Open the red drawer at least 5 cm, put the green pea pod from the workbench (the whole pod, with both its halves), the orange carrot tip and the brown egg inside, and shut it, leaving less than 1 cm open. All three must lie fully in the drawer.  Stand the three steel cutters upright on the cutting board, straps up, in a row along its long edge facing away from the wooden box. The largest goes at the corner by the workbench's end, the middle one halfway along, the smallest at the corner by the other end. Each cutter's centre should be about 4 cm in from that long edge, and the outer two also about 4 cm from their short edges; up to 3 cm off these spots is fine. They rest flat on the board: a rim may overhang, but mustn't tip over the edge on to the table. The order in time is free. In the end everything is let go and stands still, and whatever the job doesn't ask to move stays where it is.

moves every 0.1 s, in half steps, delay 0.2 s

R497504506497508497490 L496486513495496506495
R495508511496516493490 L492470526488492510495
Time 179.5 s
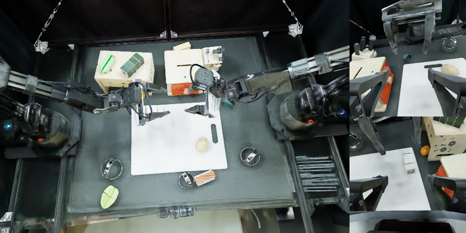C570 R505677327423563507490499401065 L489677324595527518487478597066

R488506516493526490489 L489446547483486515500
R482502516491530492494 L486428561479482516500
R482496510494524495500 L490436551483484512500
R483496512494526495500 L483438550485482513500
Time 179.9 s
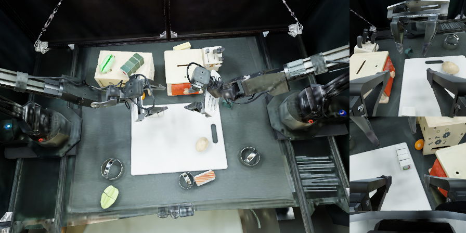C570 R505680330429569515476496403051 L486673329589540520484487598062

R483498515493530493500 L477438553482480516500
R485496510494526495500 L480442547486482512500
R486496512494528495500 L472448556489478514500
R485496510494534495500 L464450559489478517500
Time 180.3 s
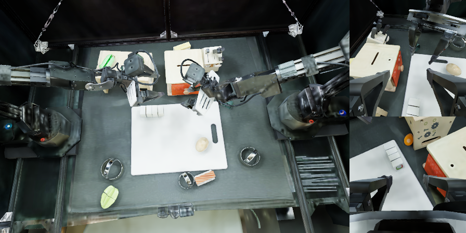C570 R504682333436573523461495408051 L483667336583551523475496597062

R487496507496526496500 L469456550492482512500
R490492507497528497500 L463464551489478512500
R492494509497534497500 L455468554486474515500
R492492506499526499500 L464470543490480510500
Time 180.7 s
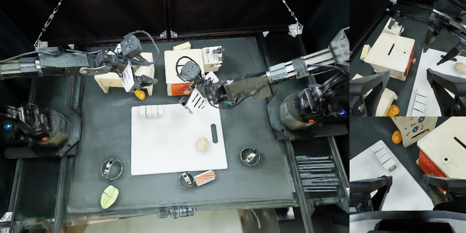C570 R503684335445577531445494417051 L476663344573562529464500593062

R493492504499526499500 L459476546490478510500
R493494507499534499500 L450482547489474512500
R493490504499528499500 L459484541492478509500
R494488503500528500500 L454488540492476509500
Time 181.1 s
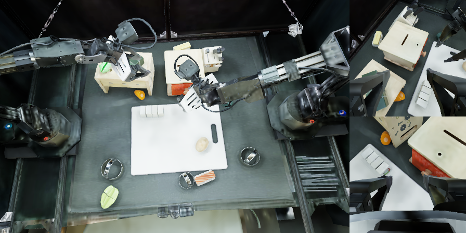C570 R503685338456580541428495431051 L467662352560573533449504586062

R496490502500534500500 L445494541492472512500
R497490500500526500500 L456494538495476509500
R497488500503528500500 L453498535495476509500
R497486500503534503500 L444504536493474510500
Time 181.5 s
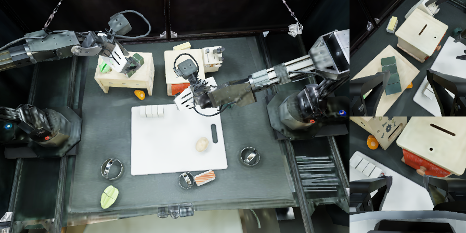C570 R504686339465581547417497444051 L460664357550579535437505578062

R499488499503528500500 L456498530496478507500
R500484497504528501500 L450506530495476509500
R503486497504534501500 L440514526493474510500
R503486497504526501500 L451510523495478509500
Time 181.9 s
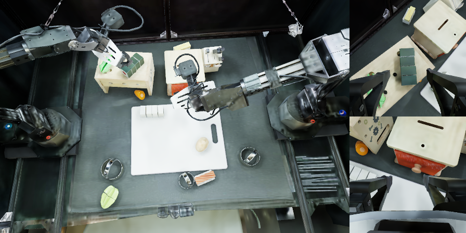C570 R505687339476581553408499460051 L451666361539584538427504568062

R503484494507530501500 L445514523496476510500
R505484494509536503500 L440520520495474511500
R503484494506526503500 L452514516496480507500
R497504500504514504500 L464508512497486506500
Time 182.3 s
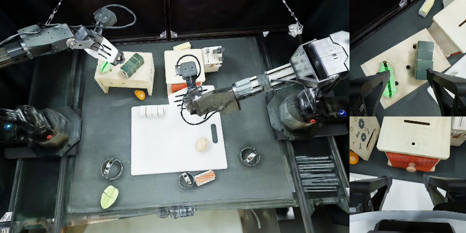C570 R506687339488580559402501479051 L442669365528588538417502556062

R495520509504506504500 L475504509499490504500
R496526513503504503500 L475504509499488504500
R498526517 L476504511500490503500
R500518517503504503500 L482502508500492503500
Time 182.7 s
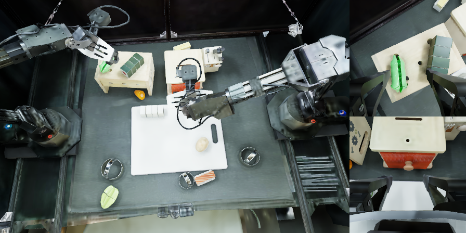C570 R506691339493579561401501488051 L436672366520590538412500548062

R501510520503504503500 L485498508500494503500
R502506518 L489498506
R501504520 L489498506500496500500
R501506520 L487500507500494500500
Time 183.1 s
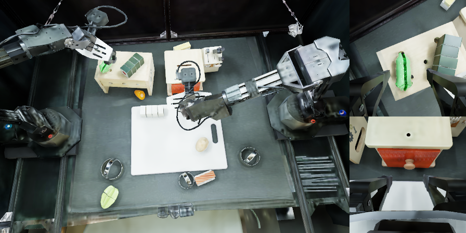C570 R506695340494579561401501488051 L434673367518591538411498545062

R502506518 L489498509
R502504518 L492496506501496501500
R500498514 L492498506
R500496511 L495496506
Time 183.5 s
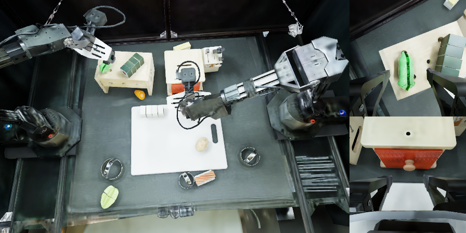C570 R506698342494579561401501488051 L432674367516591538410498543062

R500492511 L496496504
R502490510 L496496504
R502490510 L496494504
R502490510 L497494506
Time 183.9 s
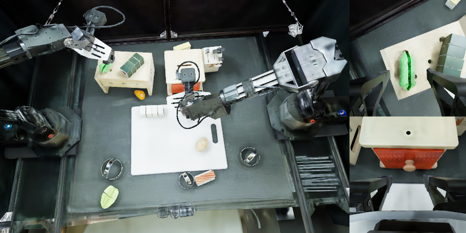C570 R506699342494579561401501488051 L432674367515591538409498542062

R500490508 L497494506
R502488510 L499494504
R502488510 L499494504
R499488510 L499494504
R500488511 L499494504
R502488510 L497494503
R500488508 L497494503
R500488508 L499494504
R499498518 L499494504
R499510524 L499494504
R500518533 L499494504
R500520533 L499494504
R501520531 L499494504
R499516527 L499494504
R501504520 L497494506
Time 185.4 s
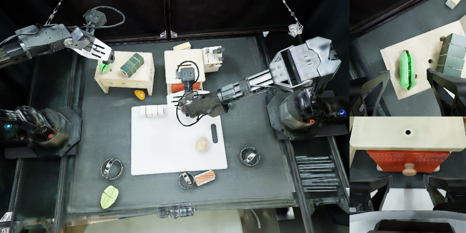C570 R506704346494579561401501489051 L432674367515591538409498542062

R500494514 L499494504
R502492510504502501463 L499494504
R502492510504502501463 L499494504
R502490507503502500477 L499494504
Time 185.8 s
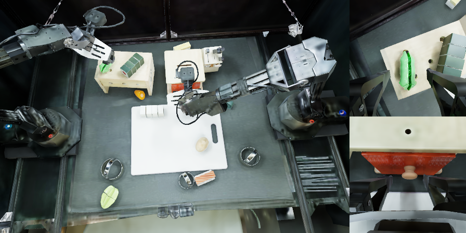C570 R506706348494579561401501489044 L432674367515591538409498542062

R499490510503502503491 L499494504
R500490508501502501491 L499494504
R500490508501502501491 L499494504
R502490486 L499494504
R503488465 L497494506
R504488438 L499494504
R503488424 L499494504
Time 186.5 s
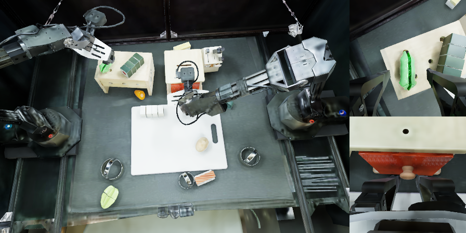C570 R506706346494578562401501489024 L432674367515591538409498542062

R504488440 L499494504
R504488449 L499496504
R503488456 L499494504
R503488459 L499494504
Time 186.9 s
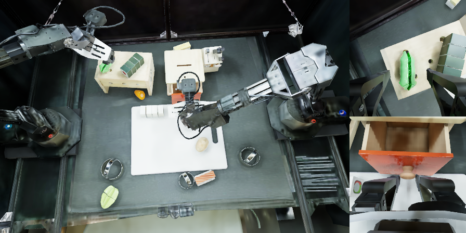C570 R507706335494578562401501489024 L432674367515591538409498542062

R502488466 L499494504
R501488473 L499494504
R501488476 L499496504
R501486479 L499494504
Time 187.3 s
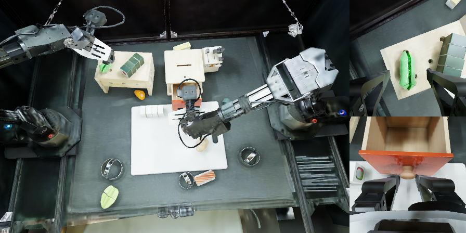C570 R507706330494578562401501489024 L432674367515591538409498542062

R502488480 L499494504
R502488480 L499494504
R502488480 L499494504
R500486483 L499494504
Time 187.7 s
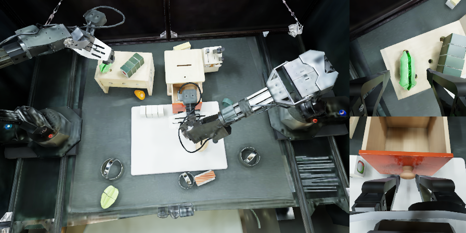C570 R508706327494578562401502489024 L432674367515591538409498542062

R501488490 L499494504
R498488496 L499494504
R500488497 L499494504
R500488497 L499494504
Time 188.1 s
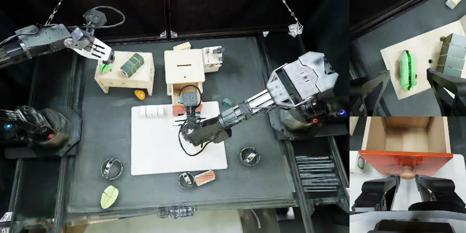C570 R508706325494578562401502489024 L432674367515591538409498542062

R500488497 L499494504
R497486497 L499496504
R499488499 L499496504
R496490499 L499494504
R496490499 L499496504
R497490500 L500496503
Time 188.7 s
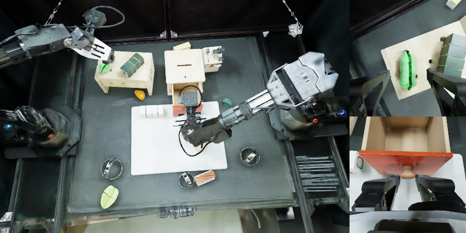C570 R508706324495578562401502490024 L432674367515591538409498542062

R497490500 L500496503
R496488499 L500496503
R496490499 L502496504
R497490500 L500496503
R496490499 L500496503
R496490499 L500496503
R496490499 L500494503
R496490499502500504517 L500496503
R496490499502500504517 L500496503
R496492499500500503511 L500494503
R494492497 L500496503
R491492497 L500496503
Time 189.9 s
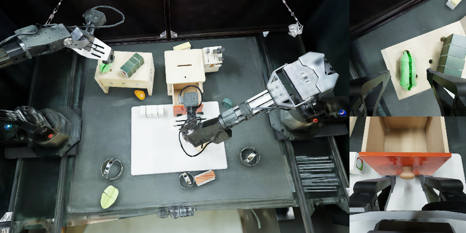C570 R509706325496578563400502491039 L432674367515591538409498542062

R493492499 L500496503
R495474482 L500496503
R496452466 L500494503
R499436460496484502509 L500496503
R499428463492470503509 L500496503
R509434473487462502511 L500496503
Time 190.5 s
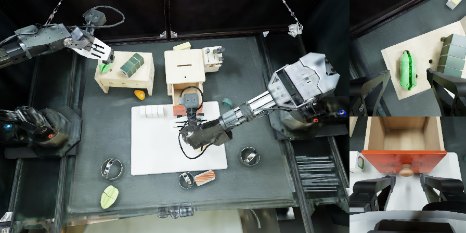C570 R509703322496578563400503491041 L432674367515591538409498542062

R523444478486458500506 L500496503
R530460476486454498500 L500496503
R532474475487454496500 L500496503
R533484476489454495500 L500496503
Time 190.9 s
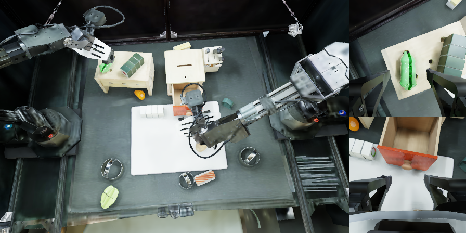C570 R511692317484582555405502469053 L432674367515591538409498542062

R532488478489452495500 L500496503
R536494476488452492500 L500496503
R536494473488454492500 L500496503
R542498471488454492500 L500496503
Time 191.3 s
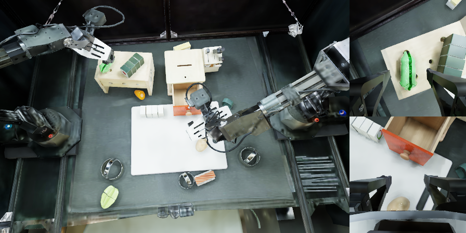C570 R517690313474587543418503444053 L432674367515591538409498542062

R544498470488454492500 L500496503
R547500468488454492500 L500496503
R547502468488454492500 L500496503
R547502468488454492500 L500496503
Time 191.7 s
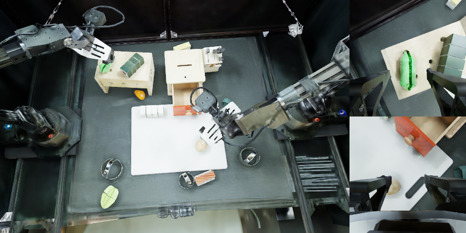C570 R525689309470591529436503423053 L432674367515591538409498542062

R547502468488454492500 L500496503
R547502468490456490500 L500496503
R546502469494456489500 L500496503
R546502469497454489500 L500496503
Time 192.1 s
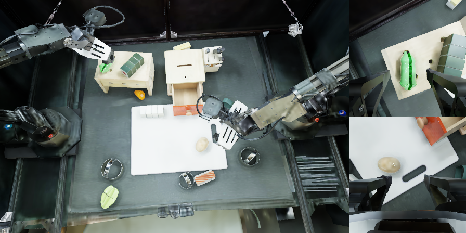C570 R534689304470594513463501407053 L432674367515591538409498542062

R547504470498454487500 L500496503
R547504470500456486500 L500494503
R546504472500456486500 L500496503
R547504470500456486500 L500496503
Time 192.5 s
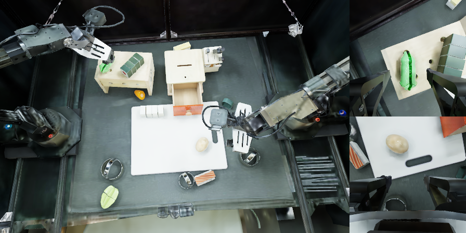C570 R542689299475597504491502400053 L432674367515591538409498542062

R547504470501454487500 L501494501
R546504472502454486500 L500496503
R545506473501454484500 L500496503
R542506476501456484500 L500496503
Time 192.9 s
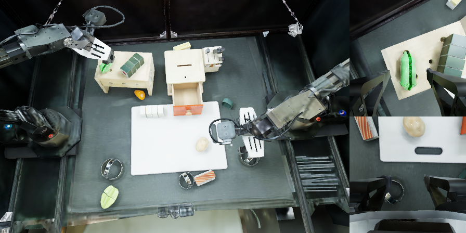C570 R548688295482598500515502401053 L432674367515591538409498542062

R539504476500456486500 L500496503
R535506478500456486500 L500494503
R532506478500454486500 L500496503
R528510479501464490500 L500496503
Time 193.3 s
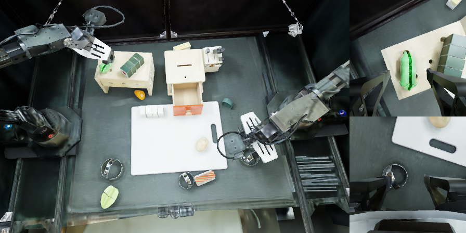C570 R555689291492600497542501409053 L432674367515591538409498542062

R525514479501474493500 L500496503
R521516481503480494500 L500496503
R518518487503484494500 L500496503
R518516490503486494500 L500496503
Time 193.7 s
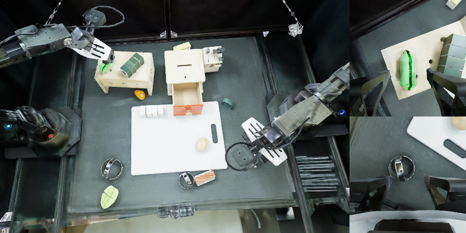C570 R560690288498600497559499419053 L432674367515591538409498542062

R517516491501488496500 L500496503
R514520494503486494500 L500494503
R510524495503484494500 L500494503
R508522497504486496500 L500496503
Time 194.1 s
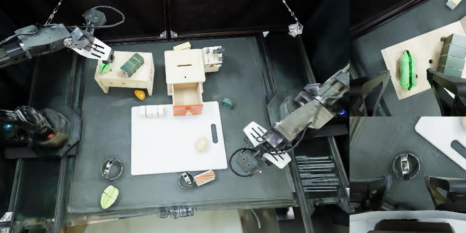C570 R562691286500600498565498424053 L432674367515591538409498542062

R506516497503492497500 L500496503
R504514498501494499500 L500496503
R501512499 L500496503
R501510499 L500496503
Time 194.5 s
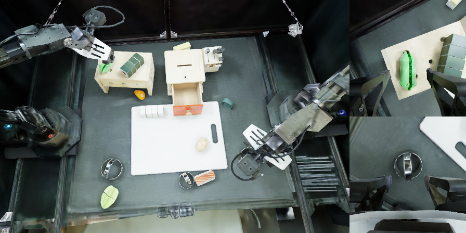C570 R563693285502600499569498427053 L432674367515591538409498542062

R503510500 L500496503
R503510500 L500496503
R503510500 L500496503
R501508499 L500496503
R501508499 L500496503
R503508500 L500496503
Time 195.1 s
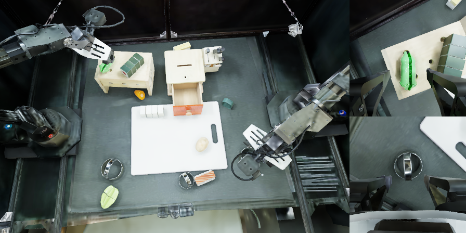C570 R563693285502600499569498428053 L432674367515591538409498542062

R500506500 L500496503
R501506499 L500496503
R501506501 L500496503
R500506500 L500496503
R500506500 L502494504
R503506500 L500496503
R500506500 L500496503
R500526500 L500516503
R500544500 L500536503
R500552500 L499548501
R501552501 L499550501
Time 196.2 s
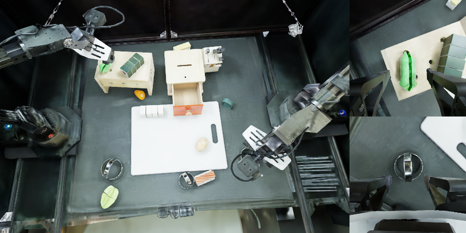C570 R563695285502600499569498428053 L432675368516591539409498542062

R501548501 L499544501
R501542501 L497542500
R503528500 L499528501
R501516501 L499514501
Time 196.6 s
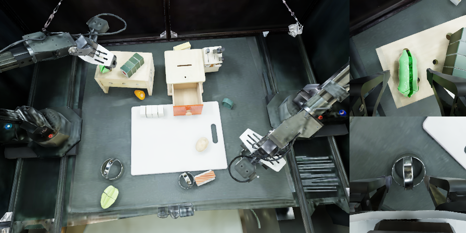C570 R563703285502600499569498428053 L432683368516591539409498542062

R501508501500498497460 L499506501500498500460
R503506503500498497460 L497506500499498501460
R501506501500500500461 L499504501499500501460
R500506503500500500480 L499506499499500501468
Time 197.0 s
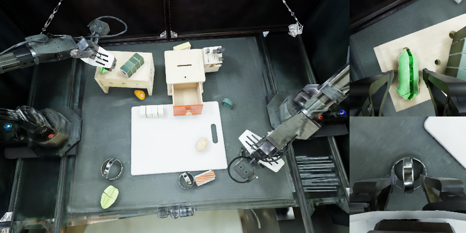C570 R563705285502600499570498429030 L432685368516591539409498542040

R501506501500500500489 L500504500499500501468
R501506501500500500489 L500504500499500501468
R501506501501500499489
R501488501 L500480500
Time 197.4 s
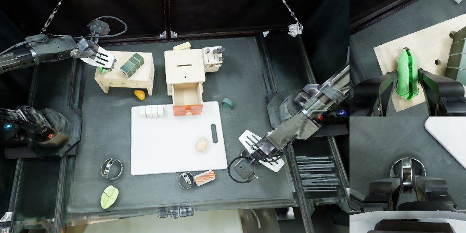C570 R563705285502600499570498429012 L432685368516591539409498542033

R501470501 L497456500
R499442499 L501436501
R494424495 L503430506
R493436493 L504454504
R493458493 L504474504
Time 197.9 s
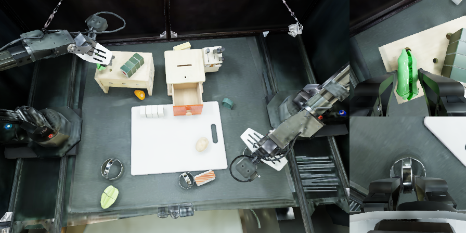C570 R565698286504600501570498429011 L431677367514591538409497541033

R493474493 L504486504
R493476493 L504490504
R493480493 L504490504
R493486493 L506488505
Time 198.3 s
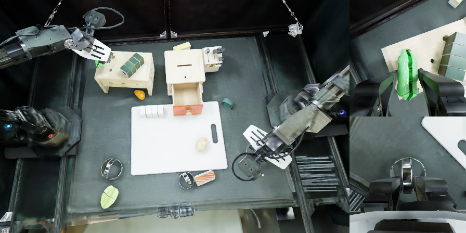C570 R564693286504600501570498429011 L431675367514591538409497541033

R493490493 L506488505
R493492493 L504490504
R493492493 L504490504
R493492493 L504490504
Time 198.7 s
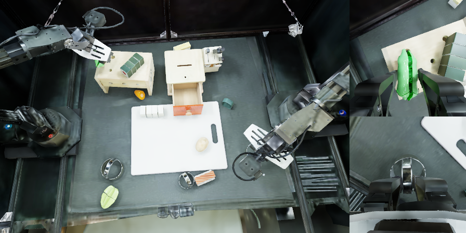C570 R565692286504600501570498429011 L431675367514591538409497541033

R493492493 L504490504
R493492493 L504490504
R493494493 L504490504
R493492493 L504490504
R493494493 L504490504
R494496495 L504492504
R496496496 L504492504
R496496496 L506490505
R496496496 L504490504
R496496496 L504490504
R496496496 L504490504
R496496496 L504492504
R496496496 L504490504
R496498496 L504492504
R497498497 L504492504
R496498496 L506490505
R497498497 L504490504
R497498497 L504490504
R497498497 L504490504
R496496496 L503490506
R496496496 L504490504
R496498496 L504492504
L504492504
R497498497 L504492504
R483482498 L511468500499498499490
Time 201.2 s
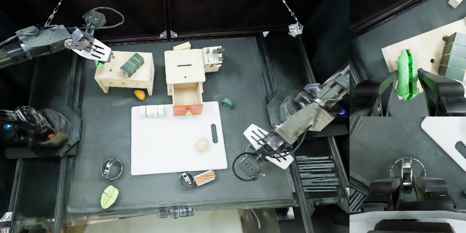C570 R564691286503600500570498429011 L431675367514591538409497541033

R466466495 L518444498493494499490
R442472497 L543444486490492499490
R425486501 L564456476489490497490
R414494501 L578466467486492498490
R441498502 L556476476491498497490
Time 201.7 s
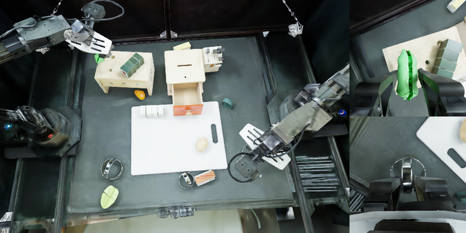C570 R556686284502600499571498430011 L436667366512593534406500535033

R441500502 L556484476491496497490
R431502501 L567490473489492497490
R417502501 L582492462486492498490
R436502503 L564492470491498497490
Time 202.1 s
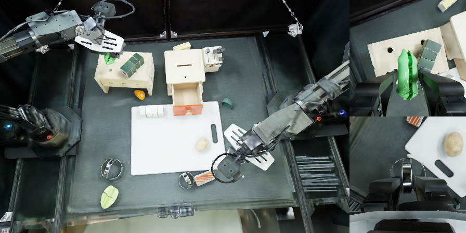C570 R546686284502600500571498430011 L444665363512595529405503530033

R436502500 L563492471491498497490
R426502499 L571492468490494496490
R414500501 L581492464489492497490
R436500503 L563492468491496497490
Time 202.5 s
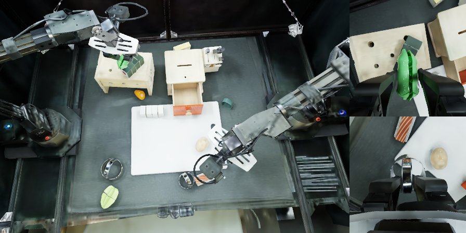C570 R532686283502600500571498430011 L457665357511597522403506524033

R439500503 L563492468491496497490
R431500501 L571492468490494496490
R419500501 L582492462490494496490
R439500506 L563490466493498496490
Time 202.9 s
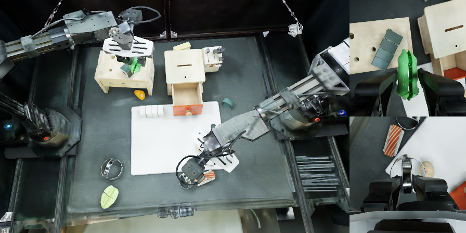C570 R522686282503600500571498430011 L467665353511598517402507519033

R441502505 L560490466491496497490
R432504502 L568490465490494496490
R424508502 L578490461489492495490
R442504506 L560490466491496495490
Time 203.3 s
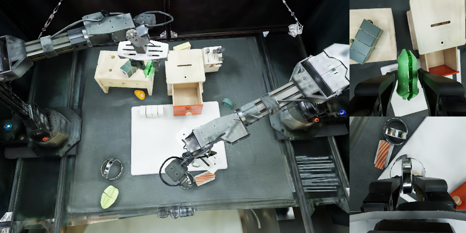C570 R511687282503600500571498430011 L478665349511599512401509514033

R461516507 L561492464490496496490
R468526505 L570494464487494496490
R468536505 L578496458487492496490
R475526506 L558492464490496496490
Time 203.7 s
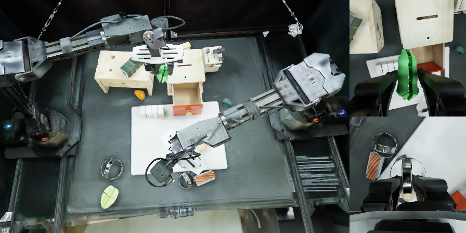C570 R502690281503600500571498429011 L489666344512599506401511508033

R482522508 L551504466491496495490
R486526506 L557522469488492492490
R489532506 L564532464487492490490
R493524507 L546516472491496492490
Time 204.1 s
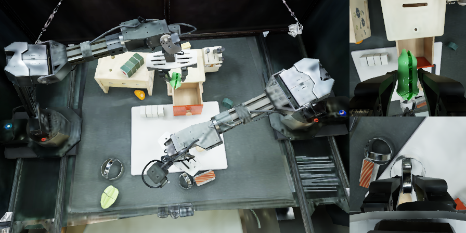C570 R499696281503600500571498429011 L499669339512599499401512501033

R497522511 L529522478494498495490
R500520511 L521528484496498493490
R500522511 L517536485494498495490
R502518513 L511534486496498496490
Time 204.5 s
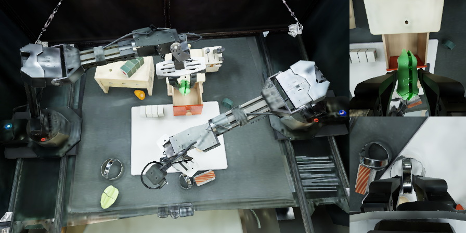C570 R498700281502600500571498429011 L507676337515599494401515496033

R502514510 L510528487496498496490
R502510513 L505514491
R502510510 L503510491
R502512510 L500508492
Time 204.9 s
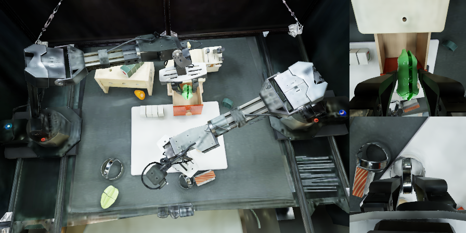C570 R498702281502600500571498429011 L508682336517598493402516494033

R502510510 L500510492
R503510511 L501508493
R505512510 L501508493
R503514511 L501508493
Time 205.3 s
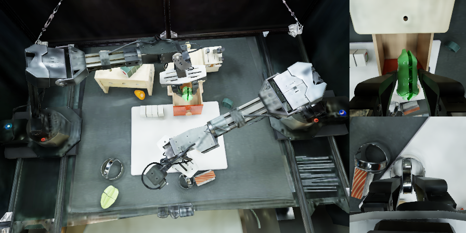C570 R498704281502600500571498429011 L508686336517598492402517493033

R503514511 L501500493
R502512510 L500496494
R503512511 L500492494
R503512511 L500492494
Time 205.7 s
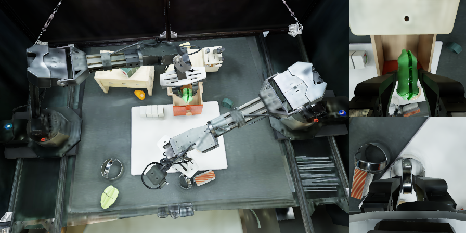C570 R498704281502600500571498429011 L508688336517598492402517493033

R503512511 L500492492
R503512511 L501490493
R503512511 L500490494
R503512511 L501490493
R502512513 L498490493
R502512513 L500490494
R503512511 L501490493
R503512511 L503488494
R503512511 L503488494
R502510510 L503488494
R503512511 L500490494
R503512511 L501488496
R503512511 L501490496
R503512511 L501490496
R503512511 L501488496
R503512511 L501490496
R505512510 L501490496
R503512511 L501490496
R503512511 L501490499
R503512511 L501490499
R503512511 L500490497
R503512511 L501490499
R503512511 L501490499
R503512511 L503510506
R503512511 L502532513
R503512511 L502554518
R503512511 L502562521
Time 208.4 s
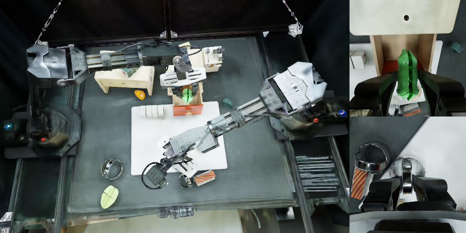C570 R498704281502600499571499429011 L509689335518598492402518494033

R505512513 L499554524
R503512511 L499546521
R503512511 L500540514
R503512511 L502538507
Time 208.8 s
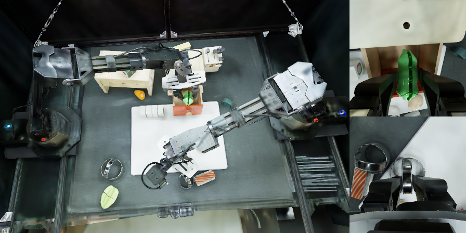C570 R498704281502600499571499429011 L510697338519598492402518495033

R503512511 L500530506
R503512511 L499524507
R503512511 L499524504
R503512511 L500522506
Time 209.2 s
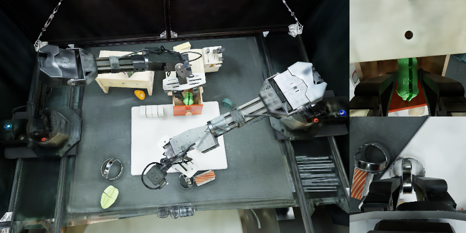C570 R498704281502600499571499429011 L510702339518598492402518494032

R503512511 L500524506
R503512511 L499522504
R505512513 L499516504
R505512513 L499512504
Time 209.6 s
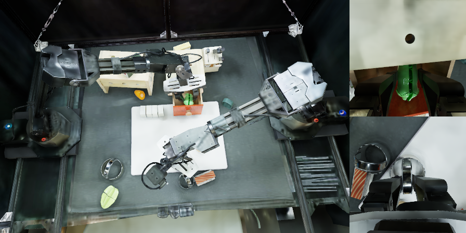C570 R498704281502600499571499429011 L510705339518598492402518494032

R503512511 L497510503
R503512511 L499508504
R503512511 L497506503
R503512511 L497506503
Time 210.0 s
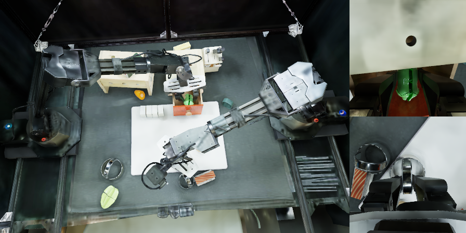C570 R498704281501600499571499429011 L511706339518598492402518494032

R503512511 L499504504
R503512511 L497506503
R503512511 L497506503
R503512511 L497506503
R503512511 L497506503
R503512511 L497506503
R503512511 L497504503
R503512511 L499504504
R503512511 L497502503
R503512511
R503512511 L499500504
R503512511 L499500504
R503512511 L499500504
R503512511 L499500504
R503512511 L499500504
R503512511
R505512513 L499500504
R505512513
R505512510 L499500504
R503512511 L499500504
R503512511500502497530 L499500504499500501514
R505512510500502497530 L499500504499500501508
R502506510499502499522 L502500504500498500506
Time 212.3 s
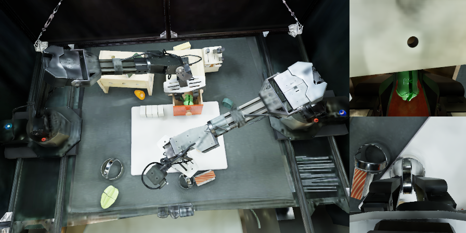C570 R498704281502600499571498429018 L510707339518598492402517495033

R502500507 L503498506
R502498507 L502498507
R500498506 L500498506
R500496506 L500498506
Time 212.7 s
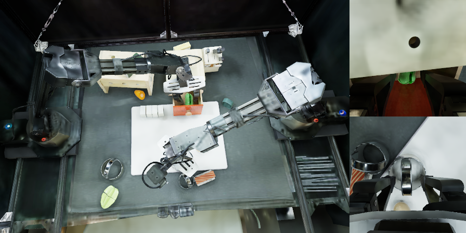C570 R498706281502600499570498429040 L510707338517598491402517495040

R500472506 L502498504
R500446506 L500498506
R497428506500512503510 L502498504
R495416506499524504510 L502498504
R495426506497536506520 L503494506
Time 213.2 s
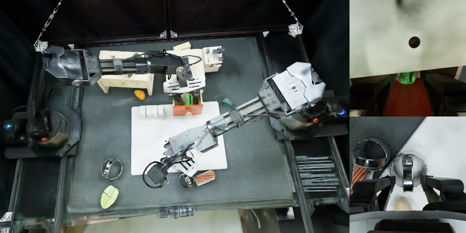C570 R499704282505600500570497429042 L510707338517598491402517495040

R495438506499544507515 L502498504
R500448511499546507509 L500498506
R506454514499546507500 L502498504
R506460517499546507500 L500498503
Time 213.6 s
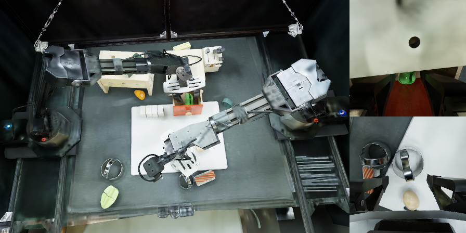C570 R500697282506600500552497415063 L510707338517598491402517495040

R512470517499546504500 L502496504
R510476515499544504500 L499472501
R509476517497546506500 L496446499
R509478517499540504500 L494418497
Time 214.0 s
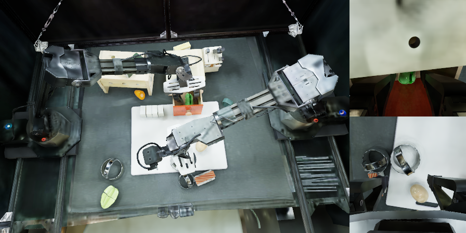C570 R502693284504600499526498404065 L510707338517598491402517495040

R509478514499534504500 L494398495
R509478514499530504500 L494392495
R506480511499522504500 L500416494503500494500
R505480513499522504500 L476440491503500497507
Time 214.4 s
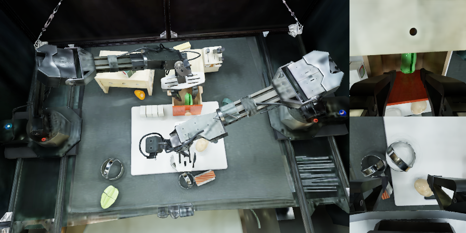C570 R504693285504600499503499400065 L508697338515598491401515494040

R506482514499526504500 L449456485504500498507
R509480514499530504500 L429460479
R505480513499520504500 L450470483501502499500
R506480511499520504500 L446482485503502500508
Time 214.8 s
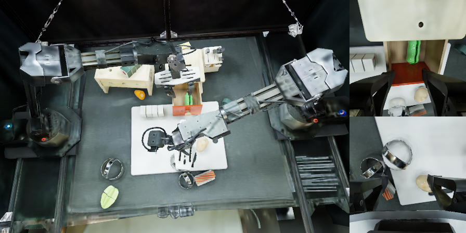C570 R505693286503600498488499401065 L501689337515598491401515494046

R507482513499524504500 L434490479501502501508
R508482515499528504500 L423490480503502503505
R505482513499522504500 L442492483
R505482513499522504500 L442492483503504500508
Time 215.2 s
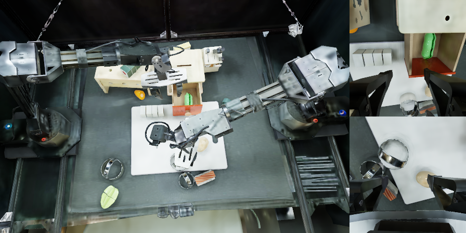C570 R507692287503600498475499403065 L490687334514599492401513495053

R509484514500526503500 L430496481503504503508
R509484514500528503500 L420496480503504503505
R506484511499522504500 L440496485
R507484513499522504500 L440498482503502503505
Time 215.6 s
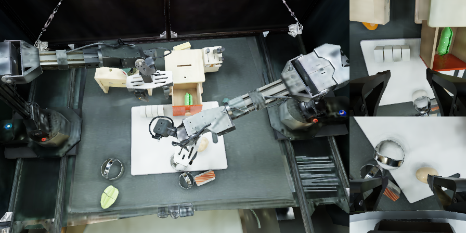C570 R508692288503600498461499408065 L478686331512599493401512496060

R507484513499526504500 L433502475
R509484514500528503500 L424502470502502504500
R507486513500522503500 L443502473
R508486515500522503500 L445504468503502506500
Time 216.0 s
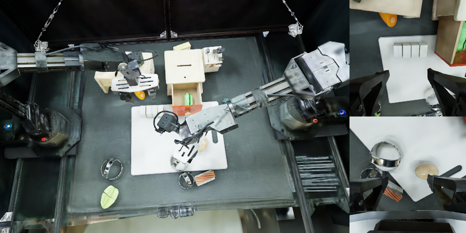C570 R510692289502600498448499415065 L467685328511599494401511497064

R509486517500526503500 L439504456503502506500
R512486517500528503500 L432504447502504507500
R509486517499522504500 L448504459502504507500
R510486515499524504500 L455506452502504507500
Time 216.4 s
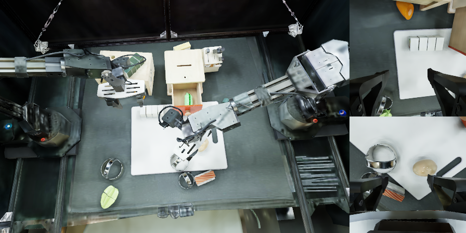C570 R512692291502600498436499423065 L456685322510599495400510498064

R510486515500528503500 L456508442502502507500
R510488515500530503500 L456506433502504507500
R512490517500532503500 L461508428502504507500
R513490518500534503500 L467508425503504508500
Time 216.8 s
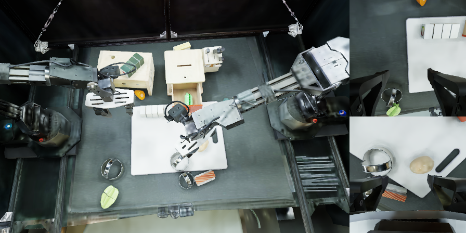C570 R514692292501600497424499435065 L448685312507600495400507499064

R510490515500530503500 L473508433503504508500
R510492515500532503500 L477508431503504508500
R512496517500536503500 L478510427503502508500
R509494514500530503500 L483508437503504506500
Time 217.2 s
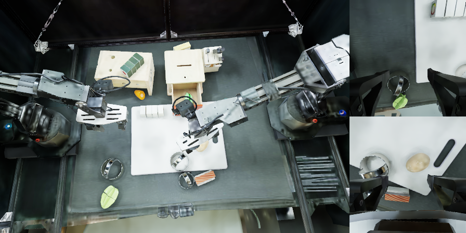C570 R516692293501600498414499449065 L444685301505600496400505500064

R509498514500532503500 L484510435504506507500
R509500514501538501500 L485510431504502507500
R506498511501528501500 L491508445503504506500
R507502513501528501500 L493512446503504506500
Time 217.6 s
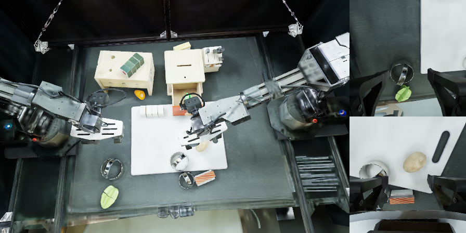C570 R517693294500600498405499468065 L441685289503600497400503501064

R507504513500534503500 L496518449503500506500
R506500511500528503500 L494516456
R505502513501528501500 L497516459
R505504510501530501500 L500516465503502503500
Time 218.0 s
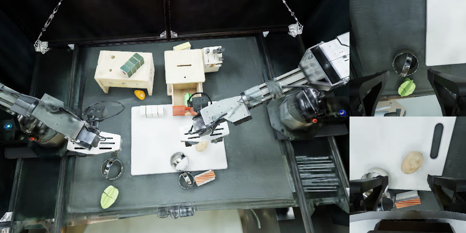C570 R518695295499600498401499487065 L439687280501600498400501502064

R506504511501528501500 L500516465
R505500510501518501500 L499512475
R505504510501524501500 L501514484
R506508511500530500500 L503518489
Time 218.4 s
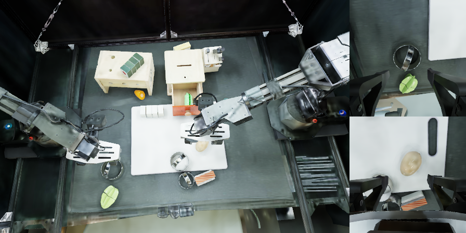C570 R519696295499600499400499503065 L438689275500600498400500503064

R505508510500526500500 L501518490
R506508511501528501500 L498518493502500504500
R506510511501532501500 L496522496503500506500
R506508511500526500500 L494520495503502506500
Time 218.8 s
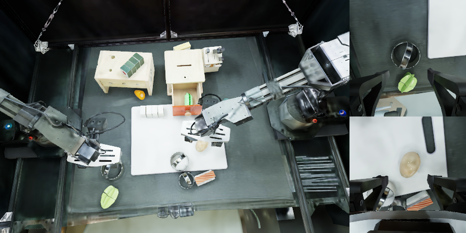C570 R519698296499600499402499521065 L439691273501600498400501503064

R505506510500520500500 L494520495503502506500
R505506510500520500500 L493522496503502506500
R506504508500514500500 L491520497
R504502507501506499500 L491516497
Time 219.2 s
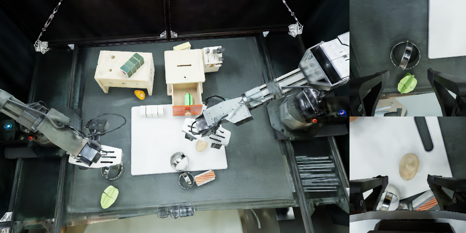C570 R520700296498600499406499534065 L439692272500600498400500503064

R505498510 L491512497
R503498508 L493512499
R503498508 L493510499
R504498507 L493512499
R502498507 L493510499
R502498507 L493510499
R503498508 L493510499
R503498508 L493510499
R502498507 L494510497
R503498508 L494508497
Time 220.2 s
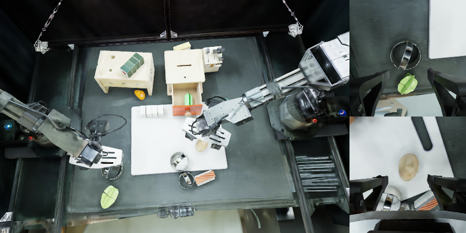C570 R520700296498600499407499537065 L439693272499600498400499504064

R504498507 L496508499
R504498507 L494508500
R504498507 L496506499
R502498507 L496506499
R503498508 L496506499
R502498507 L497506500
R504498507 L496506499
R502498507 L496504499
R502498507 L497504500
R503498508 L497504500
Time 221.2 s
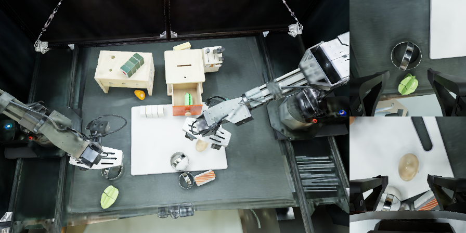C570 R520700296498600499407499537065 L439694272499600498400499504064

R502498507 L497504500
R503498508 L497504500
R503498508 L497504500
R502498507 L497504500
R502498507 L497504500
R502498507
R502520510 L499522499
R502544510 L499540499
R503558511 L499548499
R503558511 L497548500
R505552513 L499542499
R506546511 L499538499
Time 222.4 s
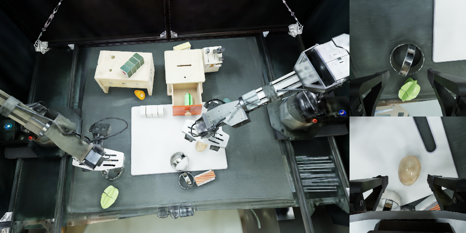C570 R519706296498600499407498537065 L439700272498600499400498505064

R507530510 L499524501
R507516510 L497512500
R505508510501502499460 L497504500500498500460
R507506510501502499460 L497504500500498500460
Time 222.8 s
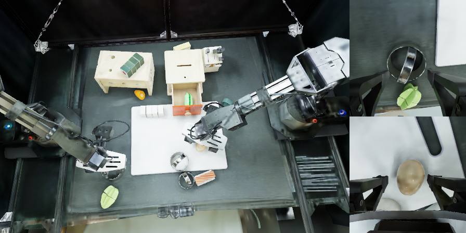C570 R519713296497600499407498537065 L439705272498600499400498505064

R507506510501502499460 L497502500500500500460
R507504510503502497460 L497502500500500500467
R509506511503502497460 L499502501501500501480
R506504511501502499460 L497502500501500501490
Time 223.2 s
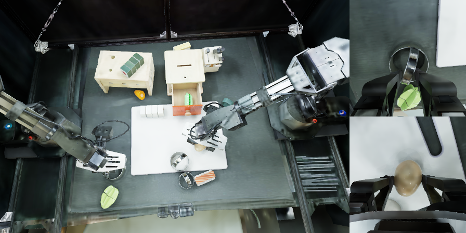C570 R519713296497600499407498538044 L439706272498600499400498504016

R506506508 L499502501500500500490
R507504510 L499502501500500500490
R507488510 L500500500
R507468510
R505454510
R499448507
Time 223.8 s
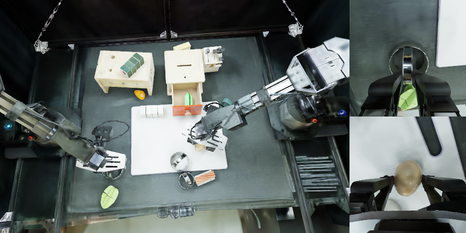C570 R520713296498600499407498538044 L439706272498600499400498504010

R496450504
R495454506
R493458504
R492470506
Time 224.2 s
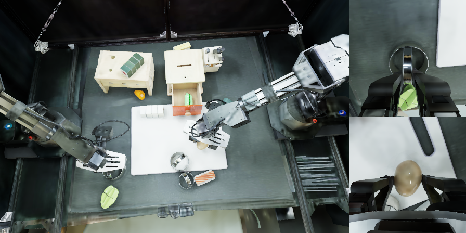C570 R521707297499600499407500538044 L439706272498600499400498504010

R493472507
R495472506
R495470506
R492468506
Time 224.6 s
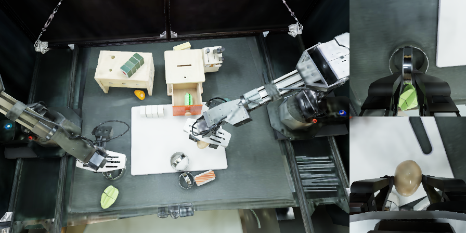C570 R521703297499600499407500538044 L439706272498600499400498504010

R493472507
R493478507
R493482504
R493484504
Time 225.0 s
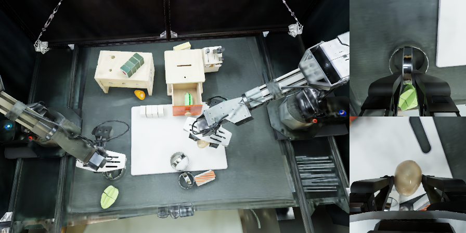C570 R521701297499600499407500538044 L439706272498600499400498504010

R493486507
R495484506
R495486506
R495486506
R495488506
R495488506
R493486504
R495486506
R495486506
R496490504
R496490504
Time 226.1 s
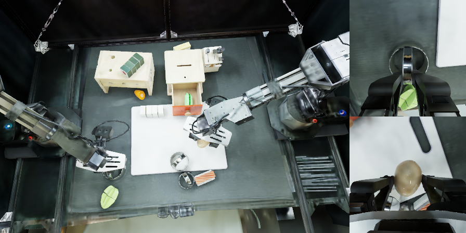C570 R521700297499600499407499538044 L439706272498600499400498504010

R494490503
R496490504
R496490504
R496490504
R496490504
R496490504
R496492504
R496492504
R496492504
R497494503
R497496503
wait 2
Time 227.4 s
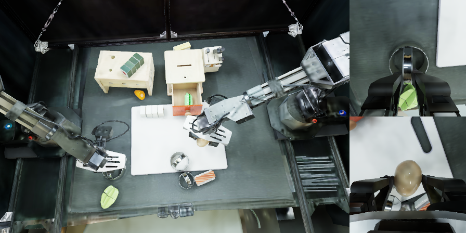C570 R520699297498600499408499538044 L439706272498600499400498504010

hold
R496476507504494498490
R495454514508488497490
R490428534513478495490 L500476500
R483412550517472494490 L500450500
R478430567518472495490 L524436504
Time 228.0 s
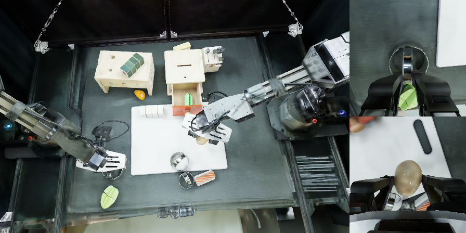C570 R520694299499600502406498534044 L438706272498600499400498504010

R477456574520472497490 L551434507
R479476566516478498490 L557444510
R478488567514480497490 L567462516
R475498573514478497490 L574478518
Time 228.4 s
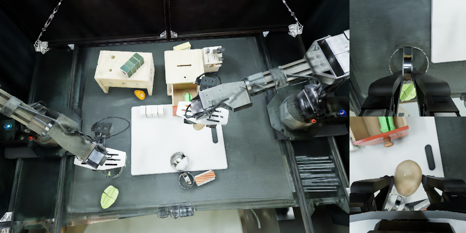C570 R516683310500599512401498517044 L441697273497600499400497505010

R473504581516478498490 L583482520
R482508554511486497490 L558484514
R480512553511486497490 L553494511
R476516560513480495490 L557500513
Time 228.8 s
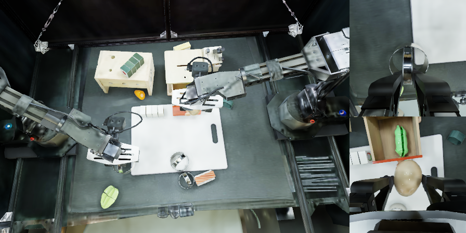C570 R512680324498598521400497504044 L452694276497600499400497504010

R472516573514478497490 L566502515
R478538567511484497490 L560508515
R482562551507490498490 L553512514
R491560530506494497490 L541510509
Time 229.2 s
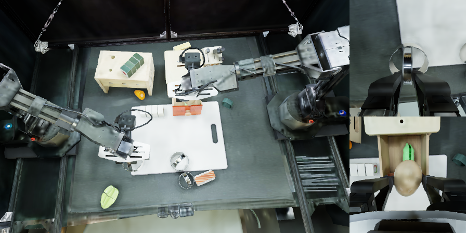C570 R508682333496596527400498494044 L459696278496600499400496504010

R501564520503496494490 L530514506
R506564514501496496490 L521520504
R506552511 L517514502
R507548513 L510512504
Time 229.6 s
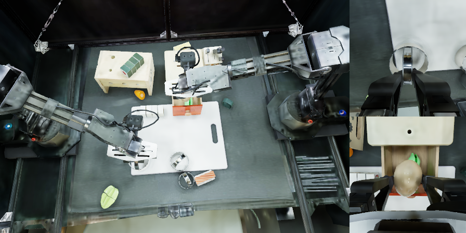C570 R505689338494596529400497491044 L464700279496600499400496504010

R507546513501498493490 L507510507
R507546513501500493490 L506510505
R510538512 L507506504
R507532510 L506502505
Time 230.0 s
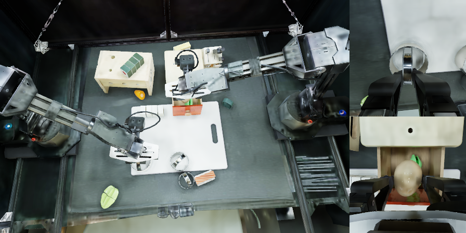C570 R505696340495596529401497490044 L464704279497600499400497504010

R509534508 L506502505
R509536508 L506504505
R509534508 L506506505
R509532508 L503508506
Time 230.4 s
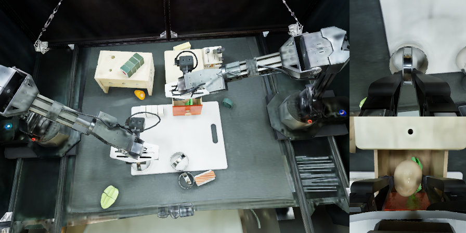C570 R505698341495596529400497490044 L465704279497600499400497504010

R510528507 L504508507
R511522503 L503506506
R510520501 L504506507
R510518501 L503506506
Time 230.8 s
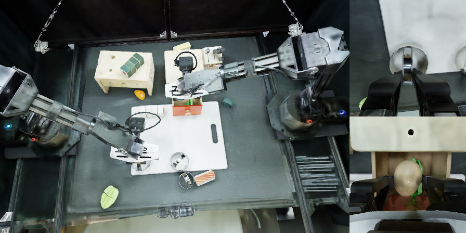C570 R505700342495596529400497490044 L465704279498600499400498504010

R510518501 L504504507
R509516503 L503506506
R510516501 L503506506
R510516501 L504506507
R507512501 L503506506
R507512501 L503506506
R507510501 L503506506
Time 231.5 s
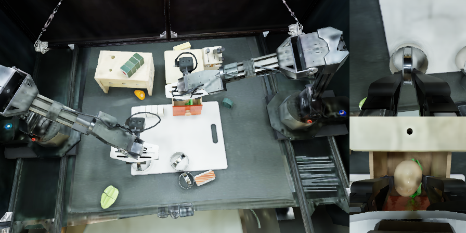C570 R505701342496596529400498490044 L465704279498600499400498504010

R507512501 L503506506
R507510501 L504506507
R507512501 L503506506
R506512500 L504506507
R506510500 L503506506
R507510501 L506506505
R506510500 L503506506
R506510500 L503506506
R506510500 L506504505
R506510500 L503506506
R507510501 L504506507
R507510501 L504504504
R506510500 L504506507
R506508500 L503506506
R504508501 L503506506
R506510500 L504506507
R506508500 L503506506
R506508500501498499514 L503506506501500499530
R504510498501498499508 L504506507501500499530
R506510500500500497506 L504504507501500499523
R506508500 L506496505501500499506
R506510497 L507496504
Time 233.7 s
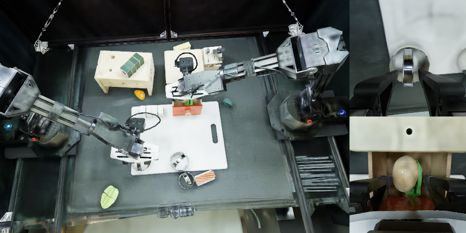C570 R505702343495595529401498490052 L465706279497600499400497504036

R504508498 L506496503
R504508498 L507494504
R504508498 L509472503
R504508501 L509450503
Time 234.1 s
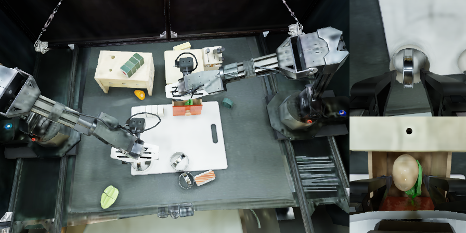C570 R505702342495596529401498490052 L464706279497600499400497505039

R503506500 L506436525507502493500
R504508498 L504430551512504490500
R504508498 L508446546512502490500
R505490494 L505466559515502490509
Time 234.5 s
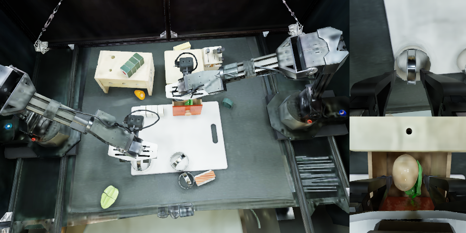C570 R505702343496596529400498490052 L463701281496600502400496506039

R507474490 L501480575521506489509
R502460486 L495484586524506489505
R496436475 L494488591524506489506
R495422462499494504500 L494488588524508489506
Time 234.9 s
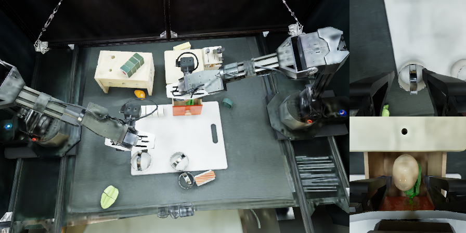C570 R507700343498596529400501492052 L462697291500599513400499508047

R496416449499492504500 L494488588524508489500
R495440462500494503500 L498490561517506491500
R494464448496490502500 L500488558515504492505
R495482427492486500500 L496490562518506492505
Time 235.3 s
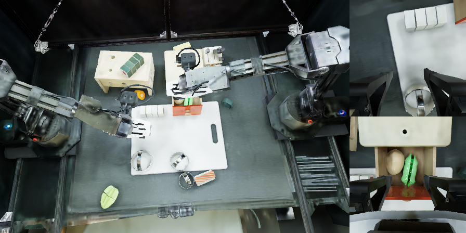C570 R507689338498596529400500491052 L460697305505596526401501512052

R493482408489484500500 L496490574521506492500
R495484427492486500500 L499490557515506492500
R496488425494486500495 L499490557515504492500
R496492419492486500495 L496490562520506491500
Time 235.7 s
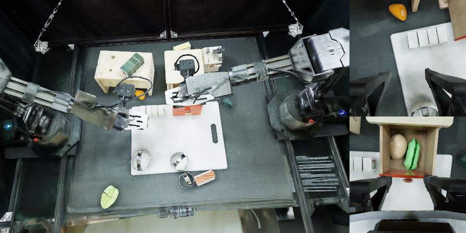C570 R507687328497597525401501486052 L458697315508593535401502516056

R494494407490484499500 L495490569521506492500
R496498425493488499500 L497492555517504494500
R498502426493488499500 L499492551515504492500
R496504419491488497500 L499494551517506491500
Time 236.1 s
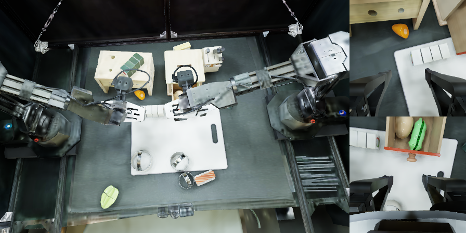C570 R506685314496598520402500478047 L457696325512588545402503520056

R497502407491484497500 L496496557520506491500
R499502425493488499500 L498494545515504492500
R499502425493488499500 L500498541514504494500
R498504418491488497500 L500504541517504494500
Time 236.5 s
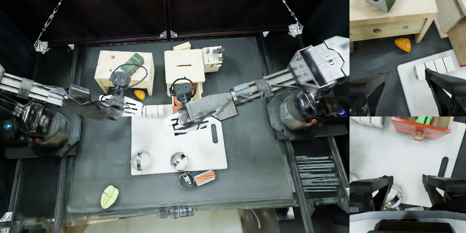C570 R506685304496599516404500473047 L456697332516584552403505523056

R499504405490486496500 L497508544517504494500
R501502424491488497500 L498506534513504495500
R501504424491488497500 L500510533511502497500
R499504417491486497500 L498518534511502497500
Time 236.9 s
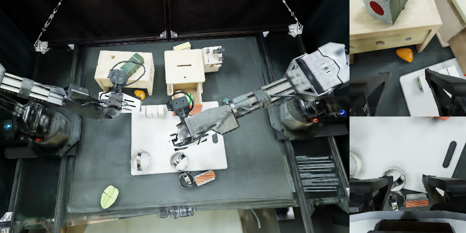C570 R506685292496599511406500467047 L455698338521579558404506526056

R502506405491484497500 L498522537513504495500
R502506422493484499500 L498516528510502495500
R502514431491486497500 L501512520507502498500
R501520438491488497500 L502510513506502500500
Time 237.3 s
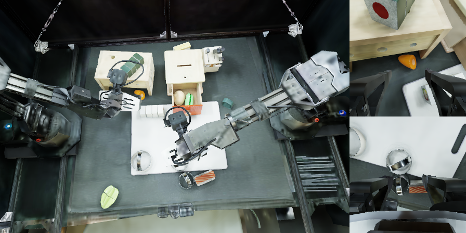C570 R505686279497600506408499461047 L454702342523575562404507528056

R502522439493488499500 L500510511
R503520445493488499500 L500506508504502498500
R503516450494488500500 L500504508
R502508466496492499500 L500502508
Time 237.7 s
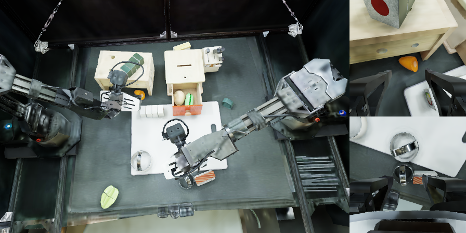C570 R505689270498600501410499456047 L454704344524573564405507529056

R503512473497492500500 L502504507504500498500
R502514477497492500500 L500504508
R504518479497492500500 L500504508
R505520480497494497500 L499504507503502500500
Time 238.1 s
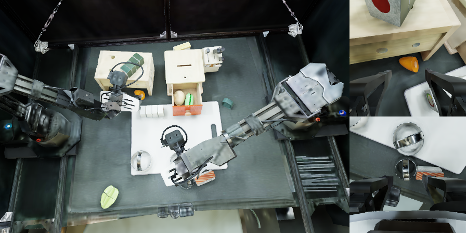C570 R505691267498600500411499454047 L454705344525572565405507529056

R508520483497494497500 L499504507
R508522483499492499500 L499504507504500498500
R508518486499494499500 L499502507
R510514487 L500500506
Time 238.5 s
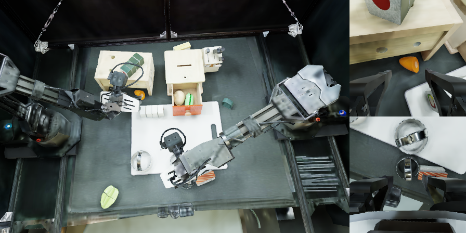C570 R505693266499600498412498453047 L454706345526571565405507530056

R511510488 L502498504
R511508488 L500498506
R510510490500494497500
R508506491 L502498504
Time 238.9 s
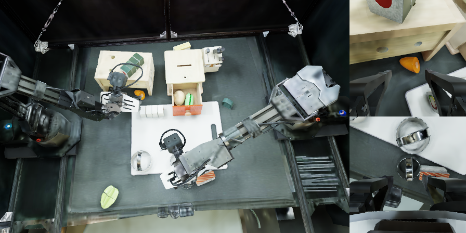C570 R504694265498600498412498453047 L454706345526571566405507530056

R507506493 L502498504
R507504493 L502498504
R507506493 L500498506
R507506493 L500498503
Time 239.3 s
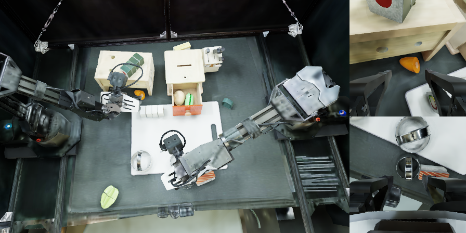C570 R505695265499600498413498451047 L454707345526571566405507530056

R505504494 L502496504
R505502494 L502496504
R504502493 L502496504
R504504496 L502496504
R505502494 L502496504
R504504496 L503496503
R504502496 L500498503
R504502496 L500498503
R504502496 L502496504
R505502494
R504502496 L502496504
R504502496 L502496504
R503502494 L502496504
R504502496 L506510514503500500505
R504502496 L509524525503500500505
R504502496 L511530529
R503502497 L512530531
R503520494 L516524526
R503540494 L516520524
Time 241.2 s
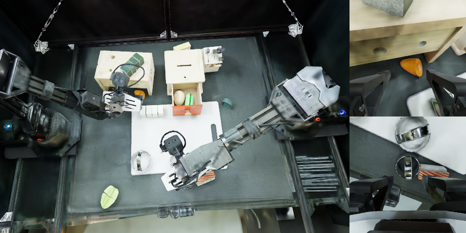C570 R505695265499600498413498451047 L454711348525571566405506530060

R505550494 L516516521
R504548496 L516514521
R504542496 L513506515
R504538496 L509504508
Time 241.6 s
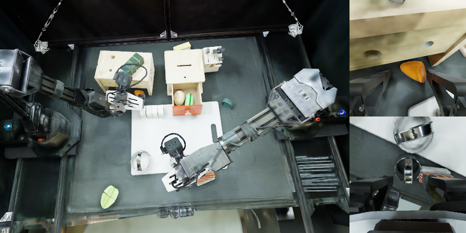C570 R505701264499600498413498451047 L456716351525571566405506530060

R501522499 L507500504
R503512497 L506500503
R500504497500500500494 L504500501500500500494
R501502499500500500494 L504500501500500500494
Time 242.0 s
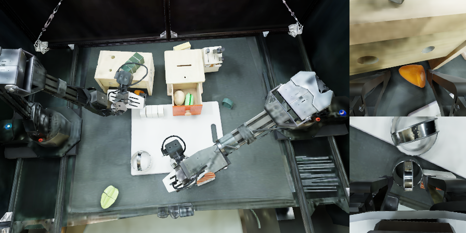C570 R506707264499600498413498451047 L456716353525570567405507529060

R503502497500500500488 L504500501500500500488
R501500499500500500488 L504500501500500500488
R503500497501500499488 L504500501500500500488
R503500497501500499488 L506498503500502500488
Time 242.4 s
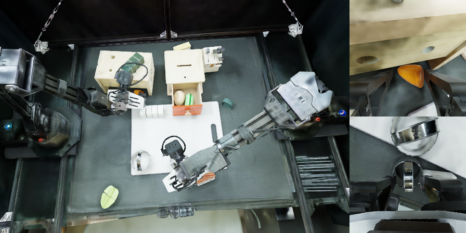C570 R506707264499600498413498451032 L456716353525570566405507529047

R500498497500500500488 L506496503500502500488
R498498496499500501488 L506496503500500500488
R498498496499500501489 L506496503500500500494
R500498497499500501491 L506498503499500499494
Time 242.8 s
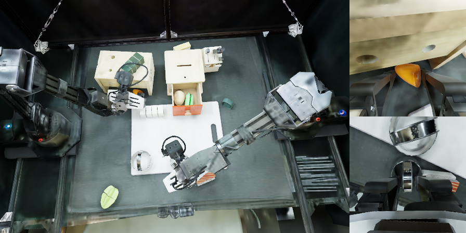C570 R506707264500600498413499451017 L456717353525571566405506529042

R500498497500500500494 L504498504499500499494
R501498499500500500495 L504496504501500499504
R501498499500500500495 L506496503
R501498499500500500495 L506496503
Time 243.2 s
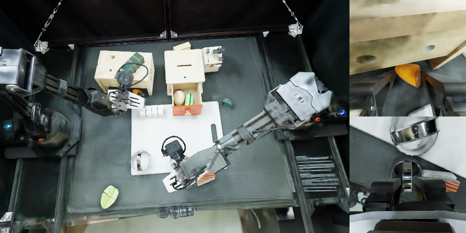C570 R506707264500600498413499451009 L456717353525571566405506529042

R500480497500500500504 L506496503
R501462499 L504496501
R497446497 L504498501
R491438495 L504496501
R490436493496500507500 L506496503
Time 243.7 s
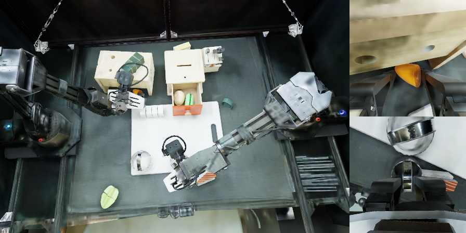C570 R507706265502600499413501451008 L456717353525571566405506530042

R490440493496500507500 L504496501
R491448495497500506500 L504498501
R490458493497500506500 L506496503
R491460492496500507500 L506496503
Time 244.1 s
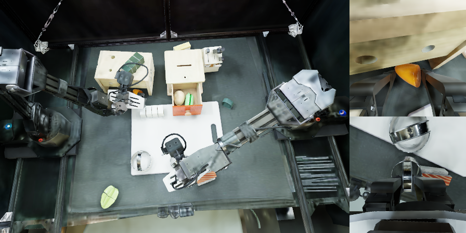C570 R507700265502600499413502451008 L456717353525571566405506530042

R491460495496500507500 L504498501
R493456493497500506500 L503498503
R493454493497500506500 L506496503
R491458495496500507500 L504496501
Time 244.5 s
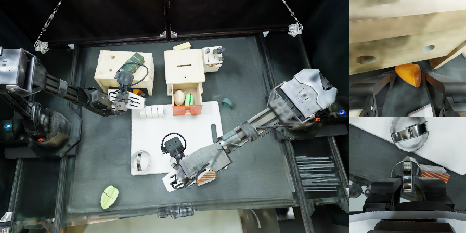C570 R507698265502600499413502451008 L456717353525571566405506530042

R493464493496500507500 L504498501
R493468493496500507500 L504496501
R491472495497500506500 L503496503
R493474493497500506500 L503496503
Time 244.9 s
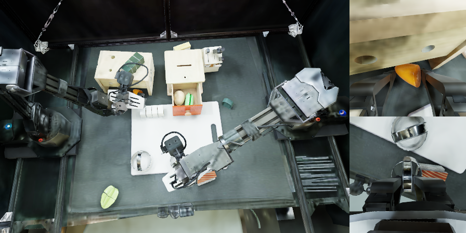C570 R507696265502600499413502450008 L456717353525571566405506530042

R493474493497500506500 L506496503
R491474495497500506500 L506496503
R491476495497500506500 L503496503
R494478495497500506500 L507496501
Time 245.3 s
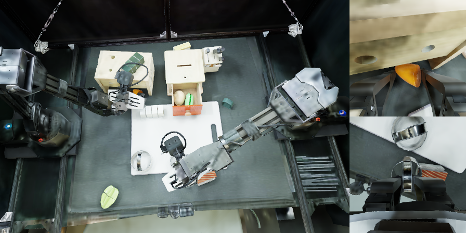C570 R507695265502600499413502450008 L456717353525571566405506530042

R493478493497500506500 L506496503
R494478495497500506500 L504496501
R494478495497500506500 L504496501
R493478496497500506500 L506496503
R496478493497500506500 L506496503
R493478496497500506500 L504496501
R494478495497500506500 L503496503
R494478495497500506500 L506496503
R494478495497500506500 L503496503
R493478496497500506500 L504496501
R494478495497500506500 L506496503
R493480496 L506498503
R494482497 L503496503
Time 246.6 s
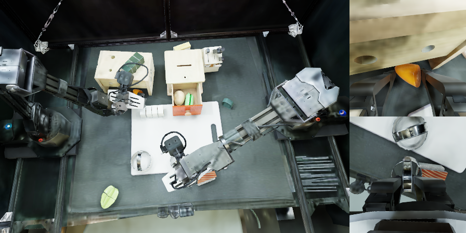C570 R507695264502600499413501450008 L456717353525571566405506530042

R494482497 L503496503
R493482496 L504496501
R496482496 L506498503
R494482497 L504496501
R494484497 L504496501
R493484496 L504496501
R494484497 L504496501
R496484496 L504498501
R494482497 L503498503
R496482496 L504496501
R494482497 L503496503
R494482497 L484496499
R494484497 L469494495
R494482497 L456494489
R496484496 L451494482
R494484497 L452494472
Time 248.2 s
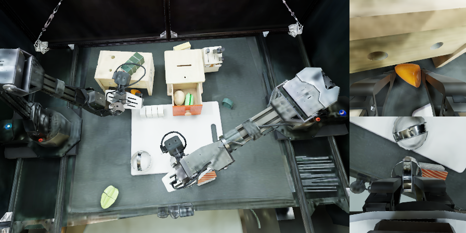C570 R506694264501600499413501450008 L453717352525571566404506529042

R494484497 L456494462
R494484497 L461494460
R494482497 L465496461
R494484497 L478496477
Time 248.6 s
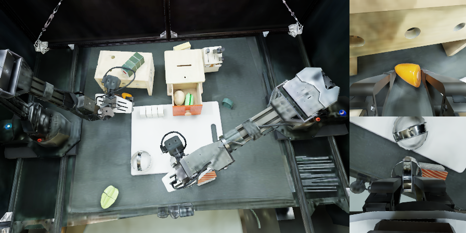C570 R506694264501600499413501450008 L444716347525571566404506529042

R494482497 L490496490
R496482496 L496496499500500500524
R494482497 L500496500501500499524
R494484497 L500496500501500499516
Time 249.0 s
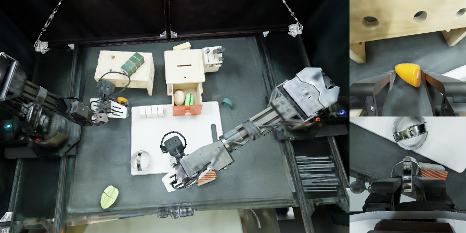C570 R506694264501600499413501450008 L441716343525571566405506529049

R494482497
R500458500 L499496501499494501500
R506436505 L499498501496486502500
R525432523 L503494500494478500500
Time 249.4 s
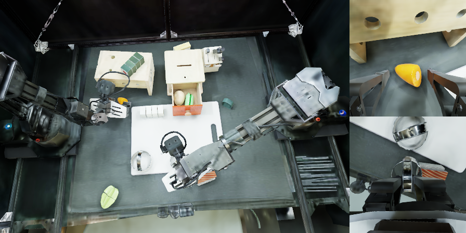C570 R507694264501600499413501450008 L440716343524571566404506528064

R542442540 L507494501494474500500
R555456549 L507496501493474502500
R557474556 L504496501493472502500
R557488562 L503498503493470502500
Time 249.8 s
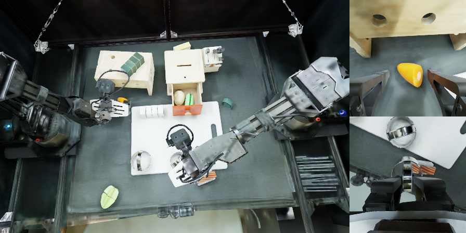C570 R512685268500600498413499450008 L440716343515574566402506516064

R557496562 L502498504494470503500
R555512558 L503498503493468504500
R554528556 L503496503492466503500
R544532550 L504496504493470502500
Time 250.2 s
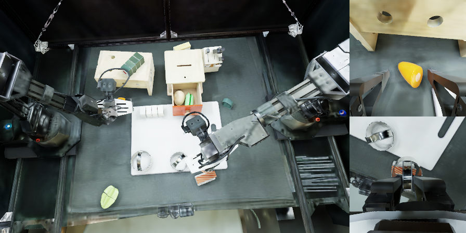C570 R523683277500600498413499450008 L440716343503577564400504499064

R534546543 L506498503494468500500
R526558533 L506498503496464502500
R516544524 L504496504497474503500
R509542517 L506496503499472501500
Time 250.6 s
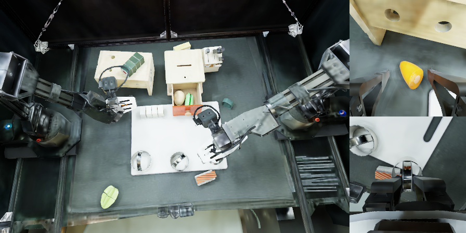C570 R532690284499600498413498450008 L440716343487579559403502477064

R505546513 L506498503499468501500
R505542513 L506498503500472500500
R503542511 L506496503500472500500
R503542511 L507498501499472499500
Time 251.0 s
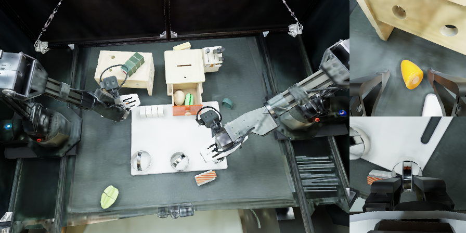C570 R533696285498600497413496450008 L440716343476580556408499461064

R500542511 L506498503499472499500
R500532511 L507496504501480499500
R503530511 L506496503501478499500
R503528511 L507498501500474500500
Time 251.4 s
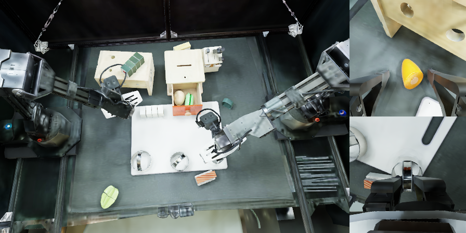C570 R533700285498600497413496450008 L440717343468580551414498450064

R503530511 L506498503500474500500
R503530511 L504496504500476500500
R503530511 L506496503501480499500
R502524510 L504496504500486497500
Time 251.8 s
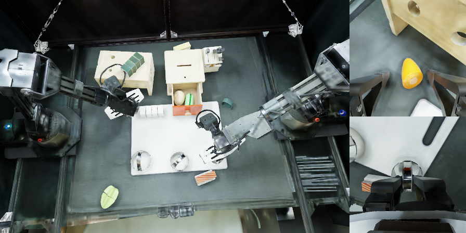C570 R533702285497600497413496450008 L440717343461579547421497438064

R503520511 L506496505500492497500
R505516510 L506496505
R503514511 L507494507
R503514511 L507494504
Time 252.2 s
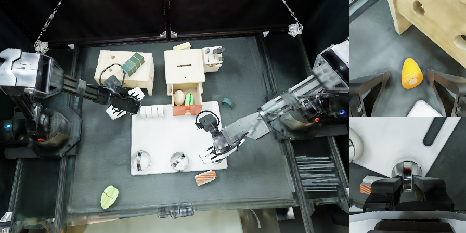C570 R533704285497600497413496450008 L440717343458579544426497433064

R503514511 L507496504
R503514511 L506496505
R503514511 L507496504
R503514511 L507496504
R503514511 L506496505
R502514510 L507496504
R503514511 L506496505
R503514511 L506496505
R503518511501502496490 L506496505
R505520510 L507496504
R505524510 L507496504
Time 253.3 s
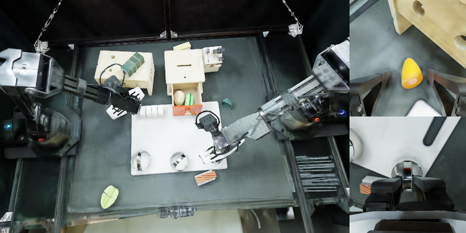C570 R533704285498600497413496450008 L440717343457579543426497433064

R505524510 L506496505
R502520510 L507496510
R503518511 L506496514
R505514510503502497533 L507496513501500499460
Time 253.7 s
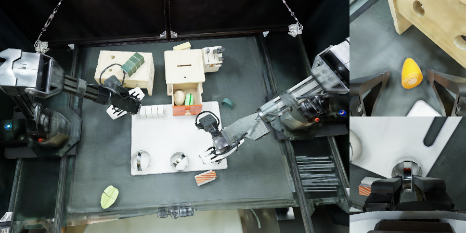C570 R533706285497600497413496450008 L440717344457579543426497433064

R505516510503502497533 L506496511501500499460
R505514510501502496524 L507496507500500497460
R506514508503502494505 L507496507500500497467
R503512508 L507494507500500497472
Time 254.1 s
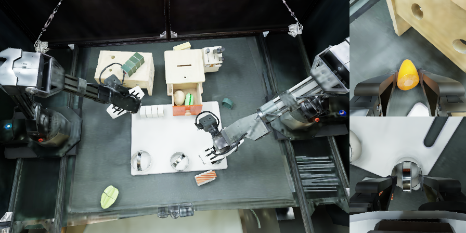C570 R533706285497600497413496450037 L440717344457579543426497432031

R503514508 L509494505500500497472
R502512510 L507496507501500499472
R503486508 L510478501
R502460510 L510458498
R502416510500494500500 L514430491
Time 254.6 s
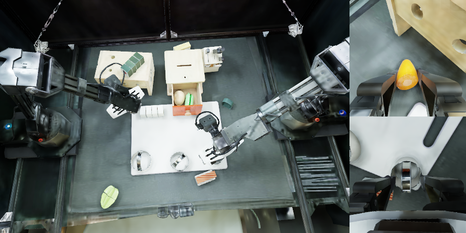C570 R533706286498600497413497450040 L440717344457579543426497432029

R506388511500486500500 L517410485
R516392515499480501500 L518424487
R523408519500478500500 L514448488
R526420522500478500500 L513460493
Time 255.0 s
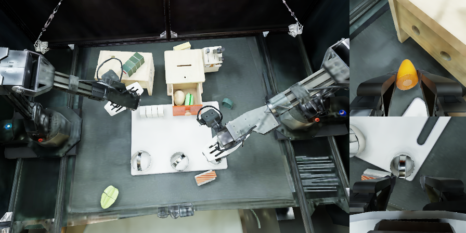C570 R536690287500600498418499443040 L440705343456579543427496432029

R517446516500484500500 L513470495
R529464525500484500500 L514480497
R545472531499478501500 L513486498
R561478541500474500500 L513488498
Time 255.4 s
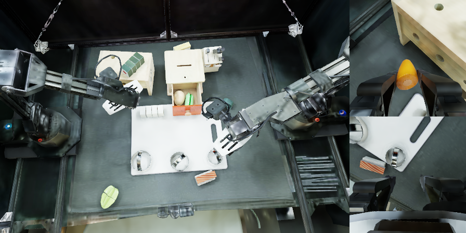C570 R540680289500600498425498433040 L441702342455579543427496431029

R565492542501478499500 L513488498
R561502538503482497500 L511490500
R550508534503486497500 L511488500
R540510527501488496500 L508490500
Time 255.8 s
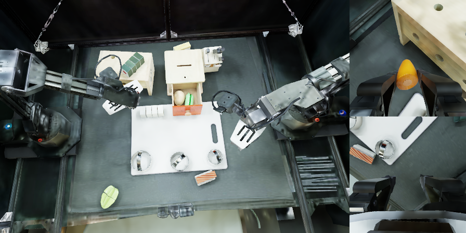C570 R550675295498600497437496422040 L441702342456579543427497431029

R533510523503492494500 L507492498
R522510518501496496500 L506494500
R519510515501496496500 L507492498
R515510514 L506494500
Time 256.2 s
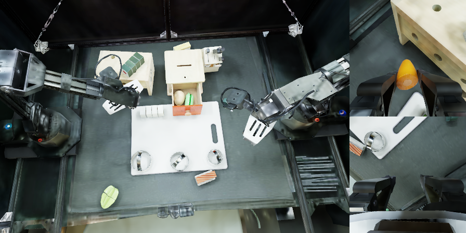C570 R557675298498600497443496418040 L441701342456579543427497432029

R516510512501498496500 L508494500
R516510512503498494500 L506494500
R516510512503496494500 L508492500
R516510512501496496500 L506494500
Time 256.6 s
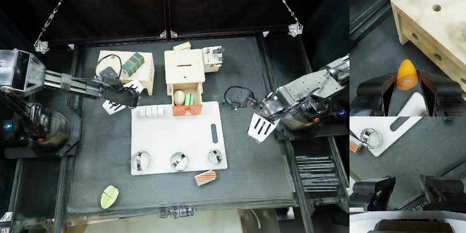C570 R560675300498600496446496416040 L441701342456579543427497432029

R512510511 L507492498
R506510508 L506494500
R502510507503502494500 L506494500
R502510504503502494500 L508494500
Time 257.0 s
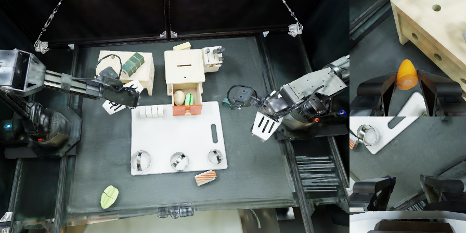C570 R562675301498600496448496415040 L441701342456579543427497432029

R502510504 L506494500
R499510504 L508492500
R500510503 L506494500
R500510503 L506494500
R499510504 L508494500
R499510504 L507494501
R500510503 L506494500
R500510503 L506494500
R500510503 L506494500
R500510503 L507492501
R500510503 L514472500496506493490
R499510504 L518450498491512489490
R499510504 L538420497485520483490
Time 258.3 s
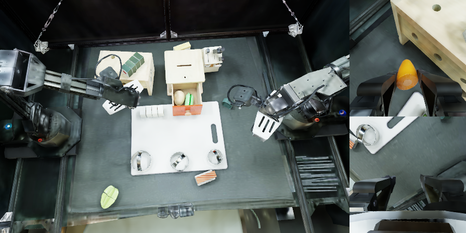C570 R562675301498600496448496415040 L441701342457579543427497432029

R499510504 L552402497480526481490
R500510503 L566420497478524482490
R500510506 L575442499480520484490
R500510503 L564464500484516488490
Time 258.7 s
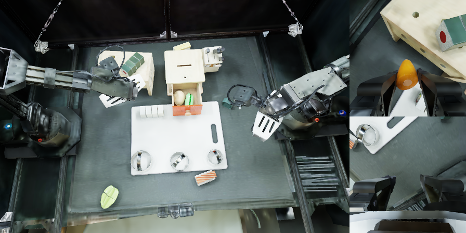C570 R562675301498600497448496415040 L450687340470587539416496446029

R500508503 L568480501483516489490
R500510503 L576488501481516491490
R499510504 L579490501481516491490
R500510503 L582492500481516491490
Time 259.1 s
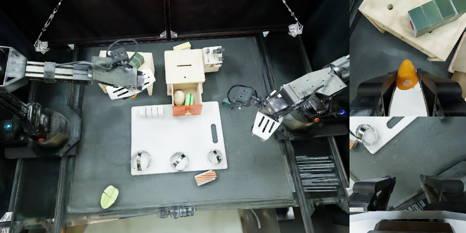C570 R562675301499600497448496415040 L461682338479593531410495457029

R500510503 L586496499481516491490
R500510503 L589496499481516491490
R500510503 L559494501488510492490
R497508503 L560492504488510492490
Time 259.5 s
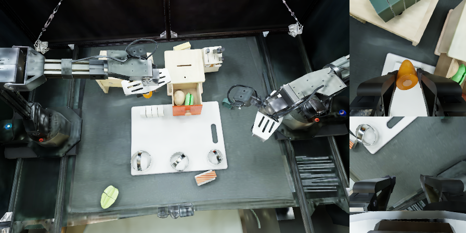C570 R562675301499600497448496415040 L474682337485596523406493467029

R499508504 L572492502486514492490
R500510503 L586492502483516489490
R500508503 L560492504488510492490
R500508503 L560490504488510492490
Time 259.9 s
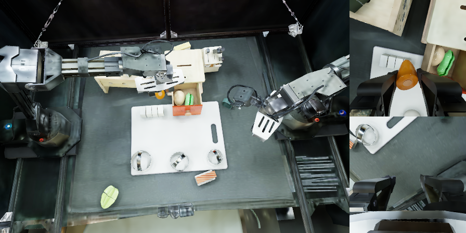C570 R562675302499600497448496415040 L487683335490599514403493478029

R499508504 L572490502484514491490
R500508503 L584492502481516491490
R499508504 L579510503484514491490
R500510503 L569530505487512490490
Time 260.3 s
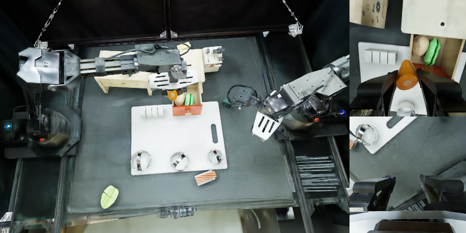C570 R562675302499600497448496415040 L496683334493600506401494487029

R500510503 L547522506491508492490
R500510503 L526528508497502492490
R500510503 L513534512498498493490
R500510503 L507536510
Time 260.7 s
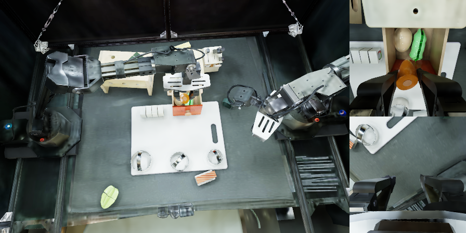C570 R562675302499600497448496415040 L506690333496600499400495495029

R500508503 L503534511
R500510503 L502528510
R500510503 L500524508
R499508504 L500520503
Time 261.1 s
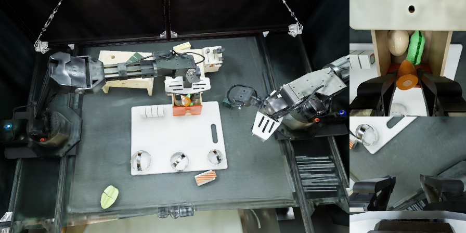C570 R562675302499600497448496415040 L507697334497600498400497494029

R499508504 L503514500
R499508504 L503510500
R500508503 L504510498
R500508503 L504508498
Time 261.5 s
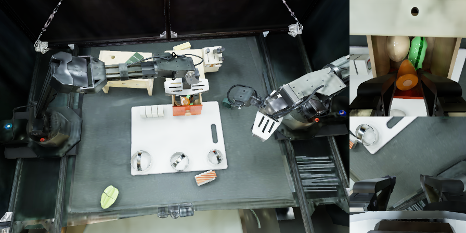C570 R562675302499600497448496415040 L506701334497600498400497493028

R500508503 L506508500
R500508503 L503504500
R499508504 L503498500
R500508503 L503494500
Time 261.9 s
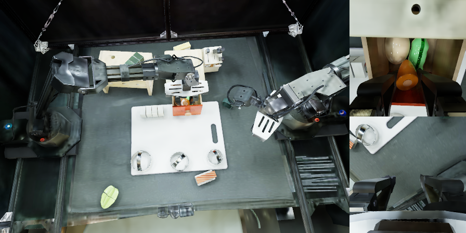C570 R562675302499600497448496415040 L506703334497600498400497493028

R500508503 L504492501
R500508503 L504492501
R500508503 L504492501
R499508504 L504492501
R500510503 L504492498
R500508503 L504490501
R499508501 L506492500
R500510503 L504492501
R500508503 L504492501
R500510503 L503492500
R500510503 L504490498
R500508503 L504492501
R500508503 L503492503503500497514
R500508503 L503492503503500497508
R499508504 L504492498501500496506
R500510503 L503492500
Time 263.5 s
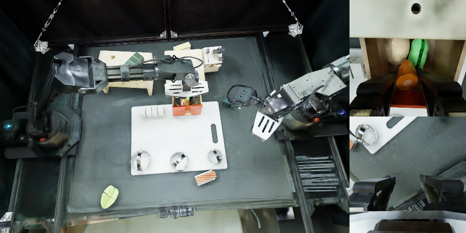C570 R562675302499600497448496415040 L506704335497600499400497493036

R500510503 L503490497
R500508503 L504488501
R500508503 L506464503
R500508503 L507438510
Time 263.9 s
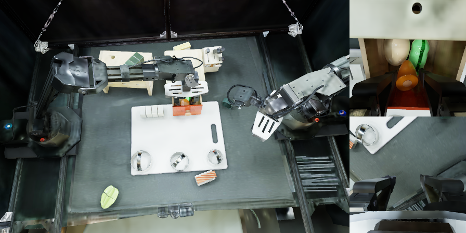C570 R562675302499600497448496415040 L506705335497600498400497493036

R500508503 L513404510504500496500
R500510503 L516382507507502496500
R500508503 L515402487524500495509
R499508504 L512432470538500495509
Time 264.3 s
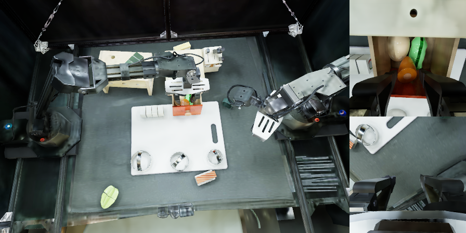C570 R562675302499600497448496415040 L507695335495600499400495494036

R499508501 L514456447544504494513
R497508503 L512464437547506494509
R499508504 L508472445547502497508
R500508503 L507474455547502497500
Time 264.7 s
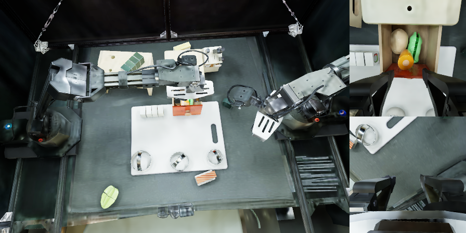C570 R562675302499600497448496415040 L508690330494598519400495493049

R499508501 L506480456547502497500
R500510503 L509492453545500499500
R500508503 L508518471532500498500
R500508503 L504532493518500498500
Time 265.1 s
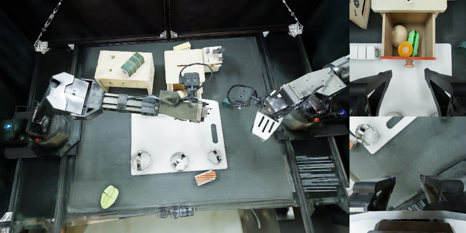C570 R562675302499600497448496415040 L508689320493589545400496493055

R500510503 L503538511510500498500
R500508503 L502534518507498498500
R499508501 L503528517506498497500
R500510503 L500516514
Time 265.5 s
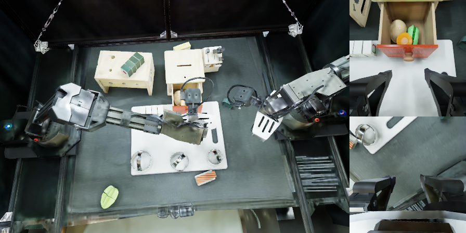C570 R562675302499600497448497415040 L509695316494584555400497494055

R499508504 L500512514
R500510503 L502508513
R500508503 L503510514
R499508501 L502510516
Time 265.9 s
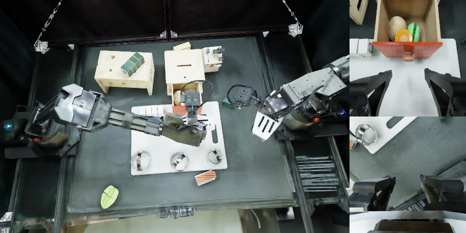C570 R562675302499600497448497415040 L509700317494583556400497494055

R500508503 L500510517
R500508503 L500510517
R500508503 L500506517
R500510503 L502498516
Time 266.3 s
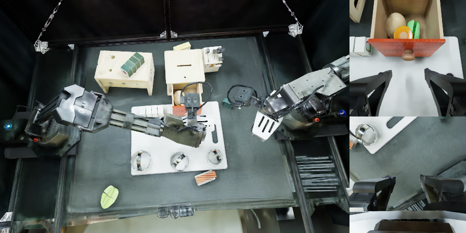C570 R562675302499600497448497415040 L509703317494583556400497494055

R499508501 L500494514
R500510503 L502494513
R500510503 L503492514
R500508503 L502490516
R499508504 L502494516
R500508503 L502492516
R500508503 L502492513
R500508503 L502492513
R500508503 L502492513
R500508503 L502494516
R500508503 L502494513
R499508504 L502494513
R500510503 L500492514
R500508503 L502490516
R499508504 L502492510
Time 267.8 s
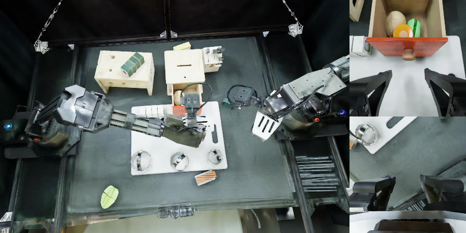C570 R562675302499600497448497415040 L509704317494583556400497494055

R500508503 L502494510
R500510503 L502494507
R500508503 L502492507
R499508504 L502492510
R500508503 L502494507
R500508503 L502492507
R500508503 L503492508
R500508503 L502494507
R499508501 L502494507
R499508501 L502494507
R500508503 L501496525
R500508503 L498500545
R500508503 L496500565
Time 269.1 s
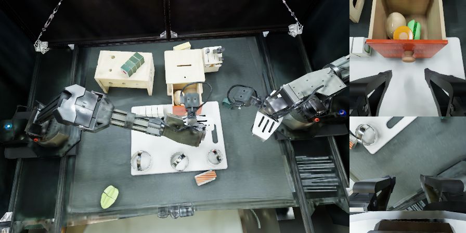C570 R562675302499600497448497415040 L509704318494583556400497494055

R500508503 L498492575
R500508503 L498486584
R500508503 L498480586
R500508503 L499476571
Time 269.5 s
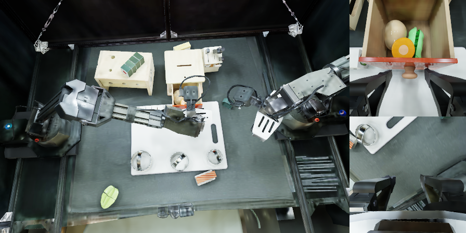C570 R562675302499600497448497415040 L508707327493583556400496493055

R499508504 L498476569
R500508503 L498478564
R499508504 L500476561
R500510503 L500476544
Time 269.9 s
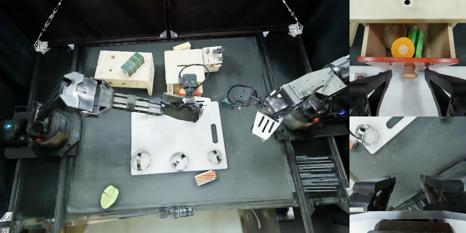C570 R562675302499600497448497415040 L507708339493583556400496493055

R499508504 L500474538
R499508501 L501476534
R500508503 L502476535
R500508503 L501476531
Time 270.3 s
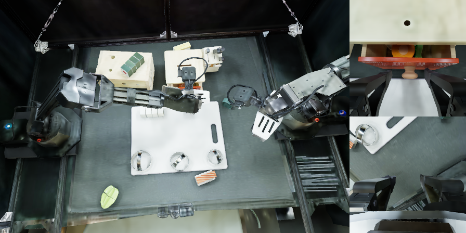C570 R562675302499600497448497415040 L507707345493583556400496493055

R500508503 L501476531
R500510503 L501476528
R500508503 L499476530
R499508504 L501476531
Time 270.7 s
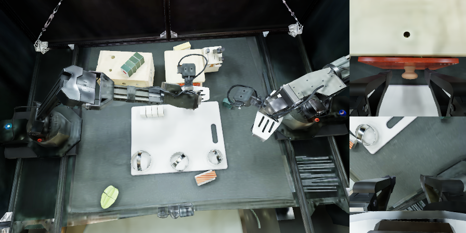C570 R562675302499600497448497415040 L507707348493583556400496493055

R500508503 L501476528
R500508503 L501476523
R500508503 L503476514
R500508503 L503474514
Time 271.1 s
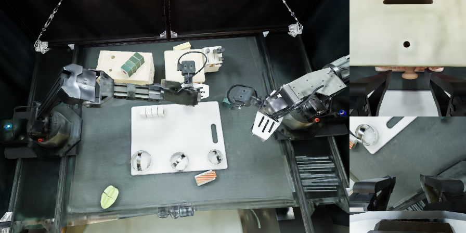C570 R562675302499600497448497415040 L507708351493583556400496493055

R499508504 L503476511
R500508503 L503476511
R500510503 L503476511
R499508501 L502476513
R500508503 L502476513
R500508503 L502480510
R500508503 L500484508
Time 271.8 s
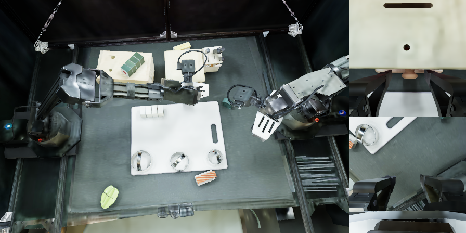C570 R562675302499600497448497415040 L507707351493583556400496493055

R500508503 L500482511
R500510503 L502482510
R499508504 L502484510
R499508501 L502482510
R500508503 L500484508
R499508504 L500482511
R499508501 L499486510
R500508503 L500488508
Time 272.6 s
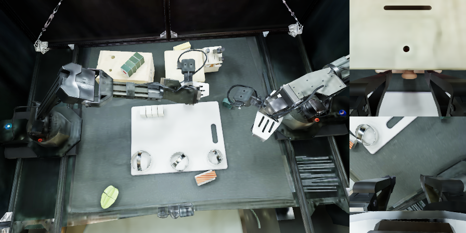C570 R562675302499600497448497415040 L507706352494583556400497493055

R500508503 L500488508
R499508501 L500488508
R500508503 L499488510
R500508503 L499488510
R500508503 L500488508
R500508503 L500488508
R500508503 L499490507
R499508501 L499494507
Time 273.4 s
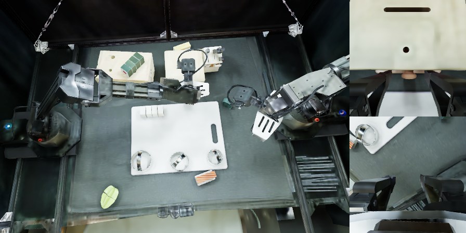C570 R562675302499600497448497415040 L507706352494583556400497493055

R500508503 L500494508
R500506503 L497494509
R500506503 L499492507
R500506503 L499492510
R500506503 L497496509
R499506501 L500494508
R500506503 L499494507
R499506501 L499494507
R499506501 L499494510
R500506503 L499496507
R499506501 L499494507
R499506501 L501478490
R499506501 L502462472
R499506501 L492432454
R500506503 L485406437
R500504503 L474394431
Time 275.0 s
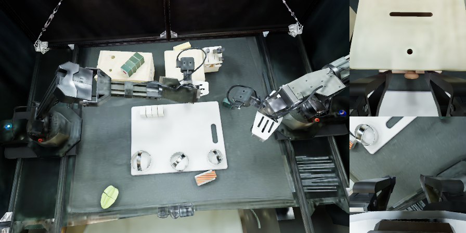C570 R562675302499600497448497415040 L505701351492582556400496491055

L463400437
L466424451
L473446464
L488474472
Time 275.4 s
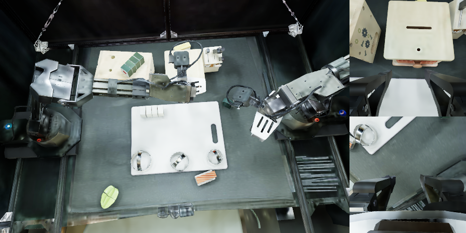C570 R562675302500600497447498415040 L500682343494582557400499491055

L497494477
L502504477
L501506479
L502504480
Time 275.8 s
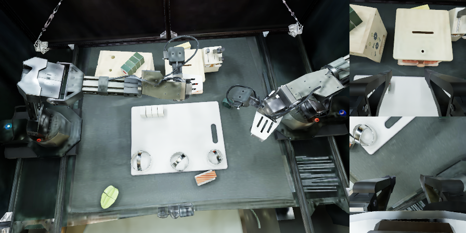C570 R562676302500600498447498415040 L498678342494582557400499490055

L502504480
L502504480
L504506479
L505504480
L504506479
L504506482
L505506480
L504506479
L505506480
L505506480
L505506480
L505504480
L505506480
L502504483
L501504490
L500504497
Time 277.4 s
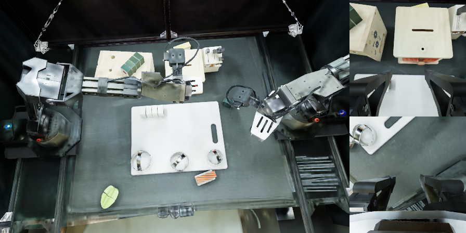C570 R562676302500600498447498415040 L498678340494582556400499492055

L500504500
hold
L499504499
hold
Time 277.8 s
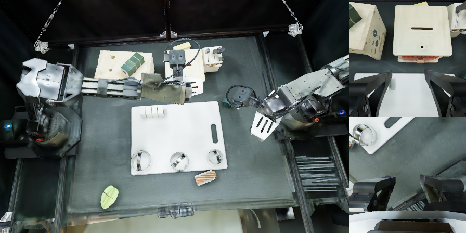C570 R562676302500600498447498415040 L498678340494582556400498492055

done
